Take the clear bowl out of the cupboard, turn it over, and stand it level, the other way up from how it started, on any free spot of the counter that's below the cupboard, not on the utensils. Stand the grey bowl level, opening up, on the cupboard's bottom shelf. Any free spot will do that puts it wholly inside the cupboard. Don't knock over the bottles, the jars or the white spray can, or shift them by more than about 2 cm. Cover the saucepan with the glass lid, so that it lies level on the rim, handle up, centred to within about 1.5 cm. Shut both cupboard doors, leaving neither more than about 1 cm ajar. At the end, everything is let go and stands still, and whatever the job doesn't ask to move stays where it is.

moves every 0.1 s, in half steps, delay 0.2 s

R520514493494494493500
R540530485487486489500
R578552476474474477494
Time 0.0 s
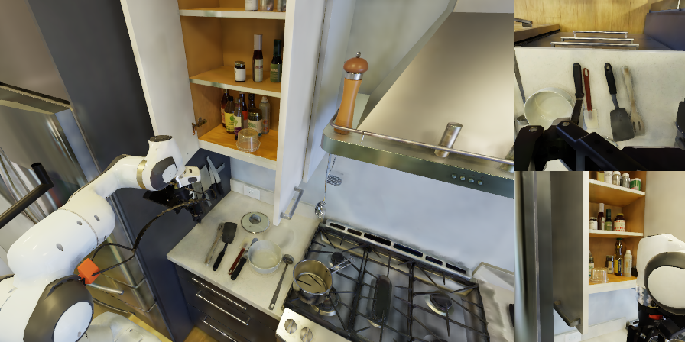C535 R434681423508600500412507548089e399620308

R606568470465464469494
R635576466454454463489
R654576467447450460494
R666566475441446458489
R667556484435444458494
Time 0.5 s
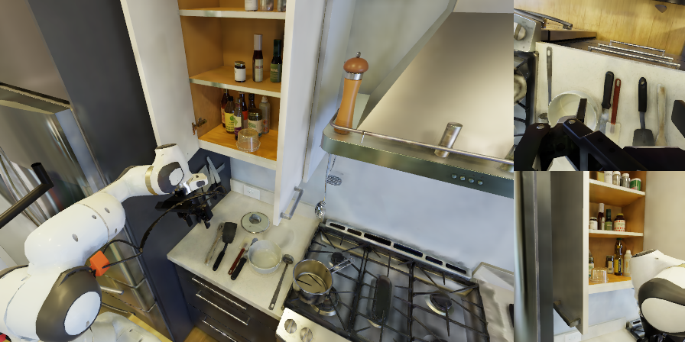C535 R452692417528594482409532525076e402619314

R661538499432444459490
R654524512430444460495
R646504528428446460490
R639486540425450461494
R626466557421454459489
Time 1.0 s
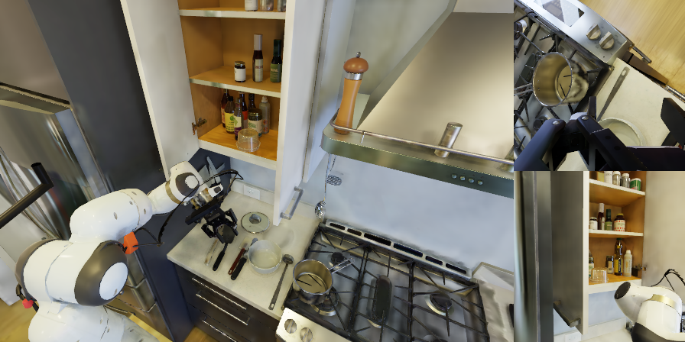C535 R482701414561569462421557476064e409619330

R615454569419458459494
R599444589420462457490
R587438604421466455495
R565428621422470453490
R549424636420472452494
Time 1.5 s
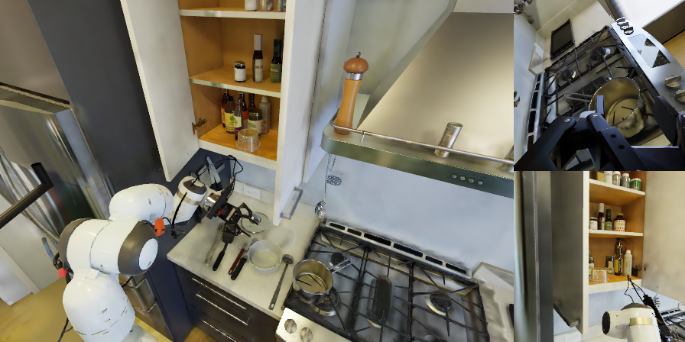C535 R503694425587527460451551429048e418623348

R521418652423474449489
R503416662424478447494
R479418667429482445490
R466420669433484445495
R447428666440486445491
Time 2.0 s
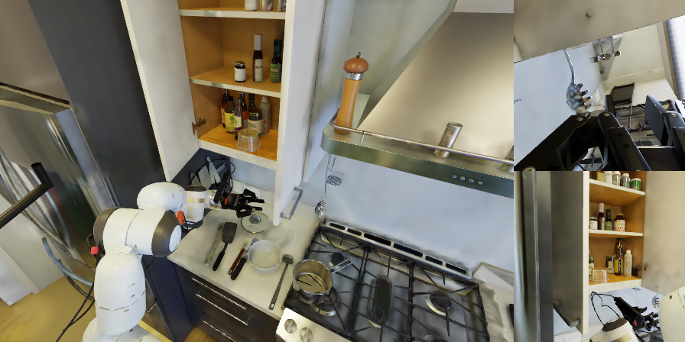C535 R507680451595480477481520404035e424632366

R436432662445488447495
R430440645455492451493
R430446627462494453500
R441458599471498463500
R452466576479500471500
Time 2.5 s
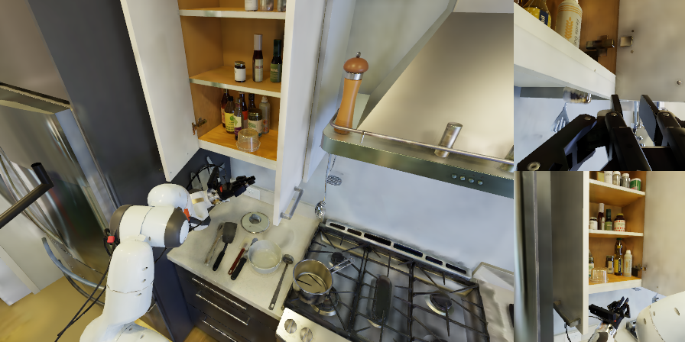C535 R496669480585447501494490401023e423642378

R470474546488502481500
R484480526495502485500
R493482512497504490500
R495484507499504491500
R496486505498504493500
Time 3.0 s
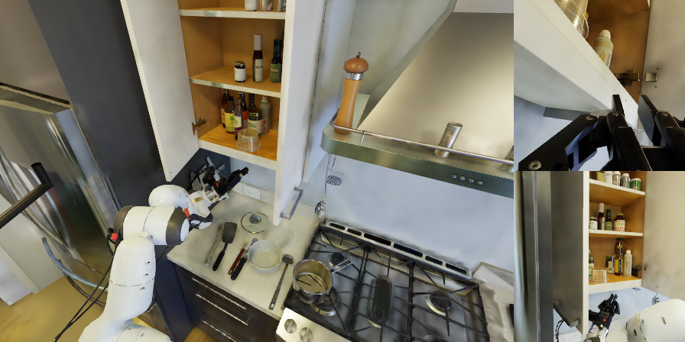C535 R490667488579439507495482402023e422646383

R493486506498502493500
R496490505
R497494503
hold
hold
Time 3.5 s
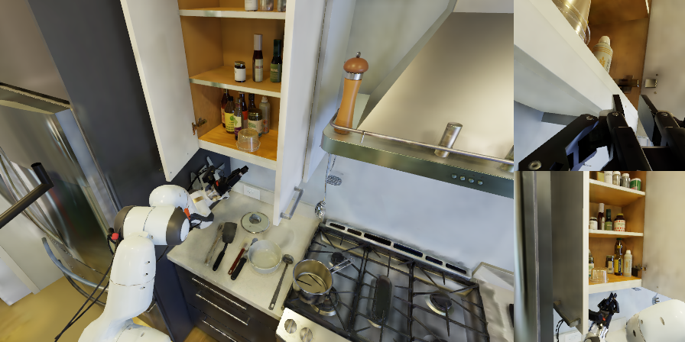C535 R490665489577437507493481402023e422647383

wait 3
R523506485505502510500
R546514470509504521500
R582532441519508539500
R612548419529508558500
R621564401542506576500
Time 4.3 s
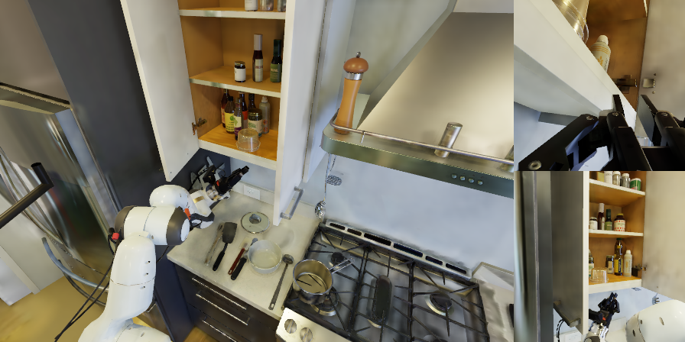C535 R493667487580440503490483402023e423646382

R617570390553506585500
R587576396563506586500
R560580403570506585500
R525580422576506582500
R503578437579508579500
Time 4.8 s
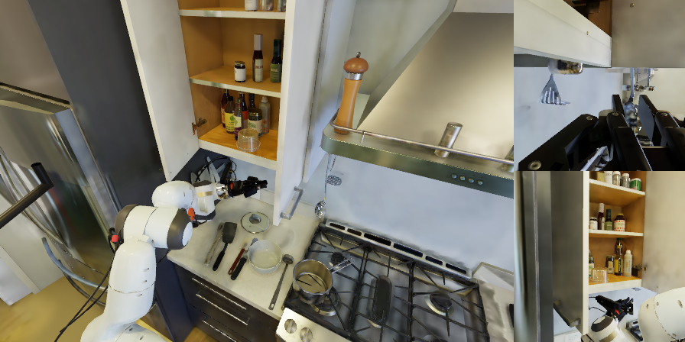C535 R515679470597483484485506401023e427640375

R480566458583510574500
R462556475587512570500
R446540495590514566500
R436528510591516565500
R426506525592518563500
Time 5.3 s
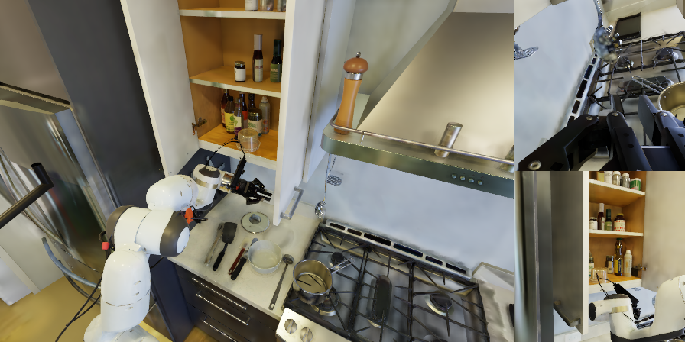C535 R516690464592536482467540414023e428632364

R421488538592522561500
R417464550593524559500
R415448560593526559500
R416424569594528557500
R419408572594530557500
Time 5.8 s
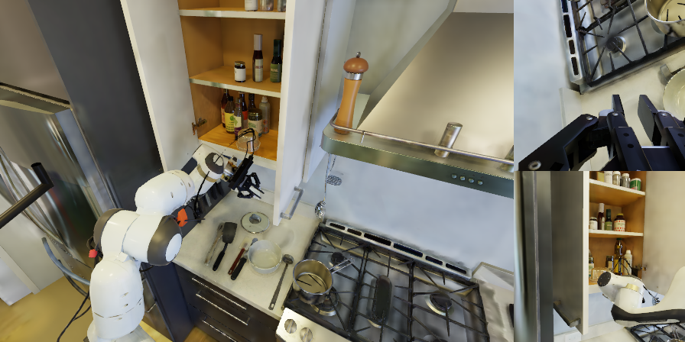C535 R505688471570571502440560447023e426627355

R422386575592530556500
R427372575592532556500
R432352571592532556500
R436340566589532558500
R444328556587532557500
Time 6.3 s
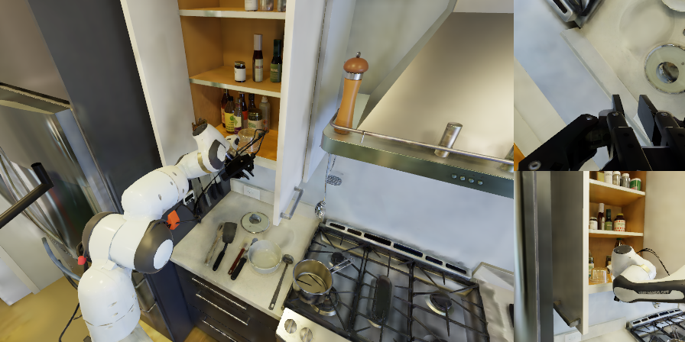C535 R493668486546581536415552492023e424624349

R452320548585532558500
R462328537576530553500
R470340527569528550500
R477372515555522540500
R484400509545518534500
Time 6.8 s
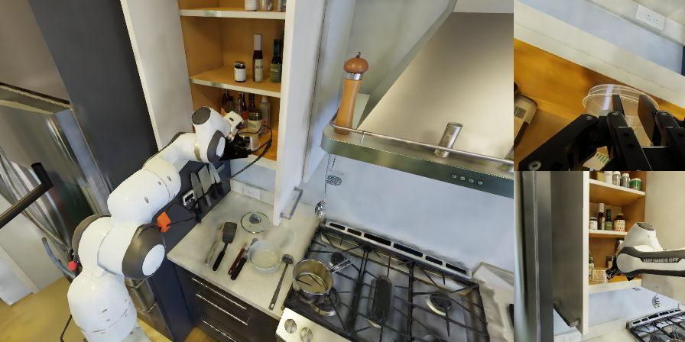C535 R485637495532567567405520525023e421622345

R489438502529512524500
R492464499519510518500
R493480497512506513500
R493486495509506510500
R493488495509504510500
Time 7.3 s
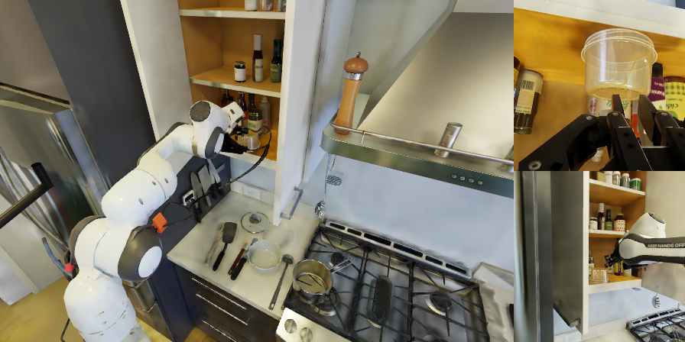C535 R484626497529559575405505532023e420621344

R495488496510504508500
R494490493506504507500
R494496493503502503500
R492500493
R493504495
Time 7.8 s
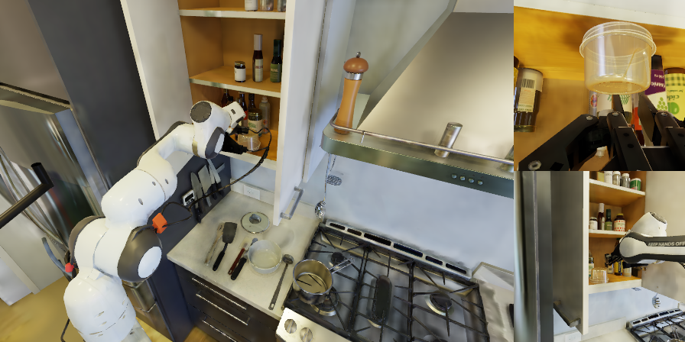C535 R484624497528557577406500534023e420621343

R497506497
R501504498
hold
hold
hold
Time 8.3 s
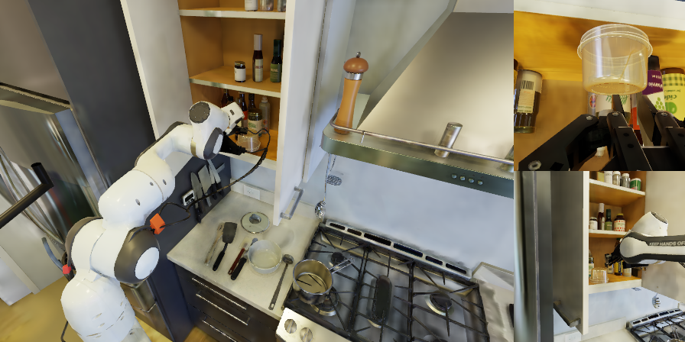C535 R483625496528558577406500534023e420621343

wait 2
R509502523
R517508545503500499500
R529512571
R541514595505500498500
R538510585
R539508594
R538506598505500498500
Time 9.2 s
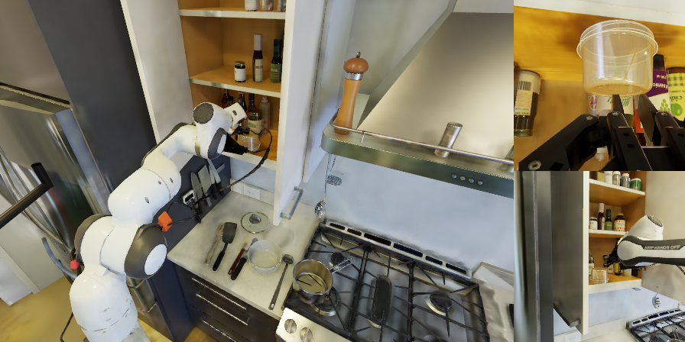C535 R487627503528557578406500534023e424624348

R536502603
R535504605
R536504603
R537506600
R534504590
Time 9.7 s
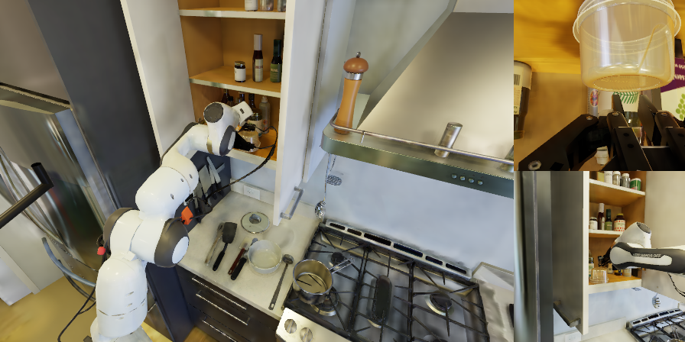C535 R491628517527554580406498533023e432632361

R531504580
R525506569
R520506559498504495500
R516514549498504495500
R511524543498504493500
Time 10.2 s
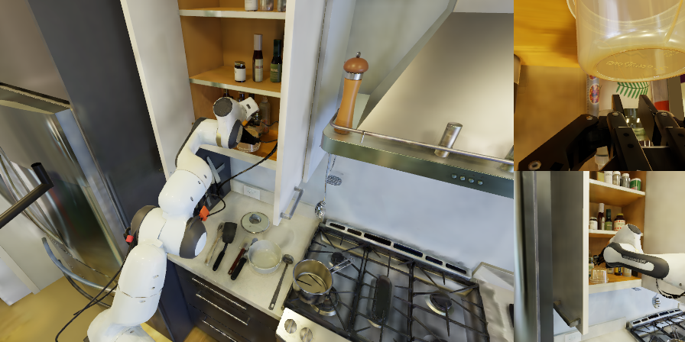C535 R496628527526555579406497533023e439645376

R505532532498504493500
R500536522497502492500
R497536514494502493500
R493534508495502492500
R493528506495502492500e491466477
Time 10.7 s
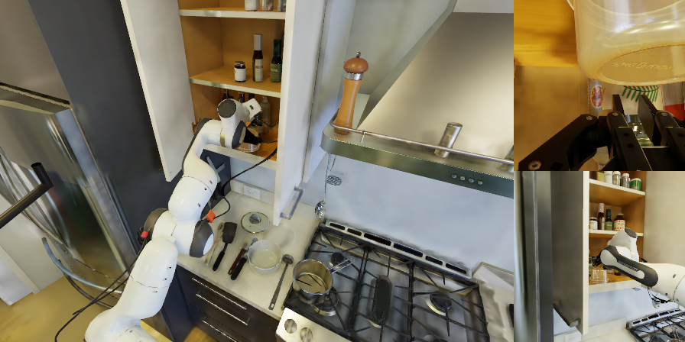C535 R498632532526554580406496533023e440655384

R494524500494502493500
R492518488491504495500
R490514481493504495500
R488514476493504495500
R487516472493502495500
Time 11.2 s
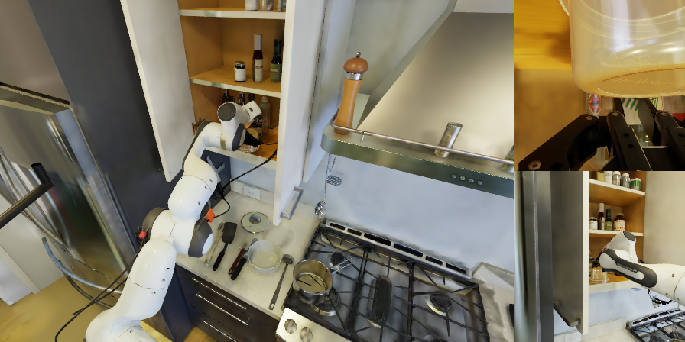C535 R498633533527553581406497533023e440652382

R484518468493502497500
R482520468493502497500
R480520469492502499500
R479520471494500500500
R481520476494500500500
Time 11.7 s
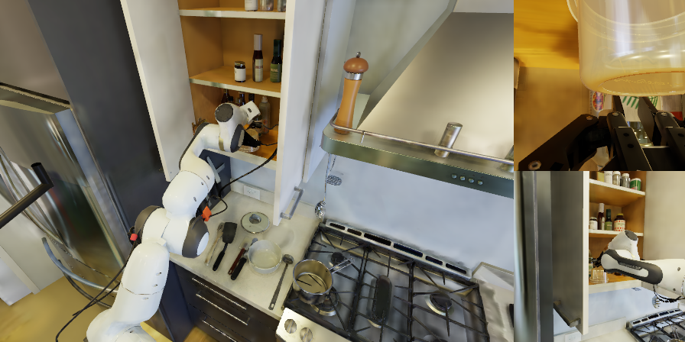C535 R498633529529552580406499534023e438645375

R483520477
R483520478
R484520481
R484520481
R483520478
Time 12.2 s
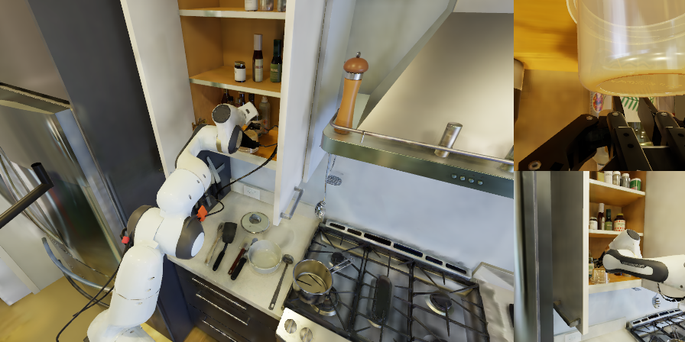C535 R496633526529553580406500534023e437639371

R485518484
R488518487
R488518491
R489518496
R490518498
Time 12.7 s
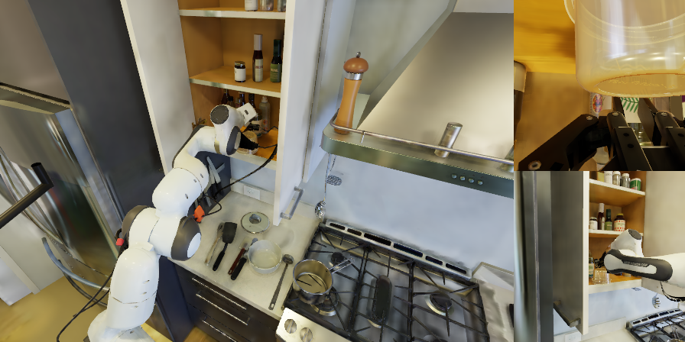C535 R495633523529553579406500535023e436637368

R492518499
R494514500
R494510498
R496506499
R498506499
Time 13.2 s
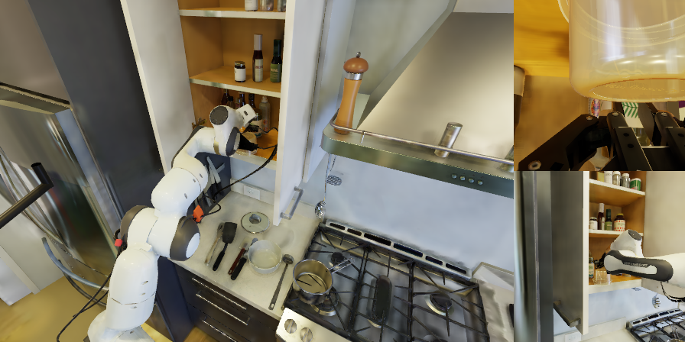C535 R494634523529554579406500534023e435636367

hold
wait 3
R501488503
R502472505
R503458508
R504444512
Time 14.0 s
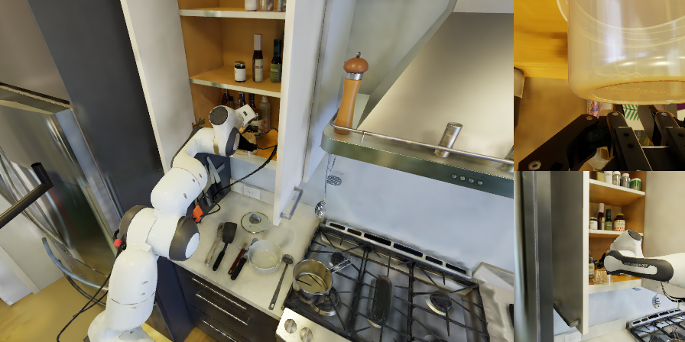C535 R494635523529555579406501534023e435636367

R498442495
R491448477
R481464443
R468474409
R457480370
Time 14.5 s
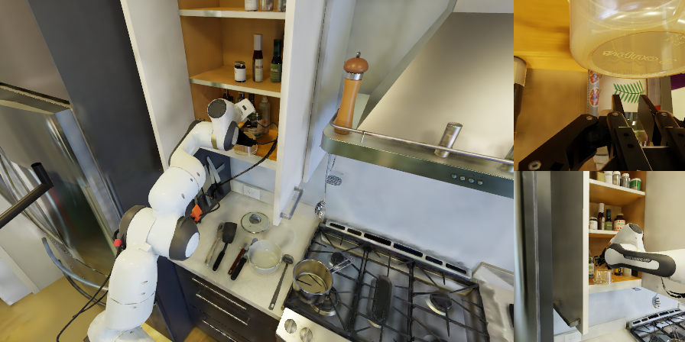C535 R492628521528555578406500534023e433634364

R448484343
R440492325498500495500
R436496315498500493500
R448540328481492482500
R465578345464484471500
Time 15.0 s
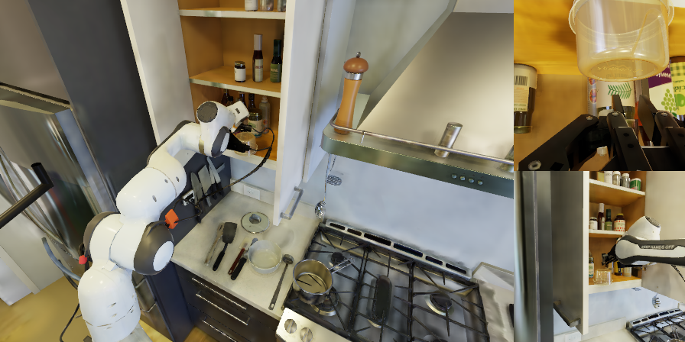C535 R484624499526556579406496534023e422623346

R494624386445476460500
R518650425432470455500
R541656449423464449500
R556652466419462448500
R567638470419460448500
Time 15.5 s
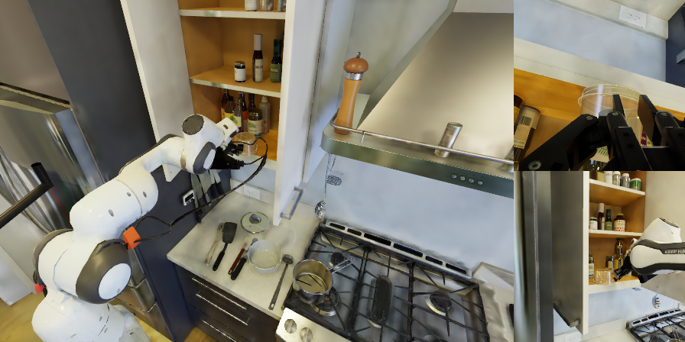C535 R480648477529574560404523518023e411619332

R573624472420460446500
R580608470420460446500
R583594467420460446500
R587576467419462448500
R591560470419462448500
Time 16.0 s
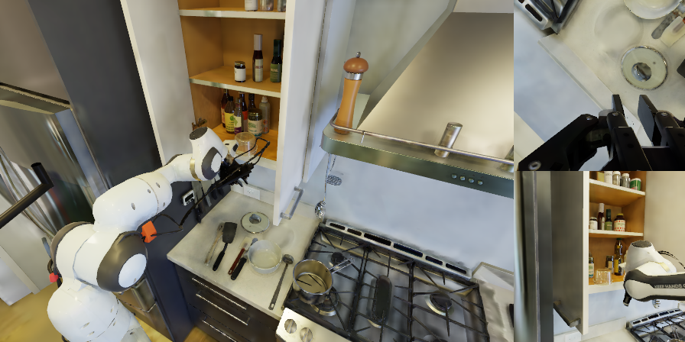C535 R490677466544586524416550477023e416620339

R592540477420464446500
R593526486421466444500
R589508497423468443500
R583494508423468443500
R574474524425470439500
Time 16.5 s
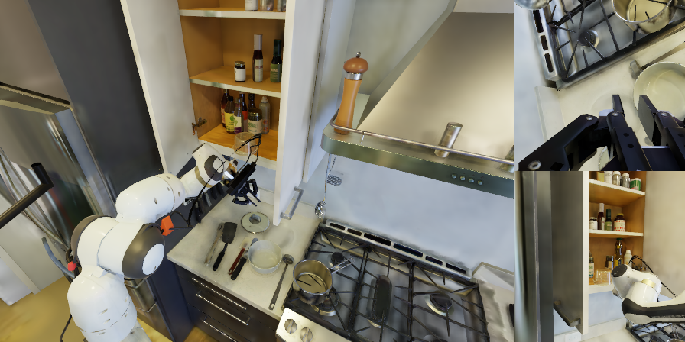C535 R505691454569571491442549435023e422623347

R567460536425472437500
R552444554427474434500
R541436567428476432500
R519424586432478427500
R500416601435480424500
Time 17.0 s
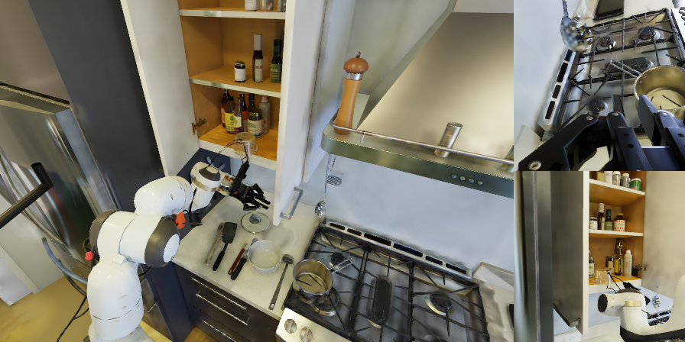C535 R516688453593531479470525408023e426628357

R469410621440480422500
R444408635443480418500
R413410644452482418500
R388416648459482418500
R380430636468484426500
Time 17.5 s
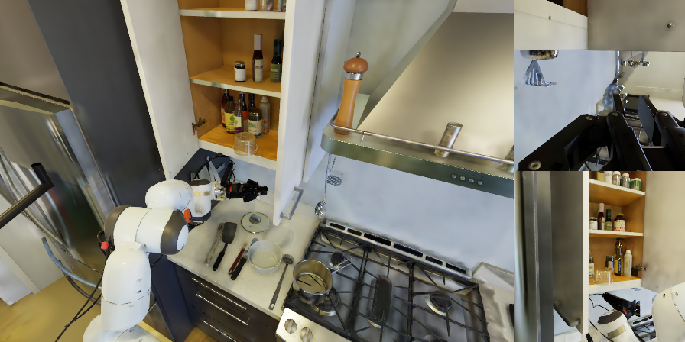C535 R510675468597477490488495401023e426636370

R378442625476486433500
R398454600486490447500
R417462582492492460500
R447470559497494473500
R470474546500496483500
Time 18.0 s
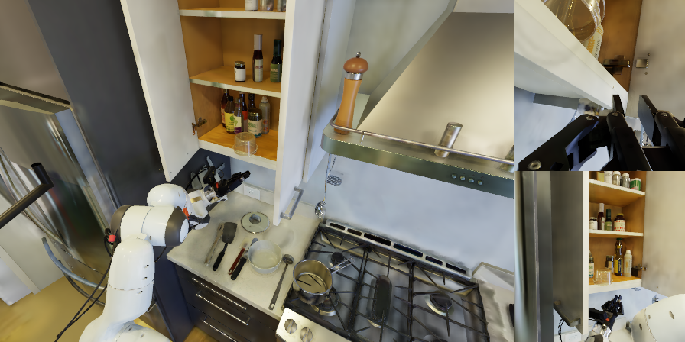C535 R490668484582443505493481402023e422643380

R482476536501498487500
R486478531502498490500
R486480531502498490500
R484480530502498490500
R486484527503498493500
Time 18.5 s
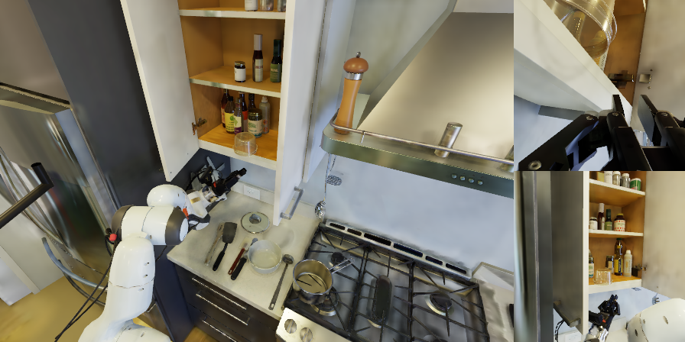C535 R488666487579439506493480402023e421646382

R491490518
R496494511
R500496504
R503498499
R503498497
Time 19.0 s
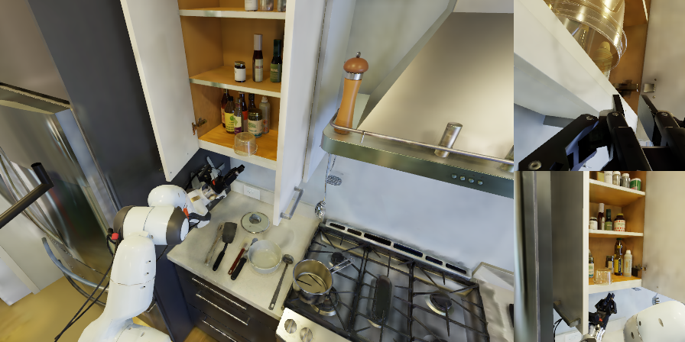C535 R486665490577437506493482402023e421648384

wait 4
R508490507
R516482519
R519472522
R520466525
R517466522
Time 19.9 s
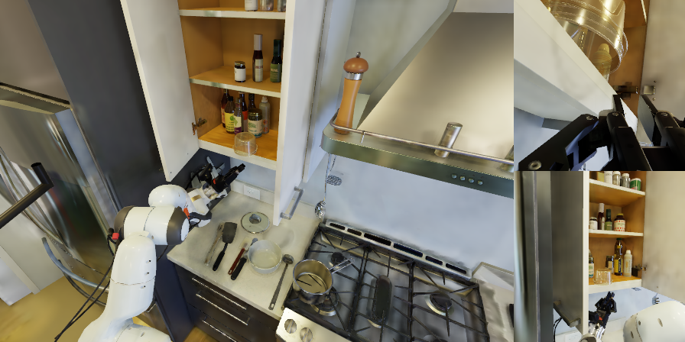C535 R487662491577436505492483402023e421648384

R513466518
R510466512
R509464510
R510462508496498505500
R508462507496498505500
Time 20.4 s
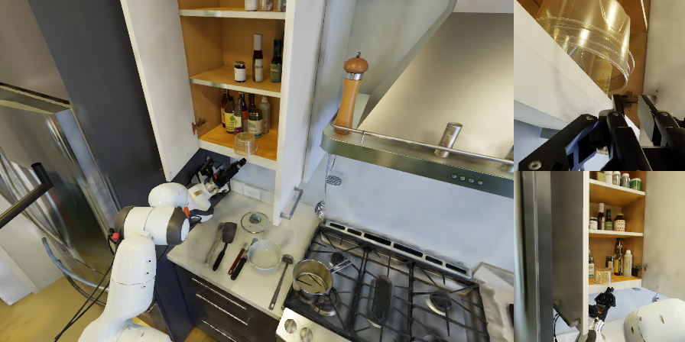C535 R488656493576435504491483402023e421648384

R508474507497496503500
R506484507497496503500
R508494507497496503500
R506498507495496502500
R506500507495496502477
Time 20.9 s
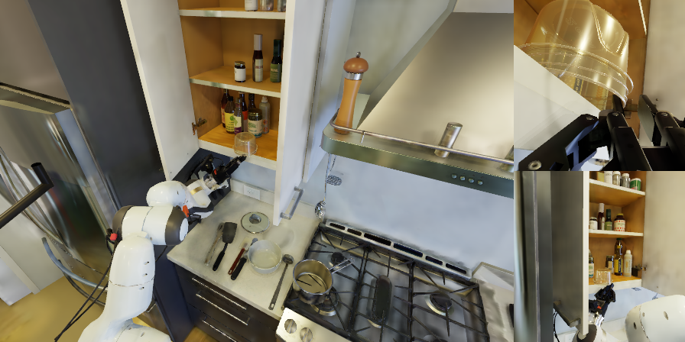C535 R488652493576436504491484402023e421646383

R506500507495496502477
R505498504497498503480
R504498500497498503490
hold
R501500496
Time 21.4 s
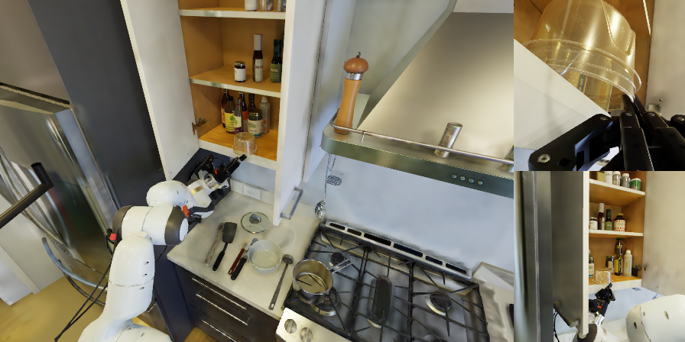C535 R488651494577436506492482402004e421646382

R502502494
R501502496
R501502498
hold
hold
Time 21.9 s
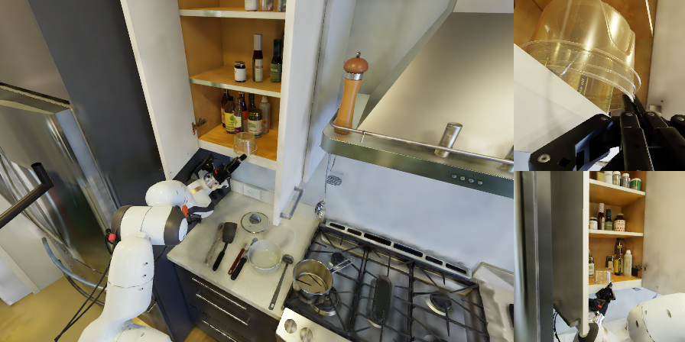C535 R489651494577437507493481402004e421645381

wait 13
R499484491
R500466483
R495464445
R493468407
R489476372
R486484345
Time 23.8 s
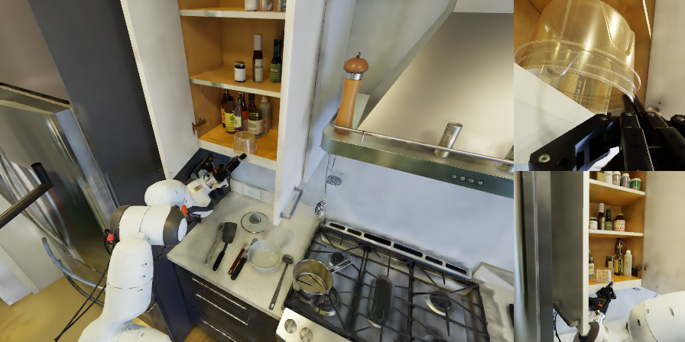C535 R489649491577437507493481402004e420641377

R486488330
R486492323
R512516327499508513496
R537540334497516525496
R564574353493526540496
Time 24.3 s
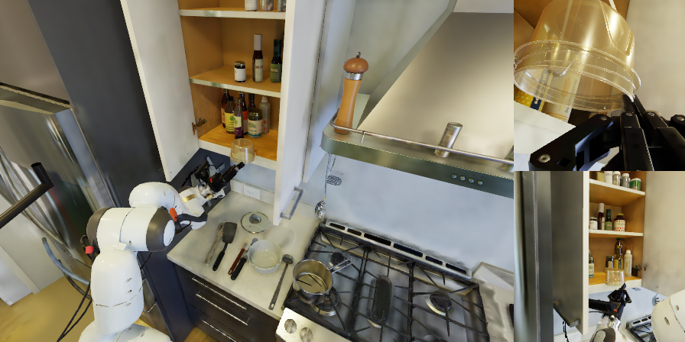C535 R487649467579439506491479403004e418630363

R580598374490532550496
R580618391488536560496
R576628403486538565496
R558636409486538570497
R544640414487538572496
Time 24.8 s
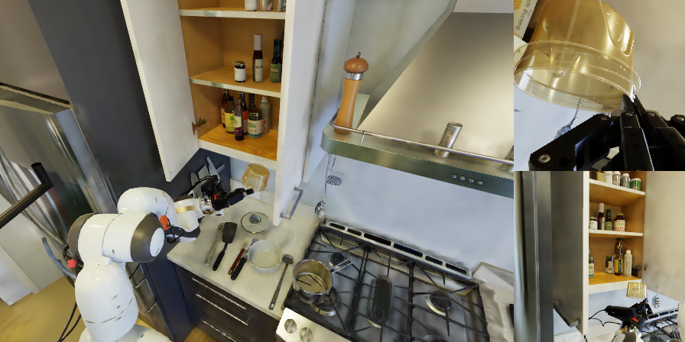C535 R500670443594467492481467408004e417624353

R520646420490536577497
R502650426492536583497
R475650441496534588497
R457648456501534592496
R429638479507534595497
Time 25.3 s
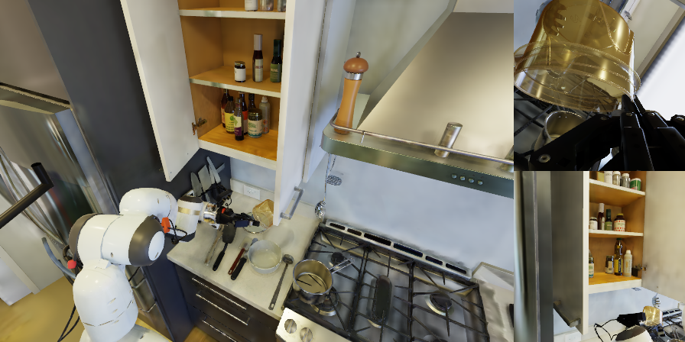C535 R503702427594515470482450416004e418624351

R411630498511532596497
R389612526517530596497
R378600550521530596497
R371580579525530593497
R370566600528528590497
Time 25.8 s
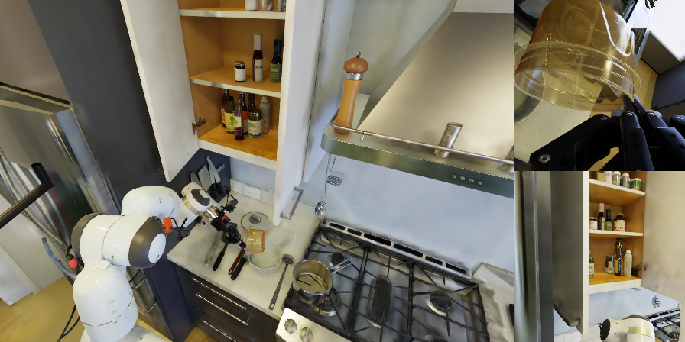C535 R483728425559568458497449414004e419624351

R376546624533528583497
R381534639536528580497
R394520654538530574497
R403510664539530571497
R420504675541532567497
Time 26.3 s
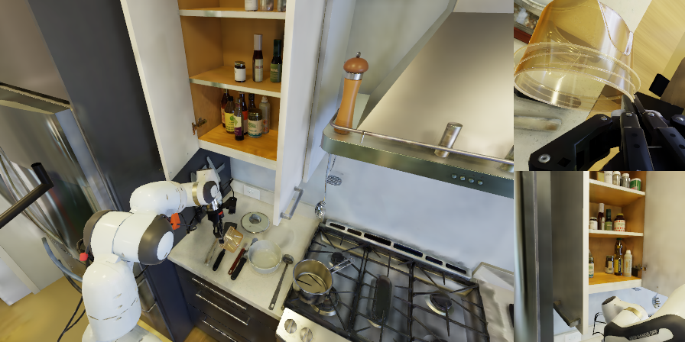C535 R457737444507595470502470405004e423627357

R432500684542534563497
R451500691543536561497
R464502696544536558496
R484508699545538556497
R498516702545540551496
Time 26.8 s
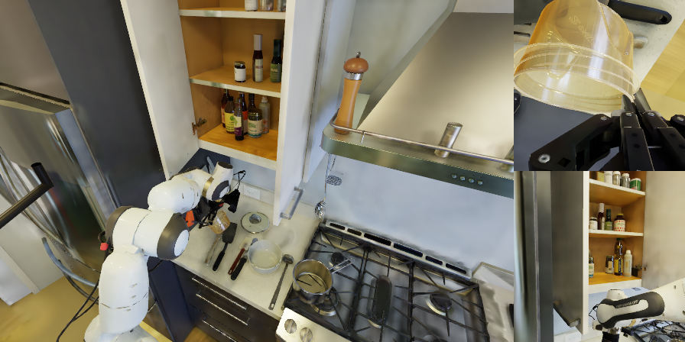C535 R442736475466594501486496401004e431634366

R518534695542542548497
R531550689541542544497
R541570674536538540497
R545582663532536534497
R541594644526528527496
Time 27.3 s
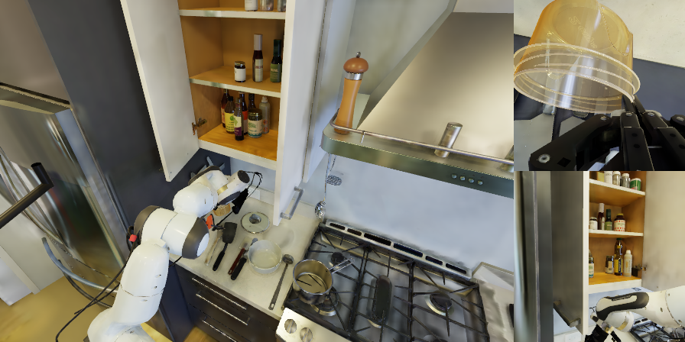C535 R443741507447576537458514410004e441649377

R536602629522522521496
R526608611516512515496
R519614597512506509496
R511602577509502504496
R502590561506500500496
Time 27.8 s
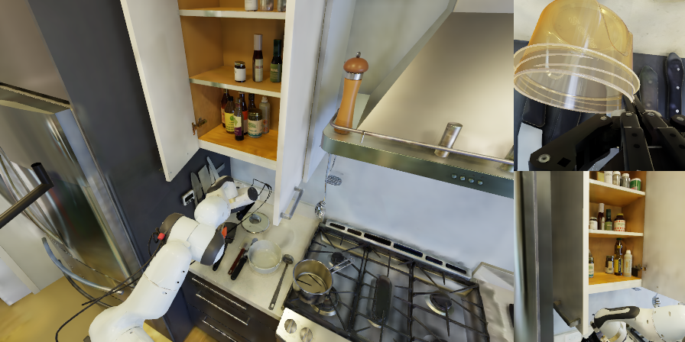C535 R449758526445565552443516419004e448669387

R499572542
R499560530504496495496
R499542519502496494496
R499530513502494494496
R498522510500494494496
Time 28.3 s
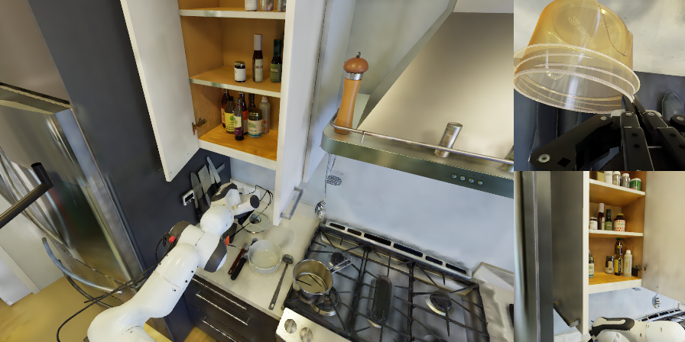C535 R450769532444562555441517421004e449684392

R495520507500494494496
R492520503500494494526
R490522503498494493526
R491522501498494495526
R496516500500496496516
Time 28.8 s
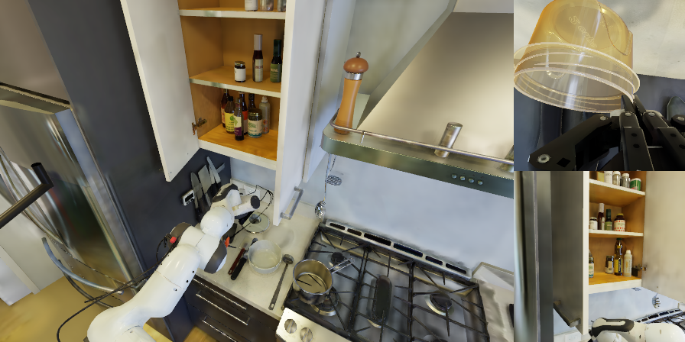C535 R450770533444562555442518421014e448686393

R501510498499498497507
R503504497
R506498496
R501496496
R499498497
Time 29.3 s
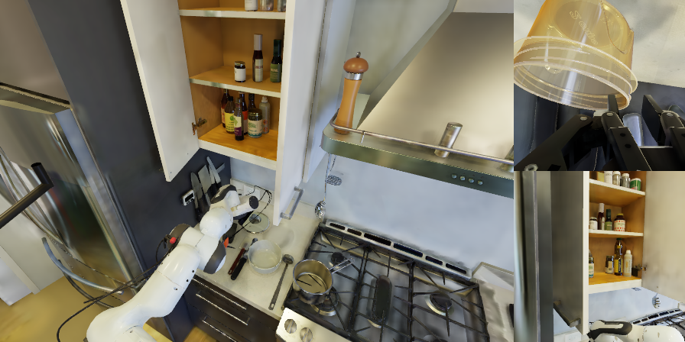C535 R449772534445563554443519420031e447688394

R497498497
R497498497
hold
R498478495
R498458493
R498434489
R496416483
R496418477
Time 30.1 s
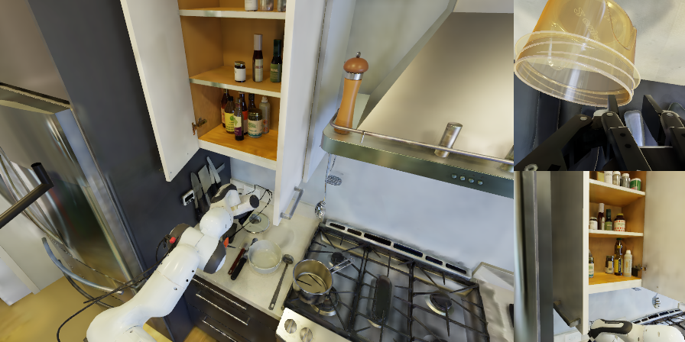C535 R450769535445563555444520420031e447686394

R495428473494502504500
R495454473494502504500
R495476474493502506500
R496492477493502506500
R494498481493504506500
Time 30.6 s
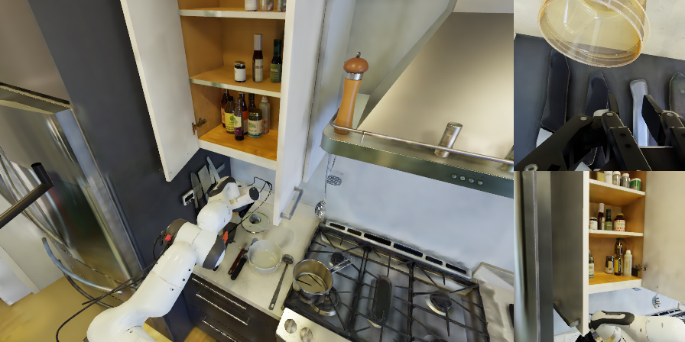C535 R450757534445563555445522419031e447679392

R496498483494504504500
R497494486496504505500
R498492489497504503500
R498490493
R499492497
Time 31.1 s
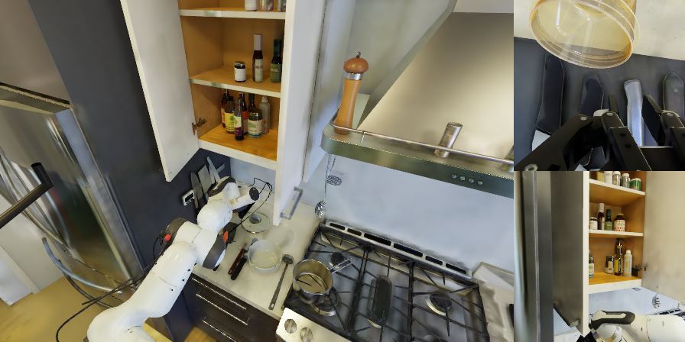C535 R450758532444564553444519419031e448677391

R499496502
R500500504
R502504507
R502504505
R502502505
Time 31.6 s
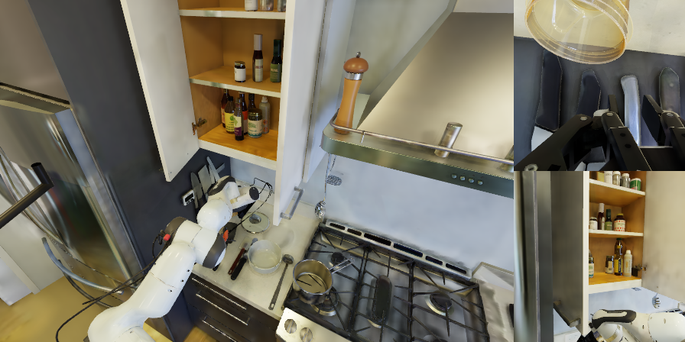C535 R449756531444564553444518419031e448675390

R502502505
R500502504
R500502504
R500502504
R500502504
R497504501e499504502
R495510492498498499500e494494500
R492520476497498497500e485476499
R494530453493500495500e477454493
R504534427491502490500e464426486
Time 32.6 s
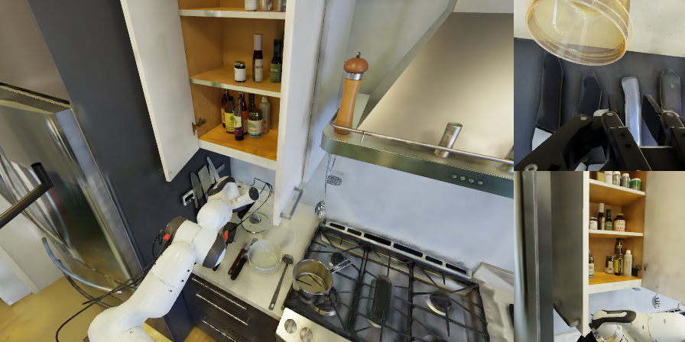C535 R449757531445564553443518420031e447674390

R524528398488508487500e454400476
R551514372487514482500e446376462
R580496346489522483500e439360447
R604478321492530482500e436350431
R623458301495540485500e434346415
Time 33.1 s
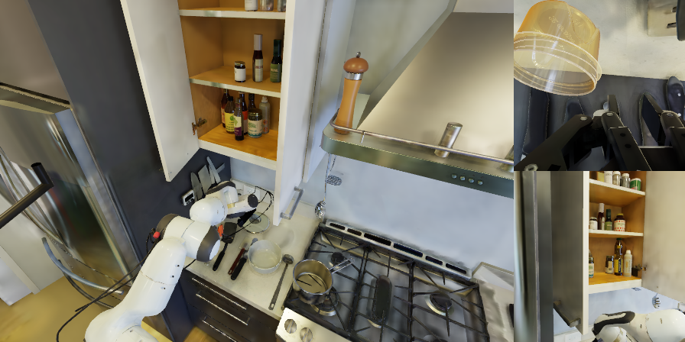C535 R454766517451570552438515423031e442664387

R628444283499548487500e433348402
R622434270503552493500e433354389
R604430266506554496500e437366380
R582434268509554499500e443380374
R555442281512552502500e452396373
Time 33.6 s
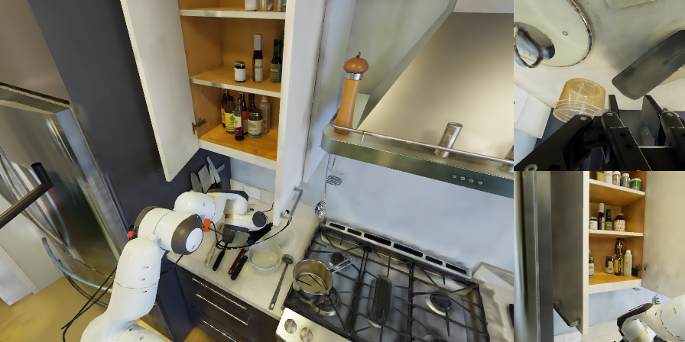C535 R482760483474573563418518445031e434643375

R530454304512548507500e461412378
R508464334514542508500e469430390
R495470374512532507500e476446405
R486474418511520504500e482462429
R486474458508510501500e487474450
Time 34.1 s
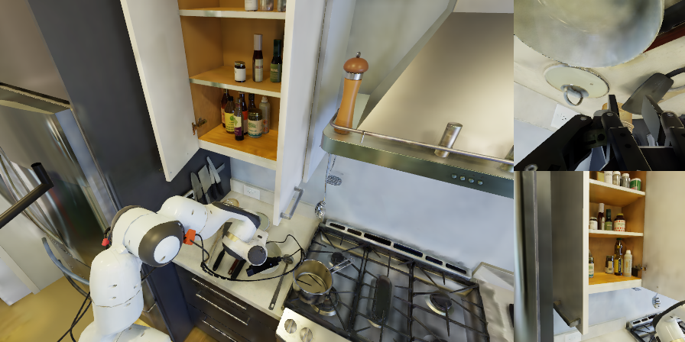C535 R493756447493570571405516475031e428629359

R490474488507504498500
R495476502506500496500
R499476508506500496500
R502478507506500496500
R504478506506500496500
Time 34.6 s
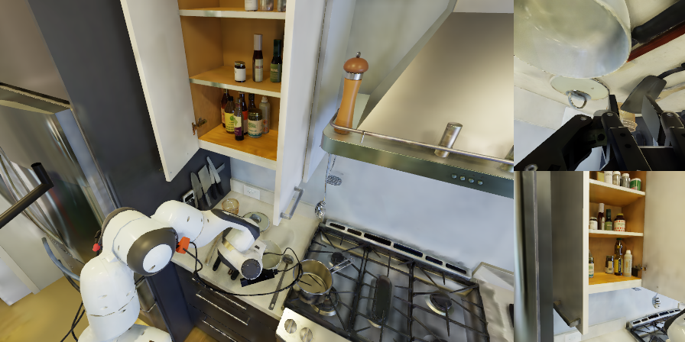C535 R491755441494569572403514479031e427626353

R503480503506500496500
R502486501
R500492500
hold
hold
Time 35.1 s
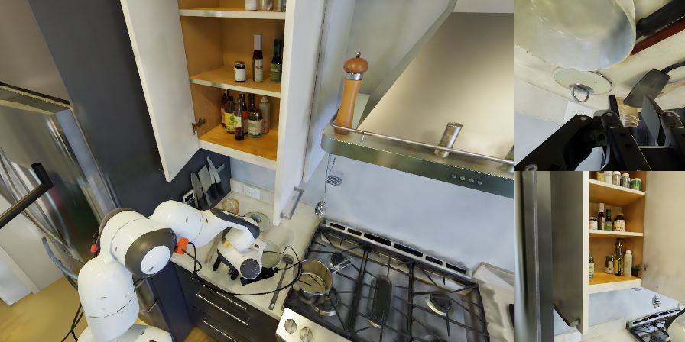C535 R492752442496567574403516480031e427625352

hold
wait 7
R502524507
R501544513
R502572524
R501592532
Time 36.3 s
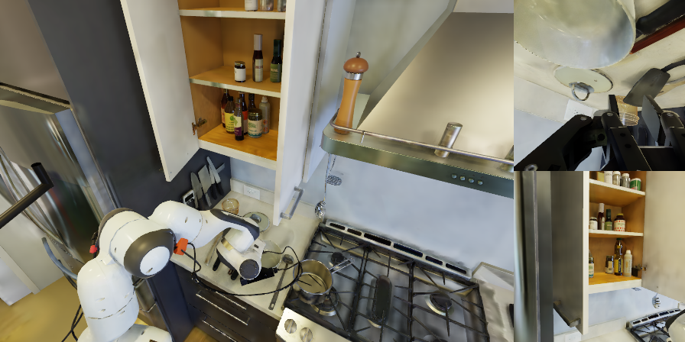C535 R492753442497567574403517481031e427626353

R502580533
R504578534
R507570533
R508552529
R507548526
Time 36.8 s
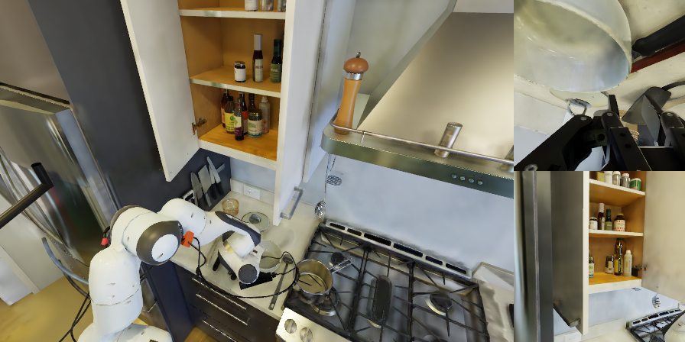C535 R491766445497568573403516481031e428631363

R506542524
R505532521
R504530519e498528538
R504528517e497528535
R504528517
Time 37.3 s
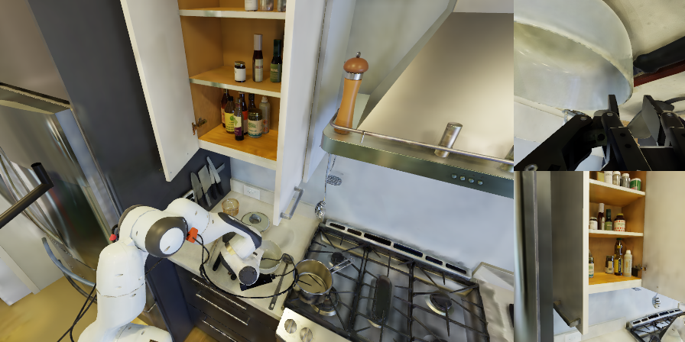C535 R491772447497568573403517481031e428636370

R503524514
R503522514
R503522514
R505522515
R504520512e490524531
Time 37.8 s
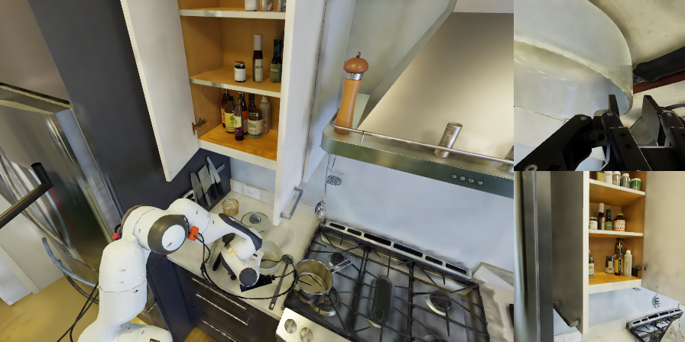C535 R491776448497568573403516481031e428638373

R504516512e490522526
R503512510
R502510511
R503506510
R503506510502498501470
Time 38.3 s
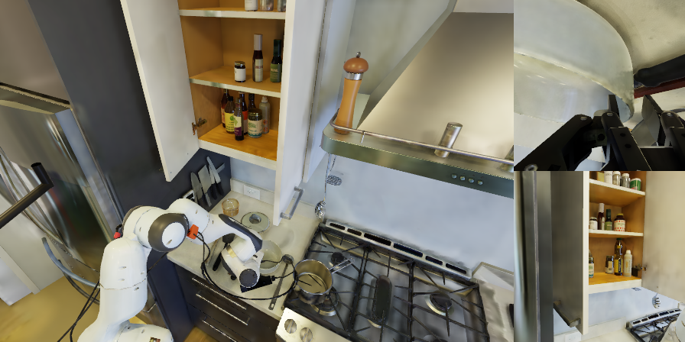C535 R491778448497568573403517480031e427640376

R503506508502498501470
R502506505500498500472
R499504502499500502482
R500502500500500500492
R498500499499500502492
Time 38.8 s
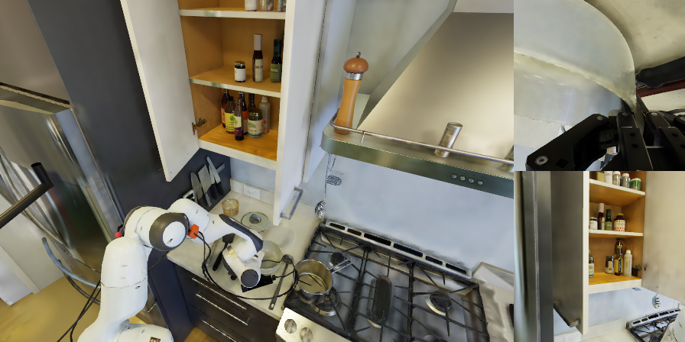C535 R491778449496567574404517479008e427641377

R498500499499500502492
R498500499
R498500499
R498500499
R498500499
R498500499
R498502499
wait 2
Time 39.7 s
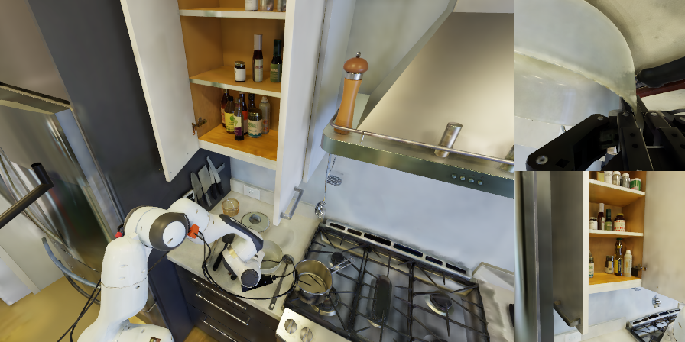C535 R491778449496567574404517480008e427641377

R498476499
R498448499
R493406502
R489364506
R467322519
R441298527506502496492
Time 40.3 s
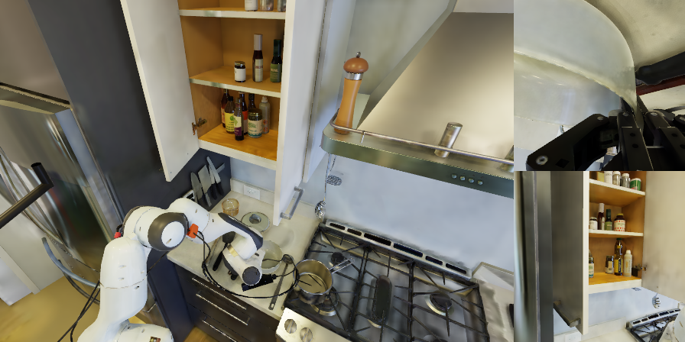C535 R491774450494569572403514478008e425638373

R416290530508502497492
R399290530507502498492
R396294527508500501492
R396298525508500501492
R407296520509500499492
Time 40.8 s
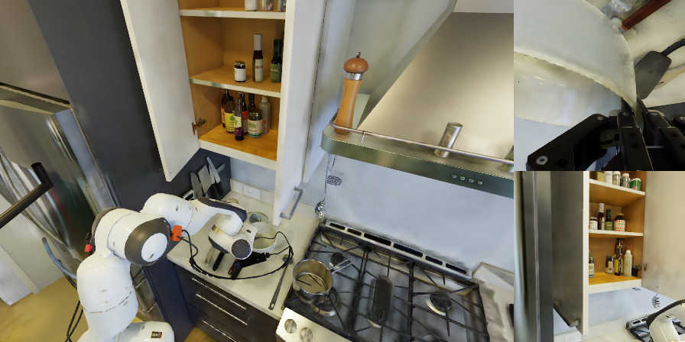C535 R480744458496570571403516479008e421625353

R414294517507500498492
R430290510510500497492
R440286505510502497492
R459282495510502497492
R475280486510502497492
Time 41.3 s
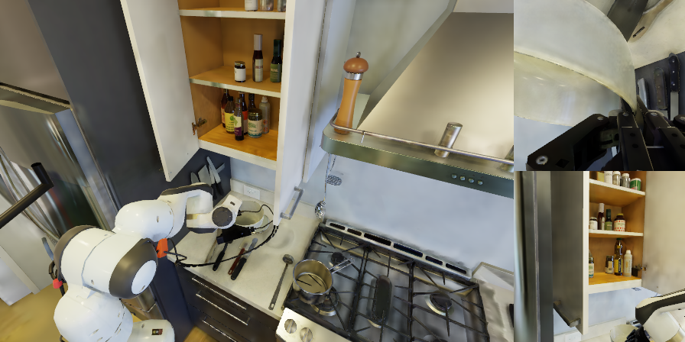C535 R464712465494571571404514478008e420619330

R487280478510502497492
R496278477508500497492
R501276481506500496492
R499276485506500496492
R500278489506500496492
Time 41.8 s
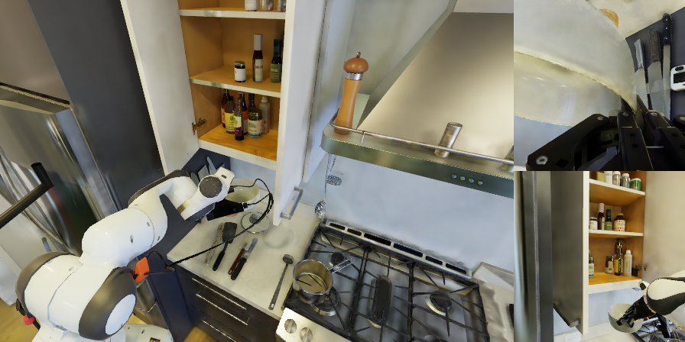C535 R461677464494569572403514479008e416618314

R499280491505500493492
R516298515505500493492
R533314536505502493492
R560370574503502493492
R583422607503502493492
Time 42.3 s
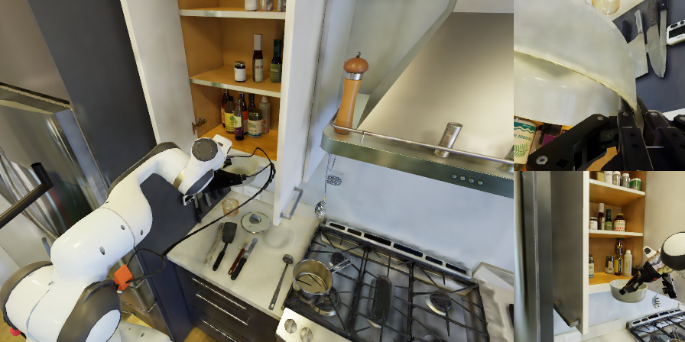C535 R461642463494568573403513479008e413619313

R598464631500500494492
R604486642
R598484642504496495492
R590474639507494494492
R578464628509494493492
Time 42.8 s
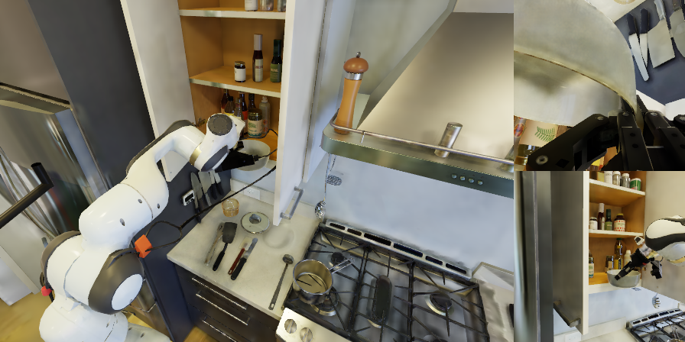C535 R476639480496570571402513482008e419620332

R568462618508494495492
R561462611508496495492
R558464608508496495492
R556464607508496495492
R554466606508498495492
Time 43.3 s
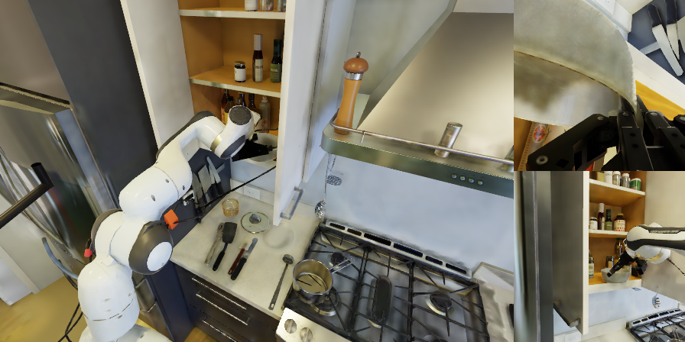C535 R488640499498570571402514483008e427628356

R546476588508498497492
R535486571508498497492
R520494548508498497492
R509502527507498498492
R503502514
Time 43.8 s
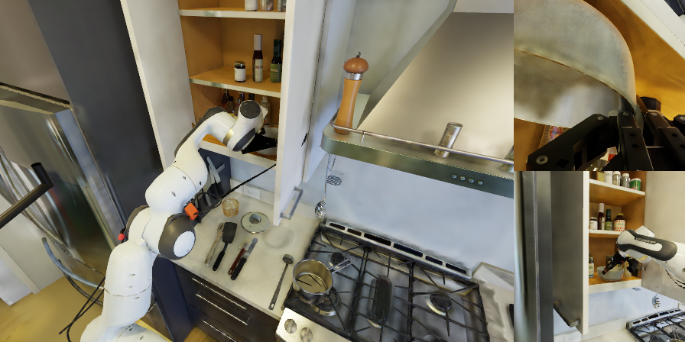C535 R496641513499569572403516484008e434638371

R503502510
R503502510
R503502510
R503502510504498501521
R503502510504498501521
R501502509504498500520
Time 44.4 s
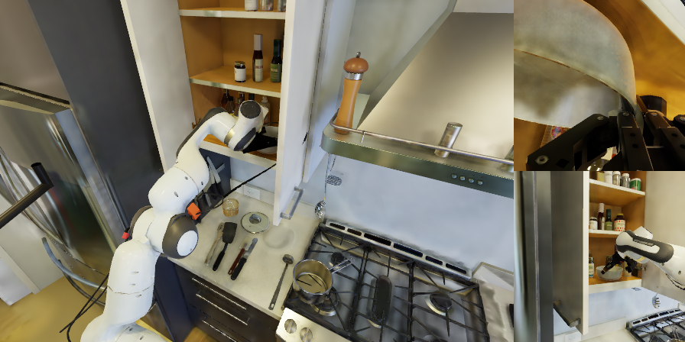C535 R496641514499569573403516484008e435640373

R500496506503496499511
R500486500503496497500
R499480497
R500482496
R500490496
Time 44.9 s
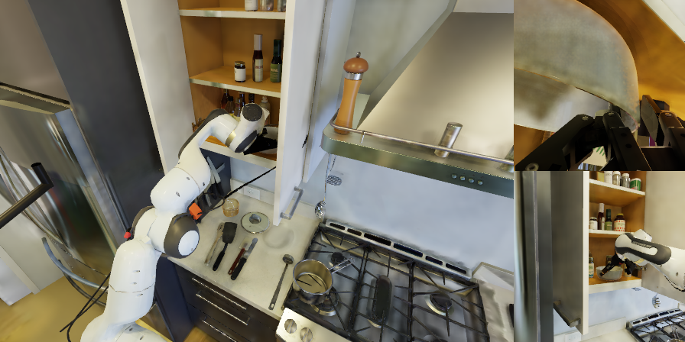C535 R496642515498568573403516483028e436641374

R500498496
R500502496
R500504496
R497504497
R497502497
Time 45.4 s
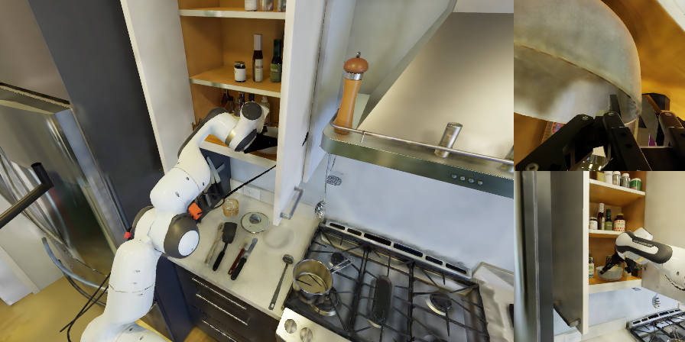C535 R496640515499567574403517483028e436641373

R496502499
hold
hold
hold
hold
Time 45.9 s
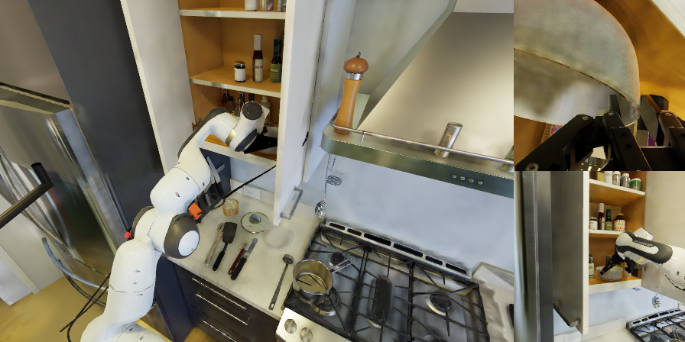C535 R496641515498568573403517483028e436640372

R499482480
R500464461
R498444433502502501500
R496430411
R483440393502512505508
R470458382503520508508
R455482378506530511516
R443502375507540515510
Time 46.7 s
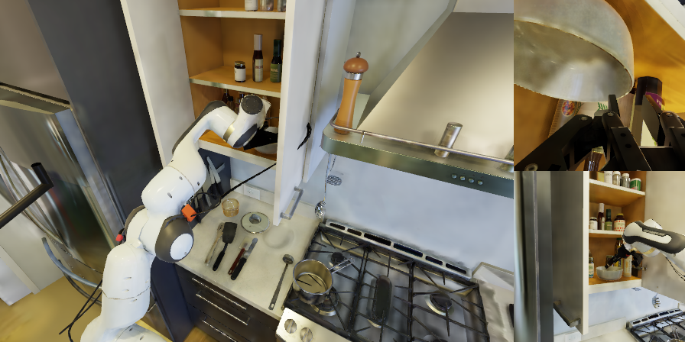C535 R497627503500565576402517486037e432633362

R429516362508546518520
R422524346512550519512
R419530319514550518522
R417534297517548517512
R427544275517540513518
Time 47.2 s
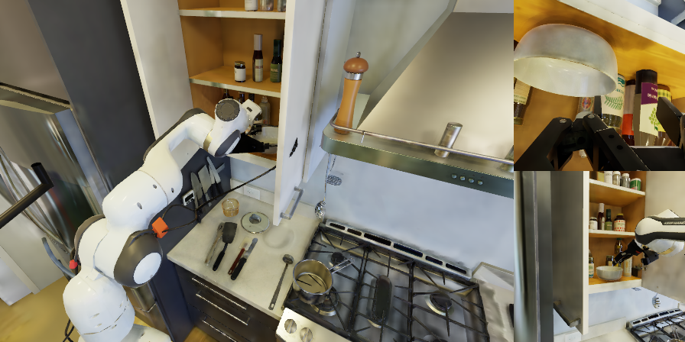C535 R491623483517561578401508515058e420621335

R444552260516534508509
R464562253514528503512
R477568252511522498505
R486570257510520495509
R489568265511518494505
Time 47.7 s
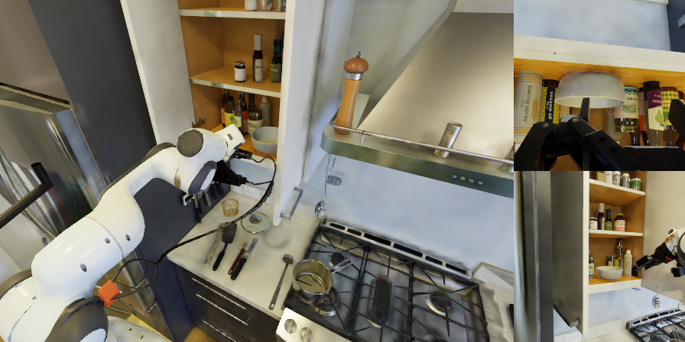C535 R485627444528556578406499535082e406623299

R516560284510514491506
R545554299508510490500
R586546330505504493500
R614538357
R624530404
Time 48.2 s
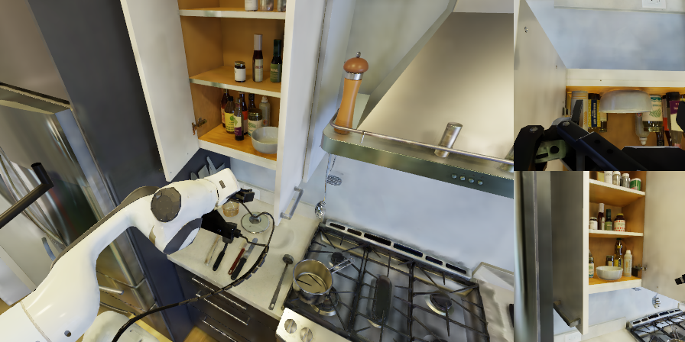C535 R491634405537550578410499543088e392636274

R625524443497496497500
R595514508496496499500
R570506563496496499500
R551502601
R548500615
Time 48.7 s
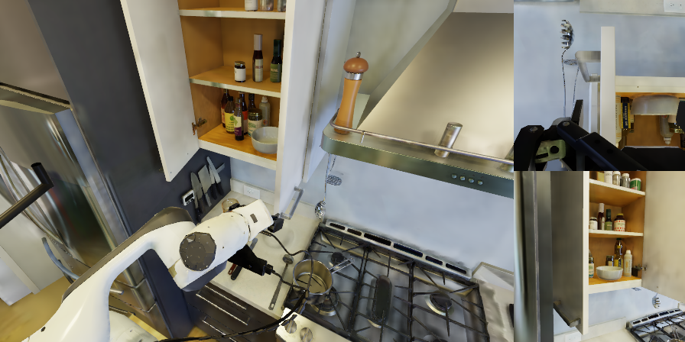C535 R510638392537550579410499543088e396637272

R532500606
R518500594
R493496574
R473494558501500496500
R444494556
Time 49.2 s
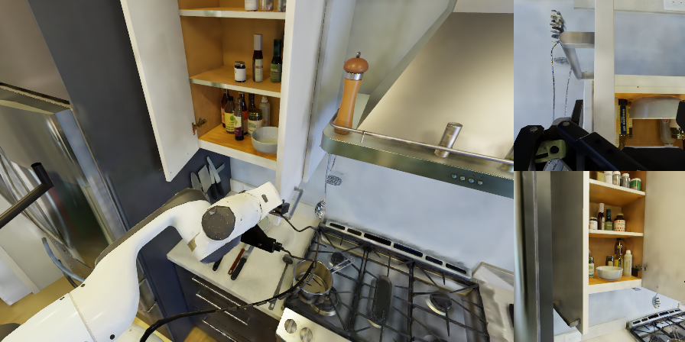C535 R513639409535551578409500541088e403630280

R419494561504498500500
R399500575502498501500
R384504584
R385506595499500504500
R389506601496500505500
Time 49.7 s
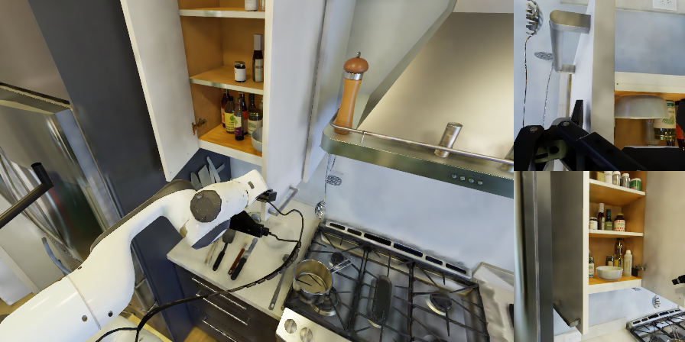C535 R500638420533552579407501538088e401627285

R402506610492500505500
R415506617489500506500
R432504628486500510500
R444504637483498511500
R460502643481498510500
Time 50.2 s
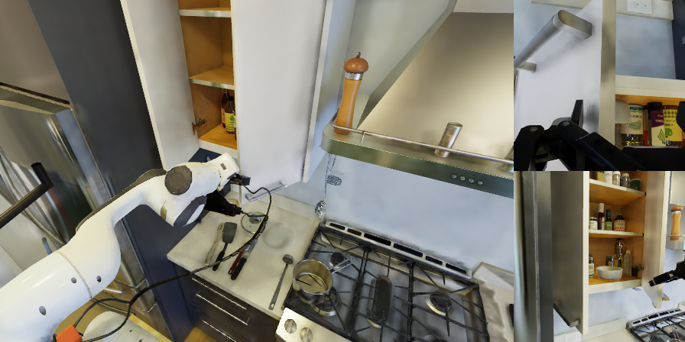C535 R480638439529556577406502534088e398624294

R473502648481498510500
R491502646482500508500
R505500643482500508500
R521500636483502504500
R529498631486502503500
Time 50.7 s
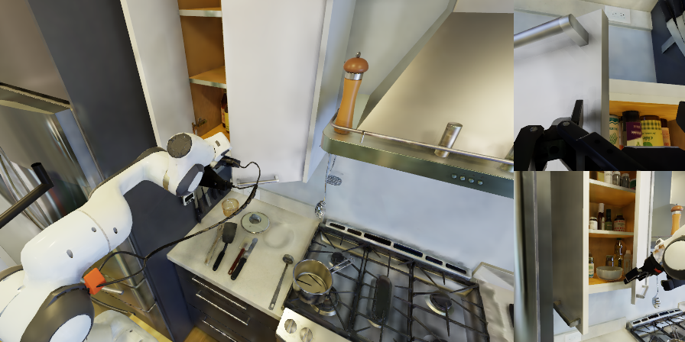C535 R471639462522566572405500530088e403619312

R537496621491502501500
R541496616494502500500
R545496607
R545494601496502499500
R543494589
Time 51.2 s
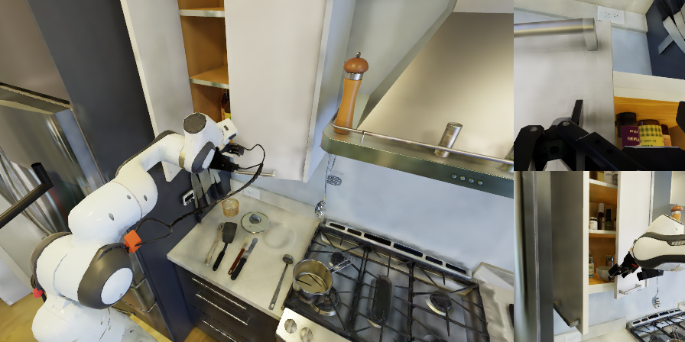C535 R475640482519571568404499527088e413619331

R540494580
R532494557
R520494538
R511494521
R506494511
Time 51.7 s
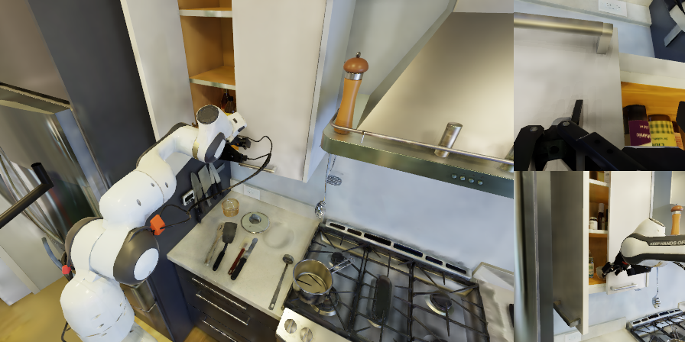C535 R480640493518571568403499526088e420621343

R503496508
R502498505
R502500505
R502502505
R503502503
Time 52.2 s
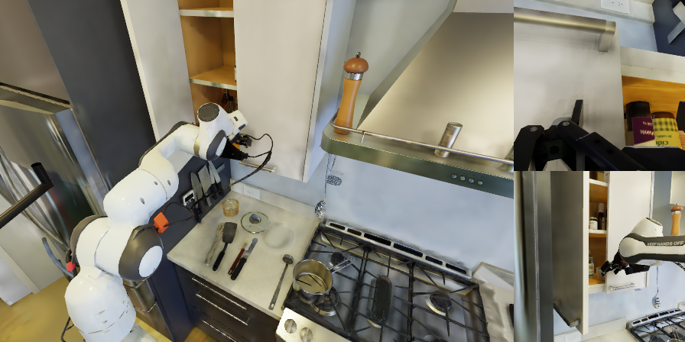C535 R481639494519571567404500528088e421622345

hold
hold
hold
R502500505
R506500511
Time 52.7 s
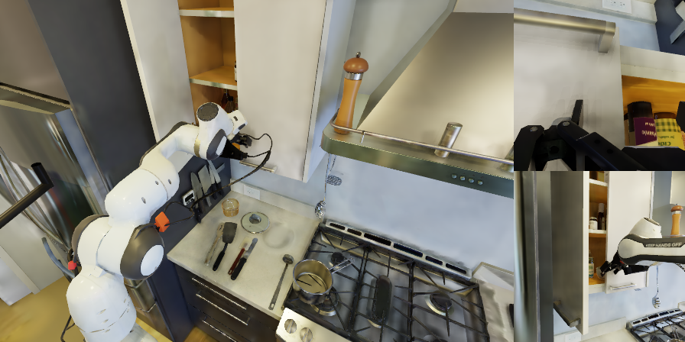C535 R481639495520571567404500528088e421622346

R510500519
R513500522
R510500519
R506500513
R503498508
R502498507
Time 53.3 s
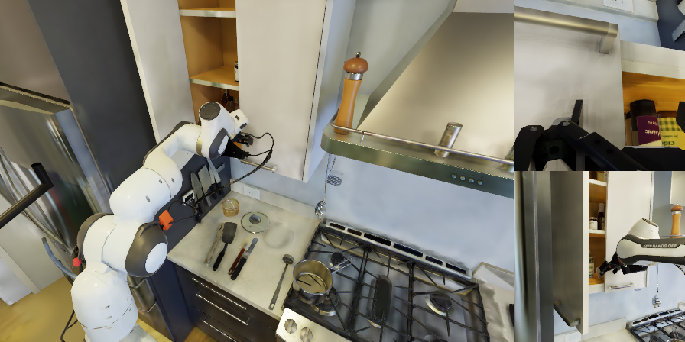C535 R483639497520571567404500529088e422623348

R502498507
R502498507
R502498507
R502498507
R502498507
R502498507
R502498507
R502498507
R502498507
R491498484
R478498462
R449498425505498498500
R422500389507498498500
R378502355512498496500
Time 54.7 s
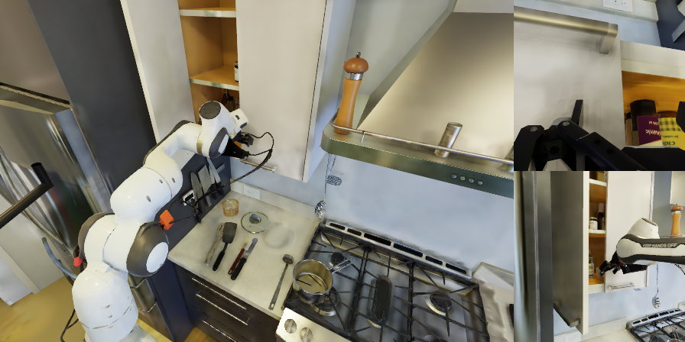C535 R482639497520571567404500529088e420622344

R346506332516500498500
R324512315518502498500
R318522304520504499500
R322528298522506498500
R329534298524506498500
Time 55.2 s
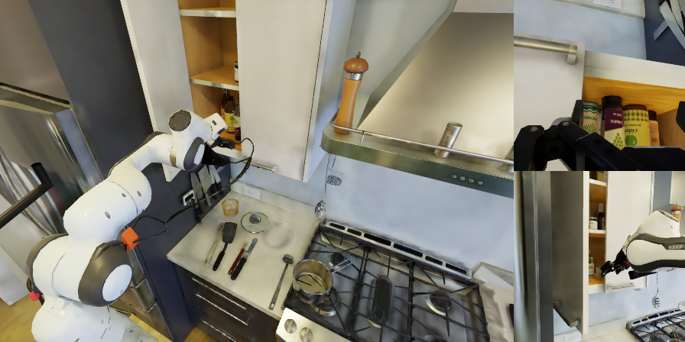C535 R459634478523564574404502527088e406620321

R334536306524506498500
R336538318522506498500
R337540365517502500500
R338540413515496501500
R375540474509494504500
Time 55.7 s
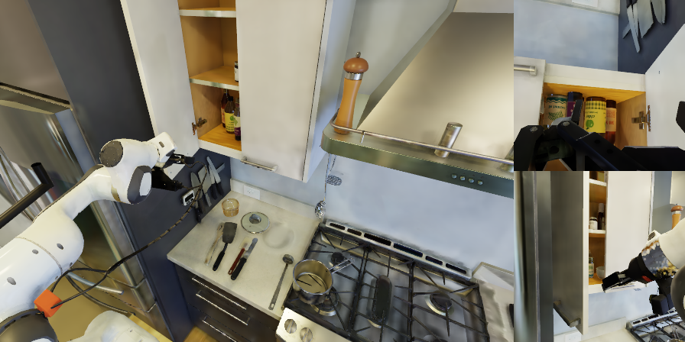C535 R424633452525553581404503527088e387628292

R413536520507494505500
R475530555504498506500
R518524575503500508500
R546516588502502507500
R552510593502502507500
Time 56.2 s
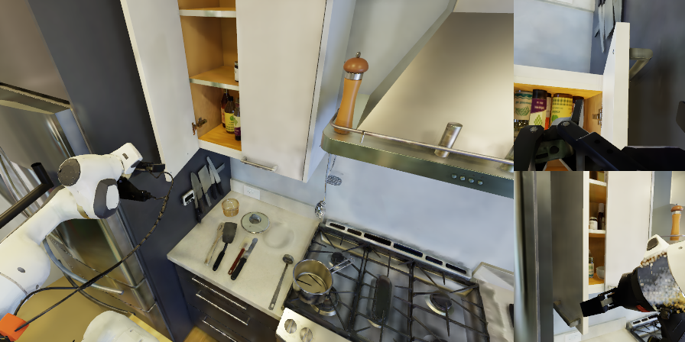C535 R404637454521550584403504523088e380633287

R557506575502502505500
R560504555
R565502525500502500500
R568502502
R589500485497506501500
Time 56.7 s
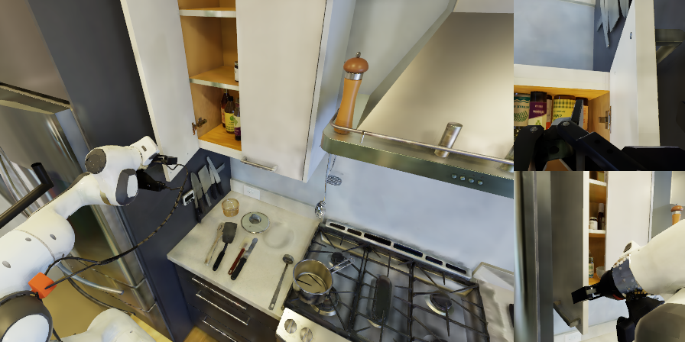C535 R413639468521551584403500524088e383626300

R611500474495508502500
R634504474490510505500
R653506475485514505500
R661506487483514506500
R659506498480514507500
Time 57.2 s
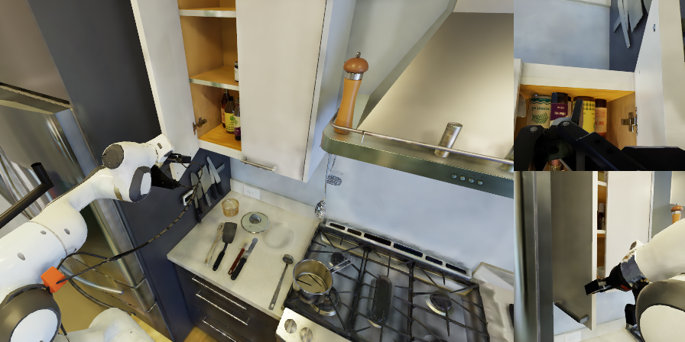C535 R430638467525554581404501529088e387624305

R653506515479514509500
R645506530479512509500
R635506545480512507500
R627506555480512507500
R610506565483512506500
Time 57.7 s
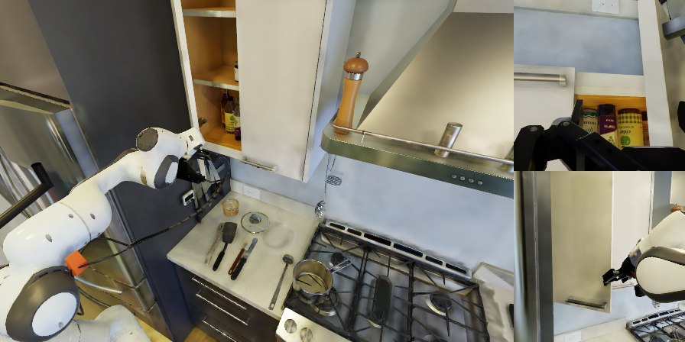C535 R456638470530563571408500539088e394620317

R597506571485512507500
R580506576489512506500
R570506576493512508500
R559504576495512507500
R551504573498512506500
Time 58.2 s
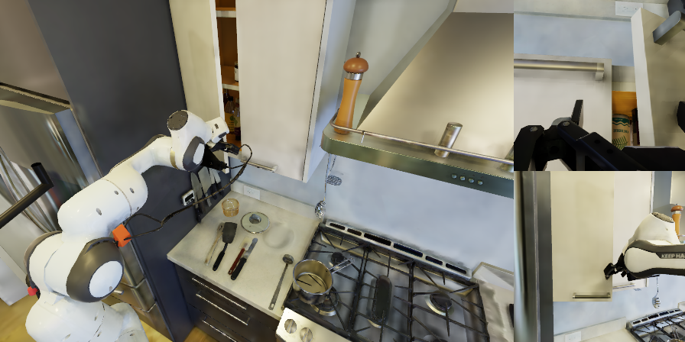C535 R475638483534569564411502545088e408619333

R539502566499512504500
R531502559499510504500
R515502538499506504500
R503502520499504504500
R492502505
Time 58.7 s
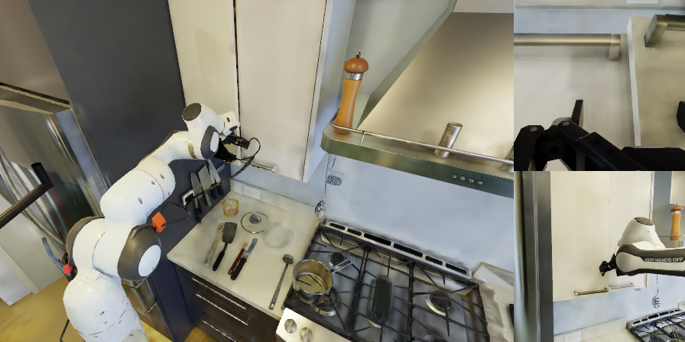C535 R484639495537570562414501551088e420622344

R484504498
R481506495
R481508493
R484508492
R490506492
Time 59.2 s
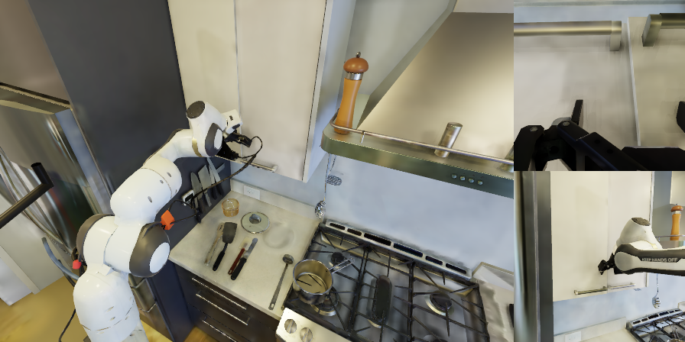C535 R484638496537570562414500552088e423623347

R497502490
R499500491
R501500492
R501500492
R502502494
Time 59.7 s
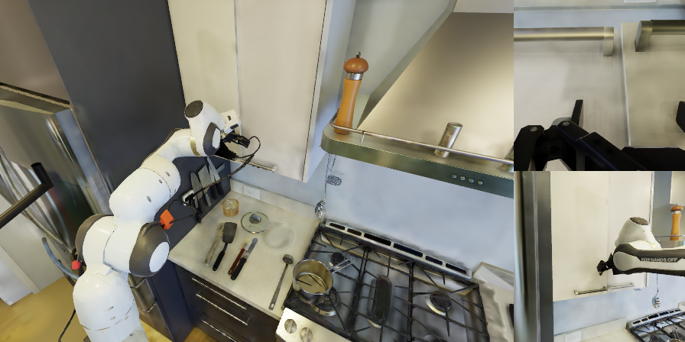C535 R483639496536571561414500551088e423623347

R502504494
R501504496
R501504498
hold
hold
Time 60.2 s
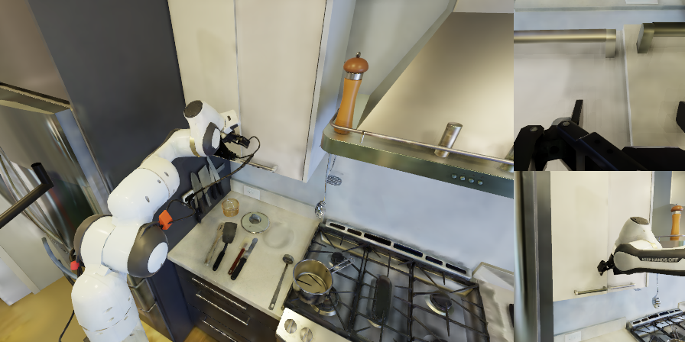C535 R483639495537571560415500552088e422622346

hold
hold
hold
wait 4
R503500508
R508500514
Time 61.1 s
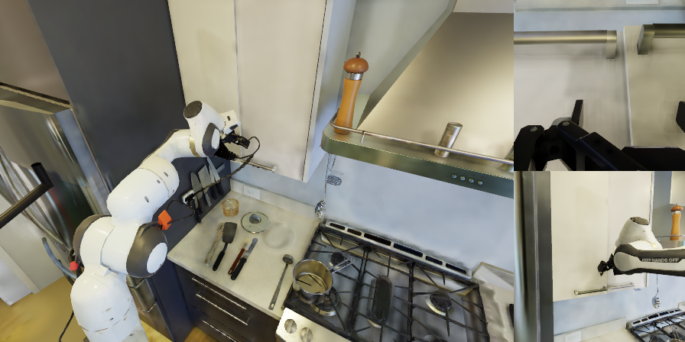C535 R483639495537571560415501552088e422622346

R511500521
R513500527
R513498527
R510498523
R509496521
R507494515
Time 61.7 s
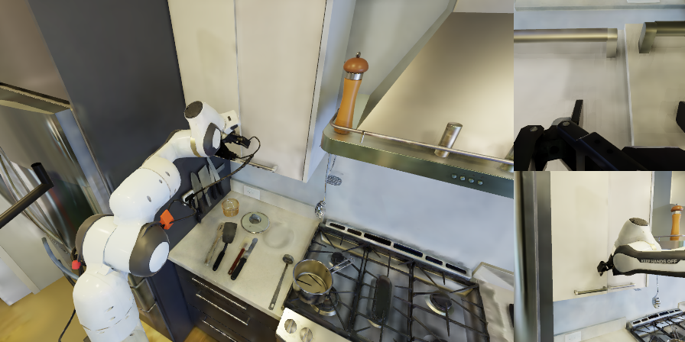C535 R484640497537570560415501552088e423623347

R507494515
R506496513
R506498511
R505500508
R502500505
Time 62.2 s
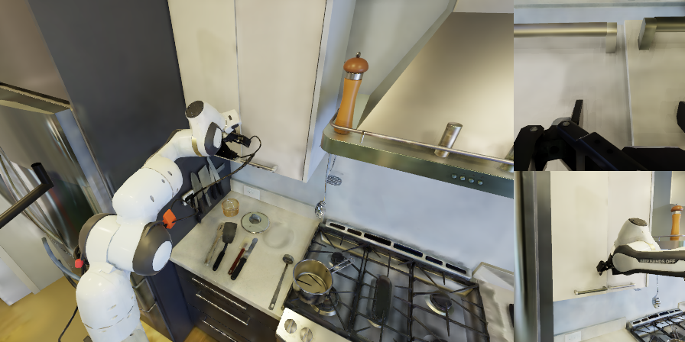C535 R485639498537570561414500552088e424623348

hold
hold
hold
hold
hold
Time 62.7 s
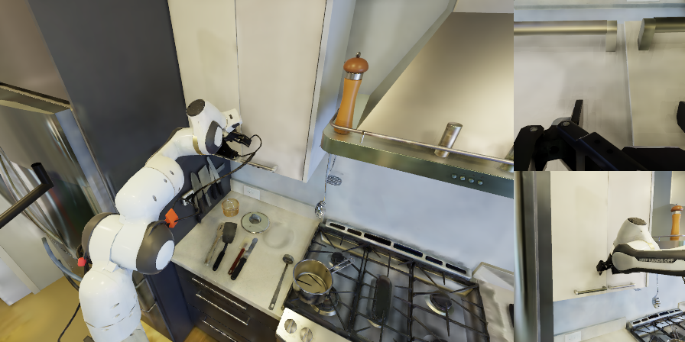C535 R485639498537571560415501552088e424623348

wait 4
R490502481
R478502457
R457512417500498500500
R436524375
R448574367493486497500
R469624368489476494500
R497668390486468491500
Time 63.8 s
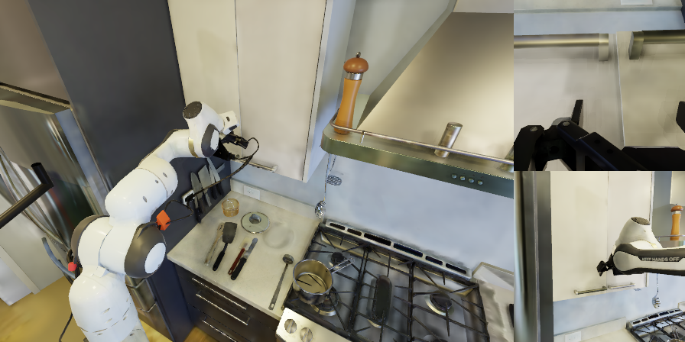C535 R479640492534571561413499550088e420621344

R517694410486464491500
R524700426488460491500
R523696434488460491500
R522688442490458492500
R522682448490458492500
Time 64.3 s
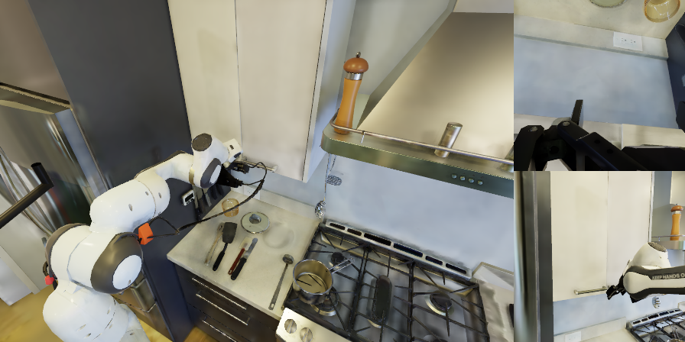C535 R480673480522576561404505529088e414619337

R528680466491454490500
R535678481492452488500
R544672508494450487490
R553668531497448486490
R561654560499444487482
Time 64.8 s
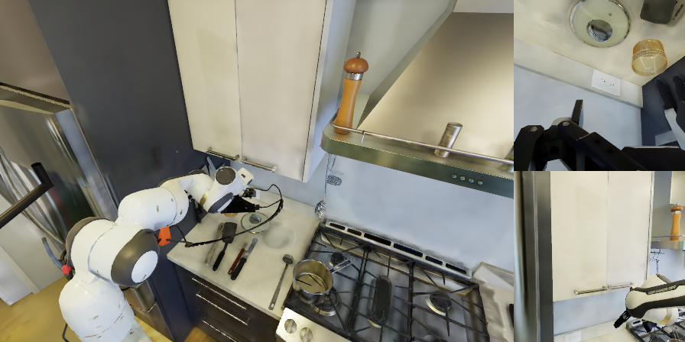C535 R484707477507581558401510499087e423623345

R571644583501442485491
R577634600501442485483
R578630609502440488491
R579624612504442491483
R584620611502442488491
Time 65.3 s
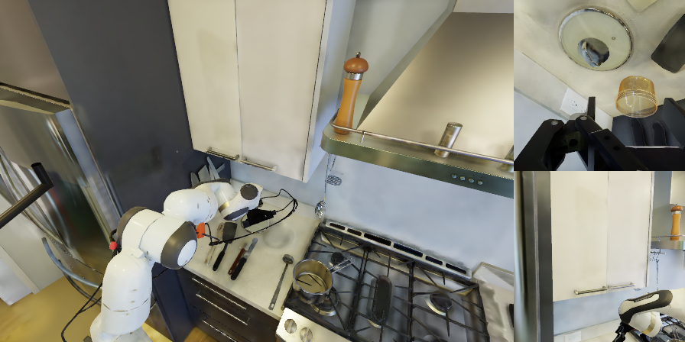C535 R493737490494583555409517463059e439637364

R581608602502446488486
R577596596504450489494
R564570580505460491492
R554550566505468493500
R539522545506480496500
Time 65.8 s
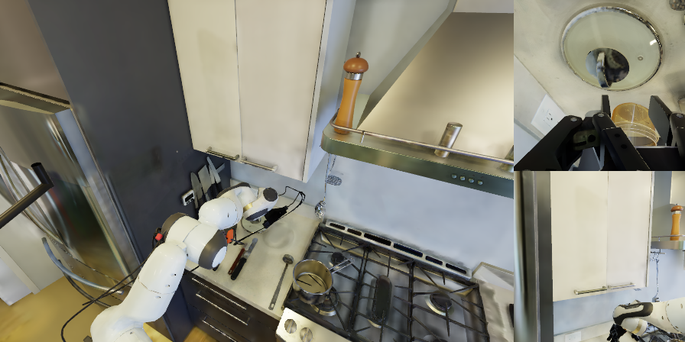C535 R503759507481585549426521436043e453662380

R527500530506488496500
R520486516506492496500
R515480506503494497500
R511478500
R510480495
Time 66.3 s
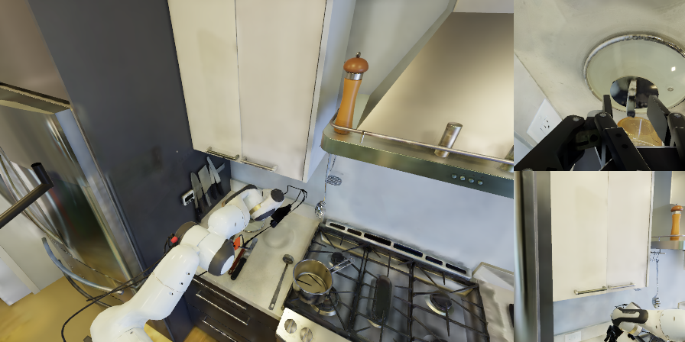C535 R507765513479585549431523431041e457676385

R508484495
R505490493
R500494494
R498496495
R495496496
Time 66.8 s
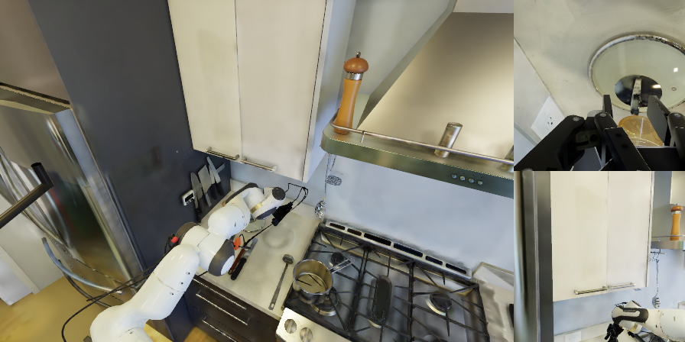C535 R508763513479585549433524430041e457676385

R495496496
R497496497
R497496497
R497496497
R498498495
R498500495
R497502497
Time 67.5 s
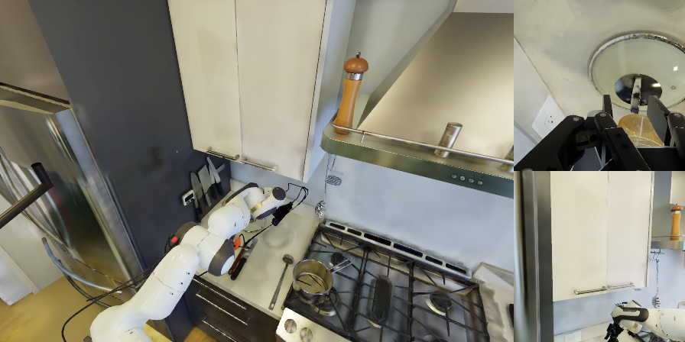C535 R508762513479584549433524430041e457676385

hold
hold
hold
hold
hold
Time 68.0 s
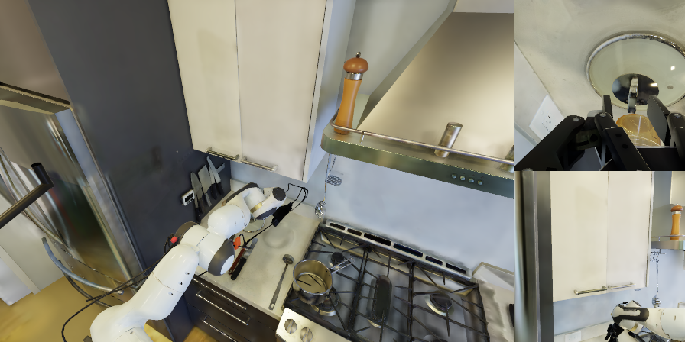C535 R508762512478584549433523430041e457675385

R485510516
R468520528
R447534544
R435544559
R453542551
R459546551501506498500
R469542548501508498500
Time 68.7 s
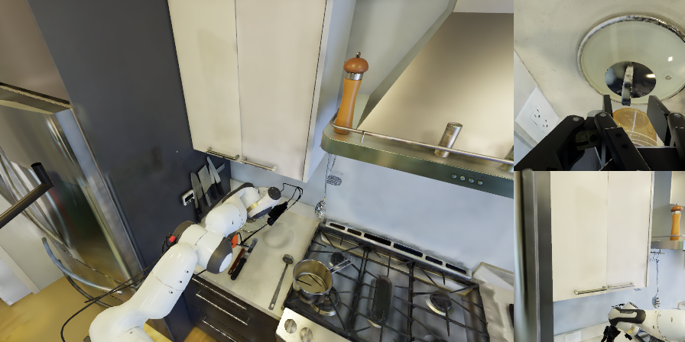C535 R498766516476584548435523428041e454677387

R478536547503510499500
R485538546503510497500
R491540541503508499500
R497536535501508498500
R503536531503508499500
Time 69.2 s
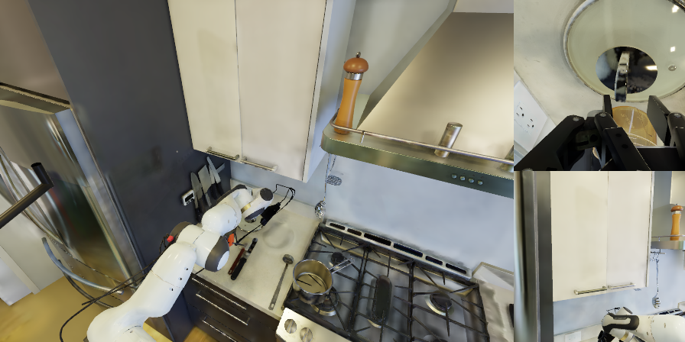C535 R491771521476584548435523428041e451680390

R506532530503508499500
R506530528503508499500
R506524528503508499500
R505524527501508496500
R505524527501508496500
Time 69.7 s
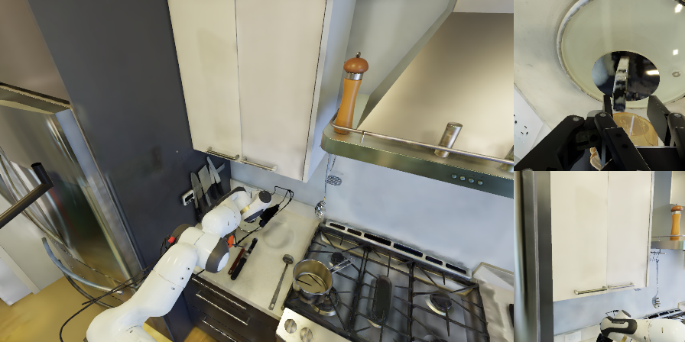C535 R491776522476584548435523428041e451684391

R505528527501508496500
R505524526503508499500
R506520524503508499500
R507516522503508499500
R507512522503508499500
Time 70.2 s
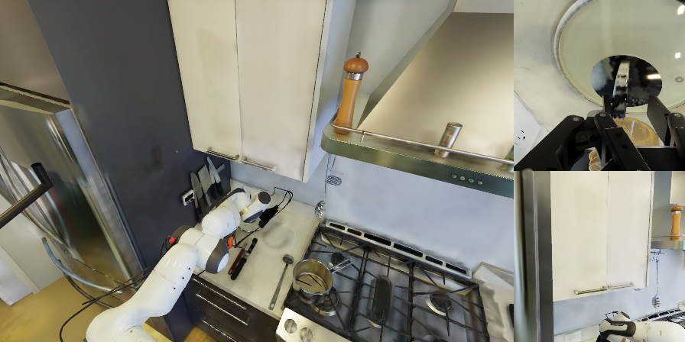C535 R490778523476584548435523428041e450687392

R507510522503508499500
R507510522501506498460
R507508520501506498460
R506502517501504496462
R506496513501502496472
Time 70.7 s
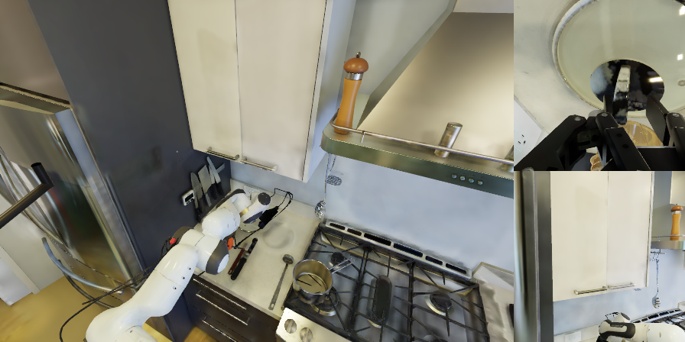C535 R490780524477584549433523429028e450689393

R506492507501502498482
R506492502501500498486
R505492498500500500486
R503492497500500500486
R503494497
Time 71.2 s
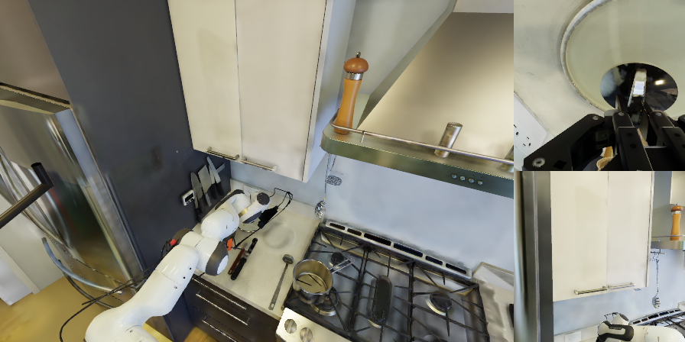C535 R491781526479584550432524430014e449692393

R501494498
R501494498
R501494496
R501494496
R500496496
R499496497
R496496499
R496496499
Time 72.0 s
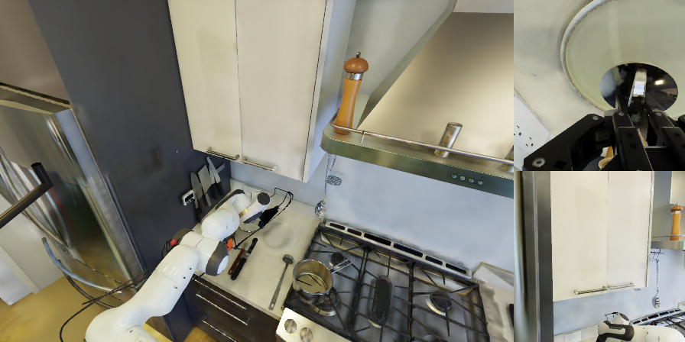C535 R492780526479584550432524431014e450692393

R494498498
R494500498
R495500496
R495502496
R497502497
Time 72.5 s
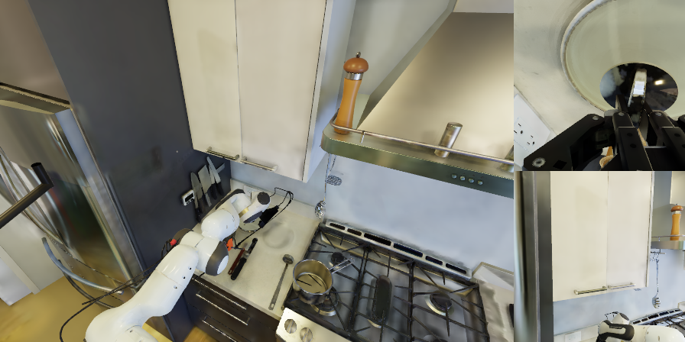C535 R491780526479584550432525431014e450692393

R497500497
hold
hold
hold
hold
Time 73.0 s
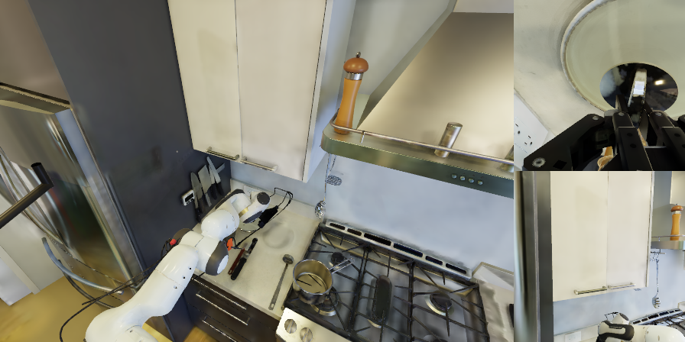C535 R491780525479584550432524430014e450691393

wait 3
R513480494
R525460486
R540434473
R549416461
R558406438498502499490
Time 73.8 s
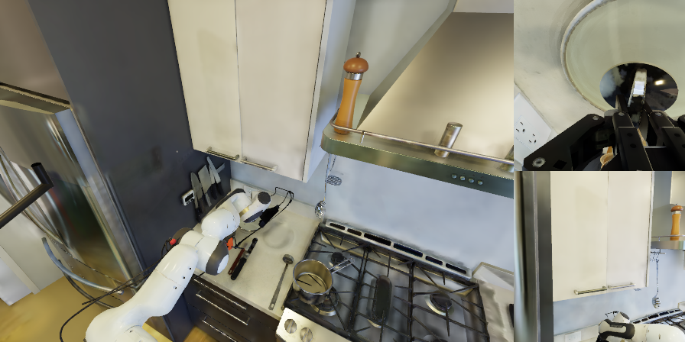C535 R494776525479584550432524431014e451687392

R561404418498506499490
R564412389498512499490
R563420363499518502490
R565428345500524500490
R567434335501526498490
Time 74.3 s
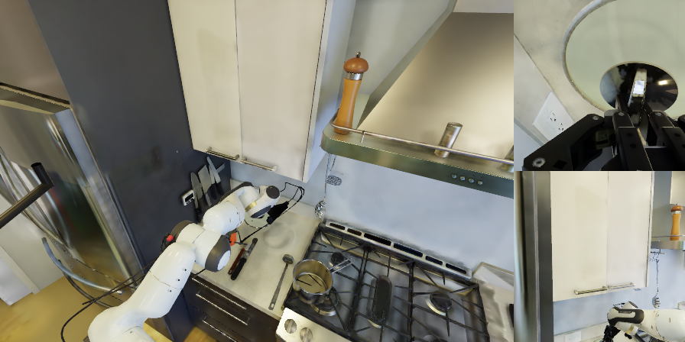C535 R507759512482584551427523436014e453671384

R567438329501528498490
R565438330503530499490
R567438331503530497490
R570440334503532497490
R571442337504532495490
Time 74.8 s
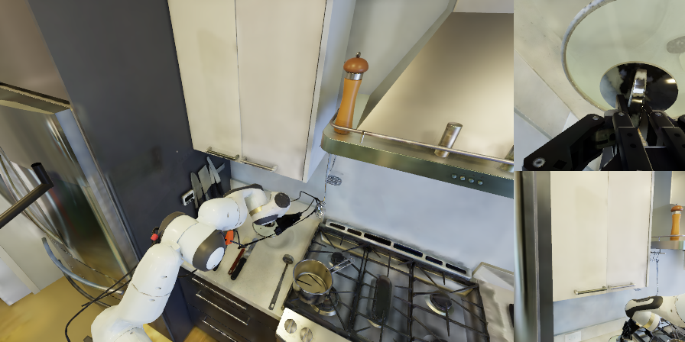C535 R521748483491585552417522449014e452649371

R573444342506532496490
R576446345506532496490
R580448346506532496490
R584450348507532494490
R586452349507532494490
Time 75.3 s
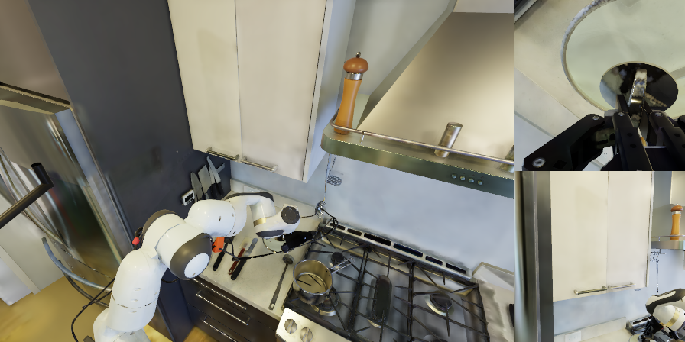C535 R534740453501586551408521467014e447635357

R587456351507532494490
R589458352507532494490
R590460353507532494490
R592464355507532492490
R587468368507530492490
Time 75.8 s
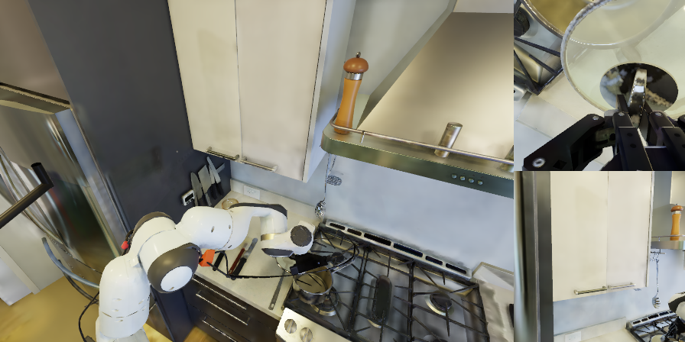C535 R548735423512586549403521486014e444629347

R582472381507526492490
R570474413507520492490
R558476437505516491490
R544478470505510491490
R533478491505504491490
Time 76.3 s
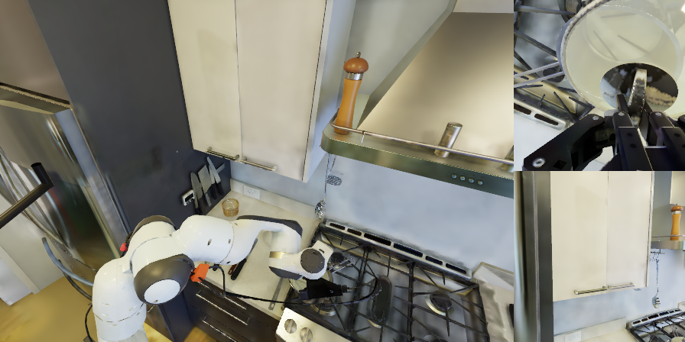C535 R559734399520586547402521503014e443627342

R528478504507502492490
R528478506505502491490
R528478506505502491490
R528478506505502491490
R526480506505500493490
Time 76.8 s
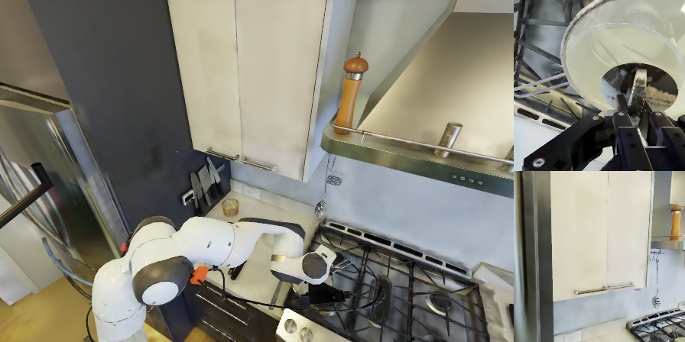C535 R560734397521586547402521504014e444627341

R521484506502500494490
R516492504
R509498505
R505504504
R503506503
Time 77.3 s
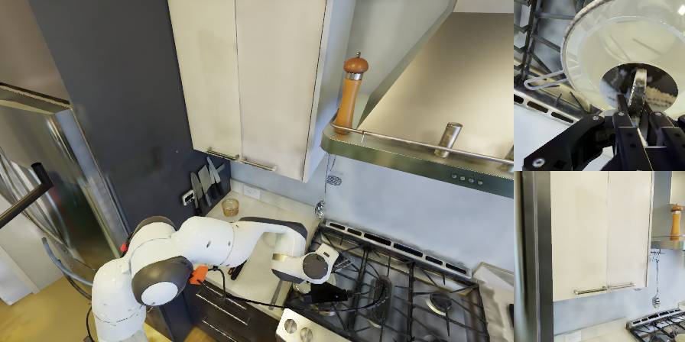C535 R563730398524584549403524505014e444627341

R504508501
R504508500
R504506500
R504504500
hold
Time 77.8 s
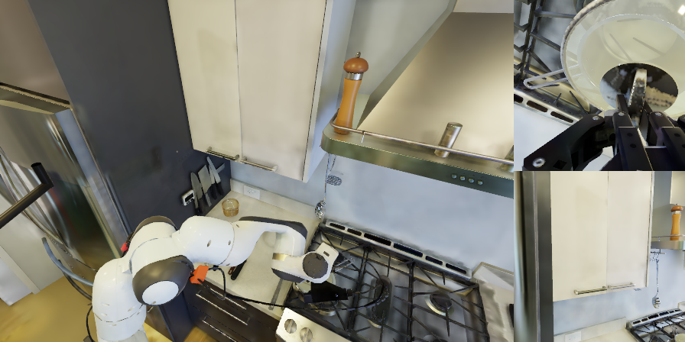C535 R563731398524584549403524505014e444627341

hold
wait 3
R501510520
R507520539
R510530557
R513536563
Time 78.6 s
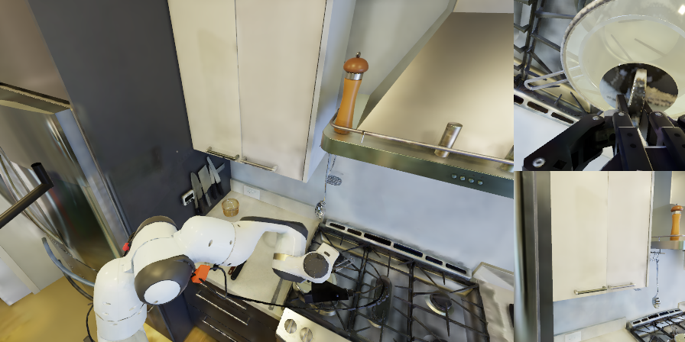C535 R563732399524584549403524505014e445628343

R513534556
R512536541
R510532525
R508524514
R506520507
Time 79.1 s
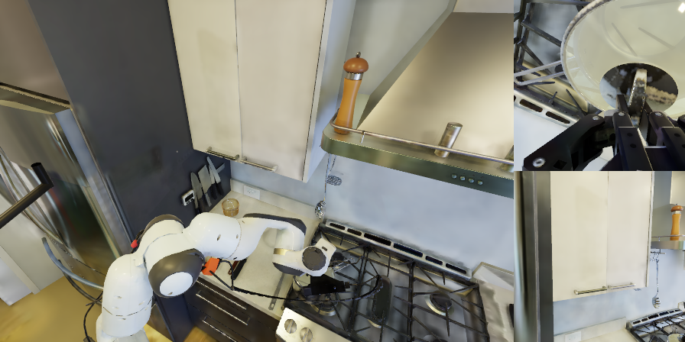C535 R565738408524584548403525504014e448631348

R504518506
R502518505
R500518506
R500520504
R500520504
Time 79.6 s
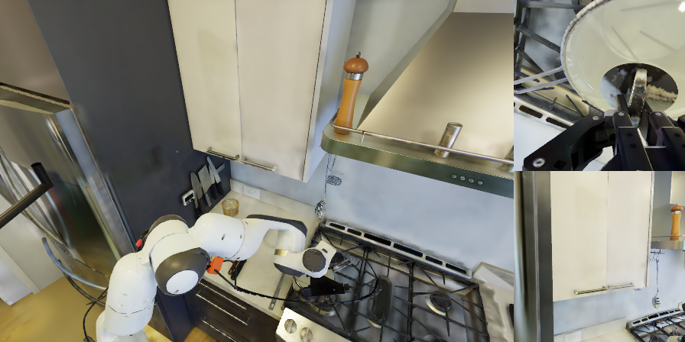C535 R565742409524585548403524506014e450633350

R500514504
R500508504
R500502504503498499518
R500500504503498499518
R501498503503498499518
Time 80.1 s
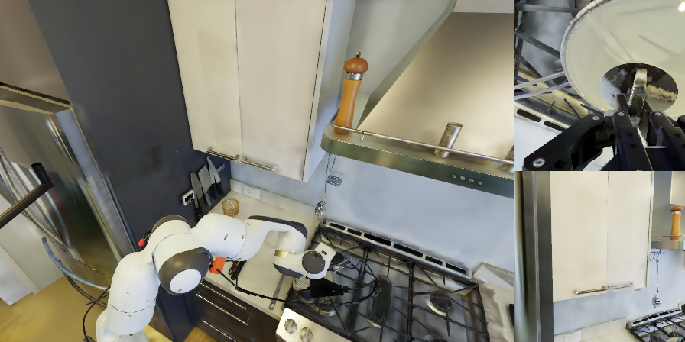C535 R565744409524585548403524506014e451634350

R499502497500498500510
R496506494
R496506494
R495506496
R493506497
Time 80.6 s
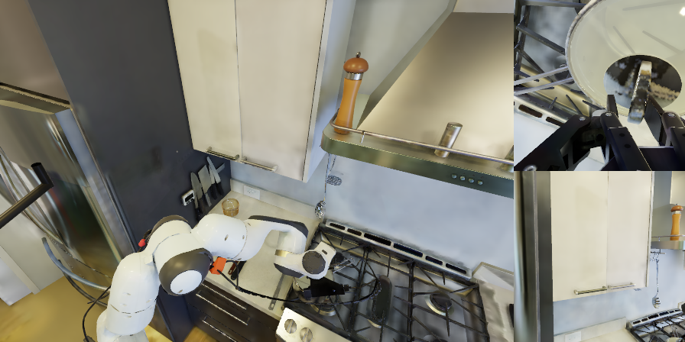C535 R566743409524584549403525505032e451634350

R493506497
R494506498
R494504498
hold
hold
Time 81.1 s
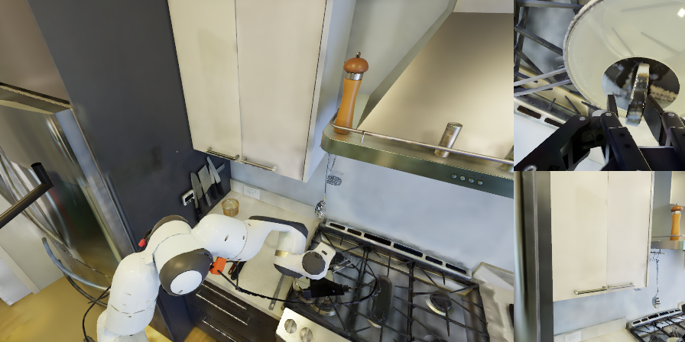C535 R566744409524584549403525505032e451634350

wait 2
R498478499
R498460499
R492428486500500500511
R485402473501502503511
R475394458502504505521
R464396450502504505512
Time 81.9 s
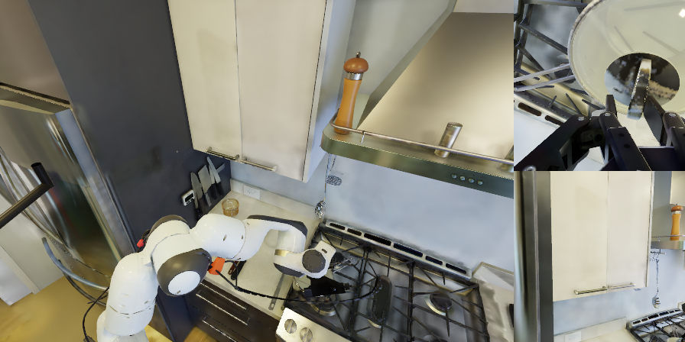C535 R566738408525584548404527503043e449632348

R460418453502504507516
R459438461502504507507
R466464476502504507505
R473482487500504506500
R479494494500504506500
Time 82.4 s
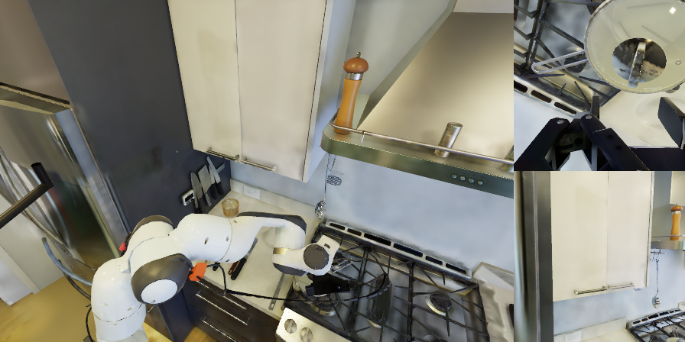C535 R564723401525583549404527503060e442627341

R484498498500504506500
R488496498500506506500
R490494498500506504500
R490494498
R492494499
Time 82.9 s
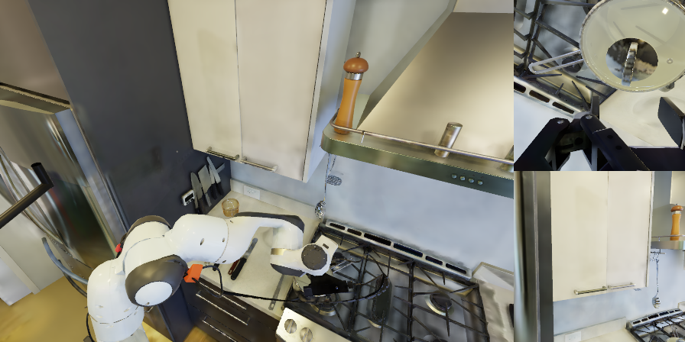C535 R562723400524584549403525504060e441625340

R494496498
hold
hold
hold
hold
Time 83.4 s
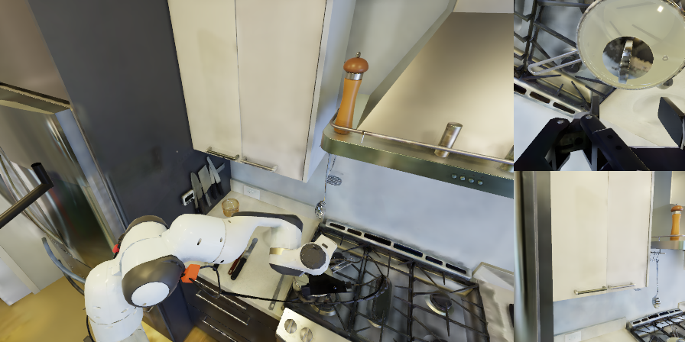C535 R561722400524584549403524506060e439625340

hold
hold
hold
hold
hold
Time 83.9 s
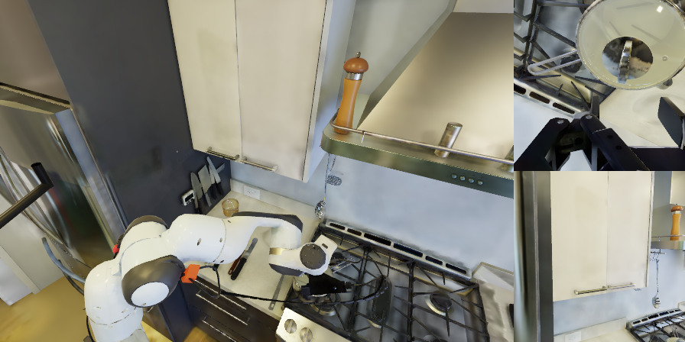C535 R561723400524584549403524506060e439625340

hold
hold
hold
hold
hold
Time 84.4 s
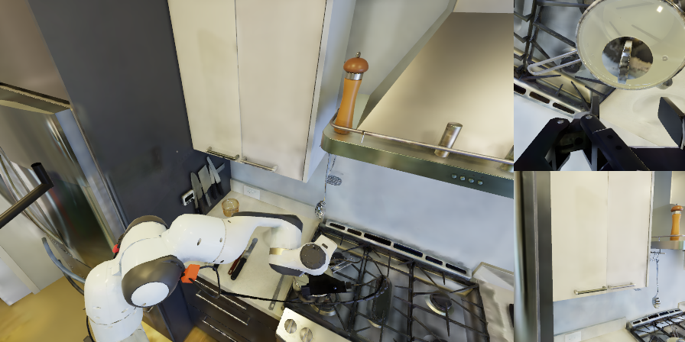C535 R561723400524584549403524506060e439625340

hold
hold
hold
hold
hold
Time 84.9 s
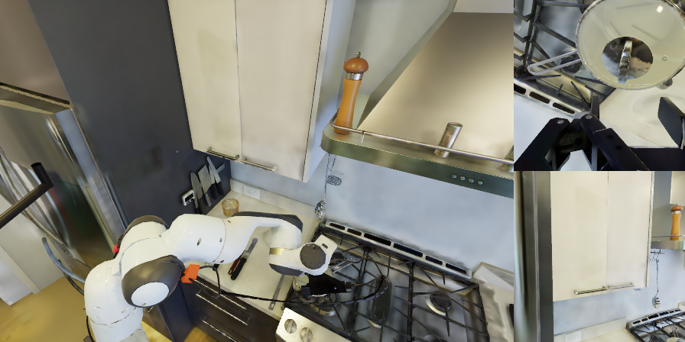C535 R561723400524584549403524506060e439625340

done
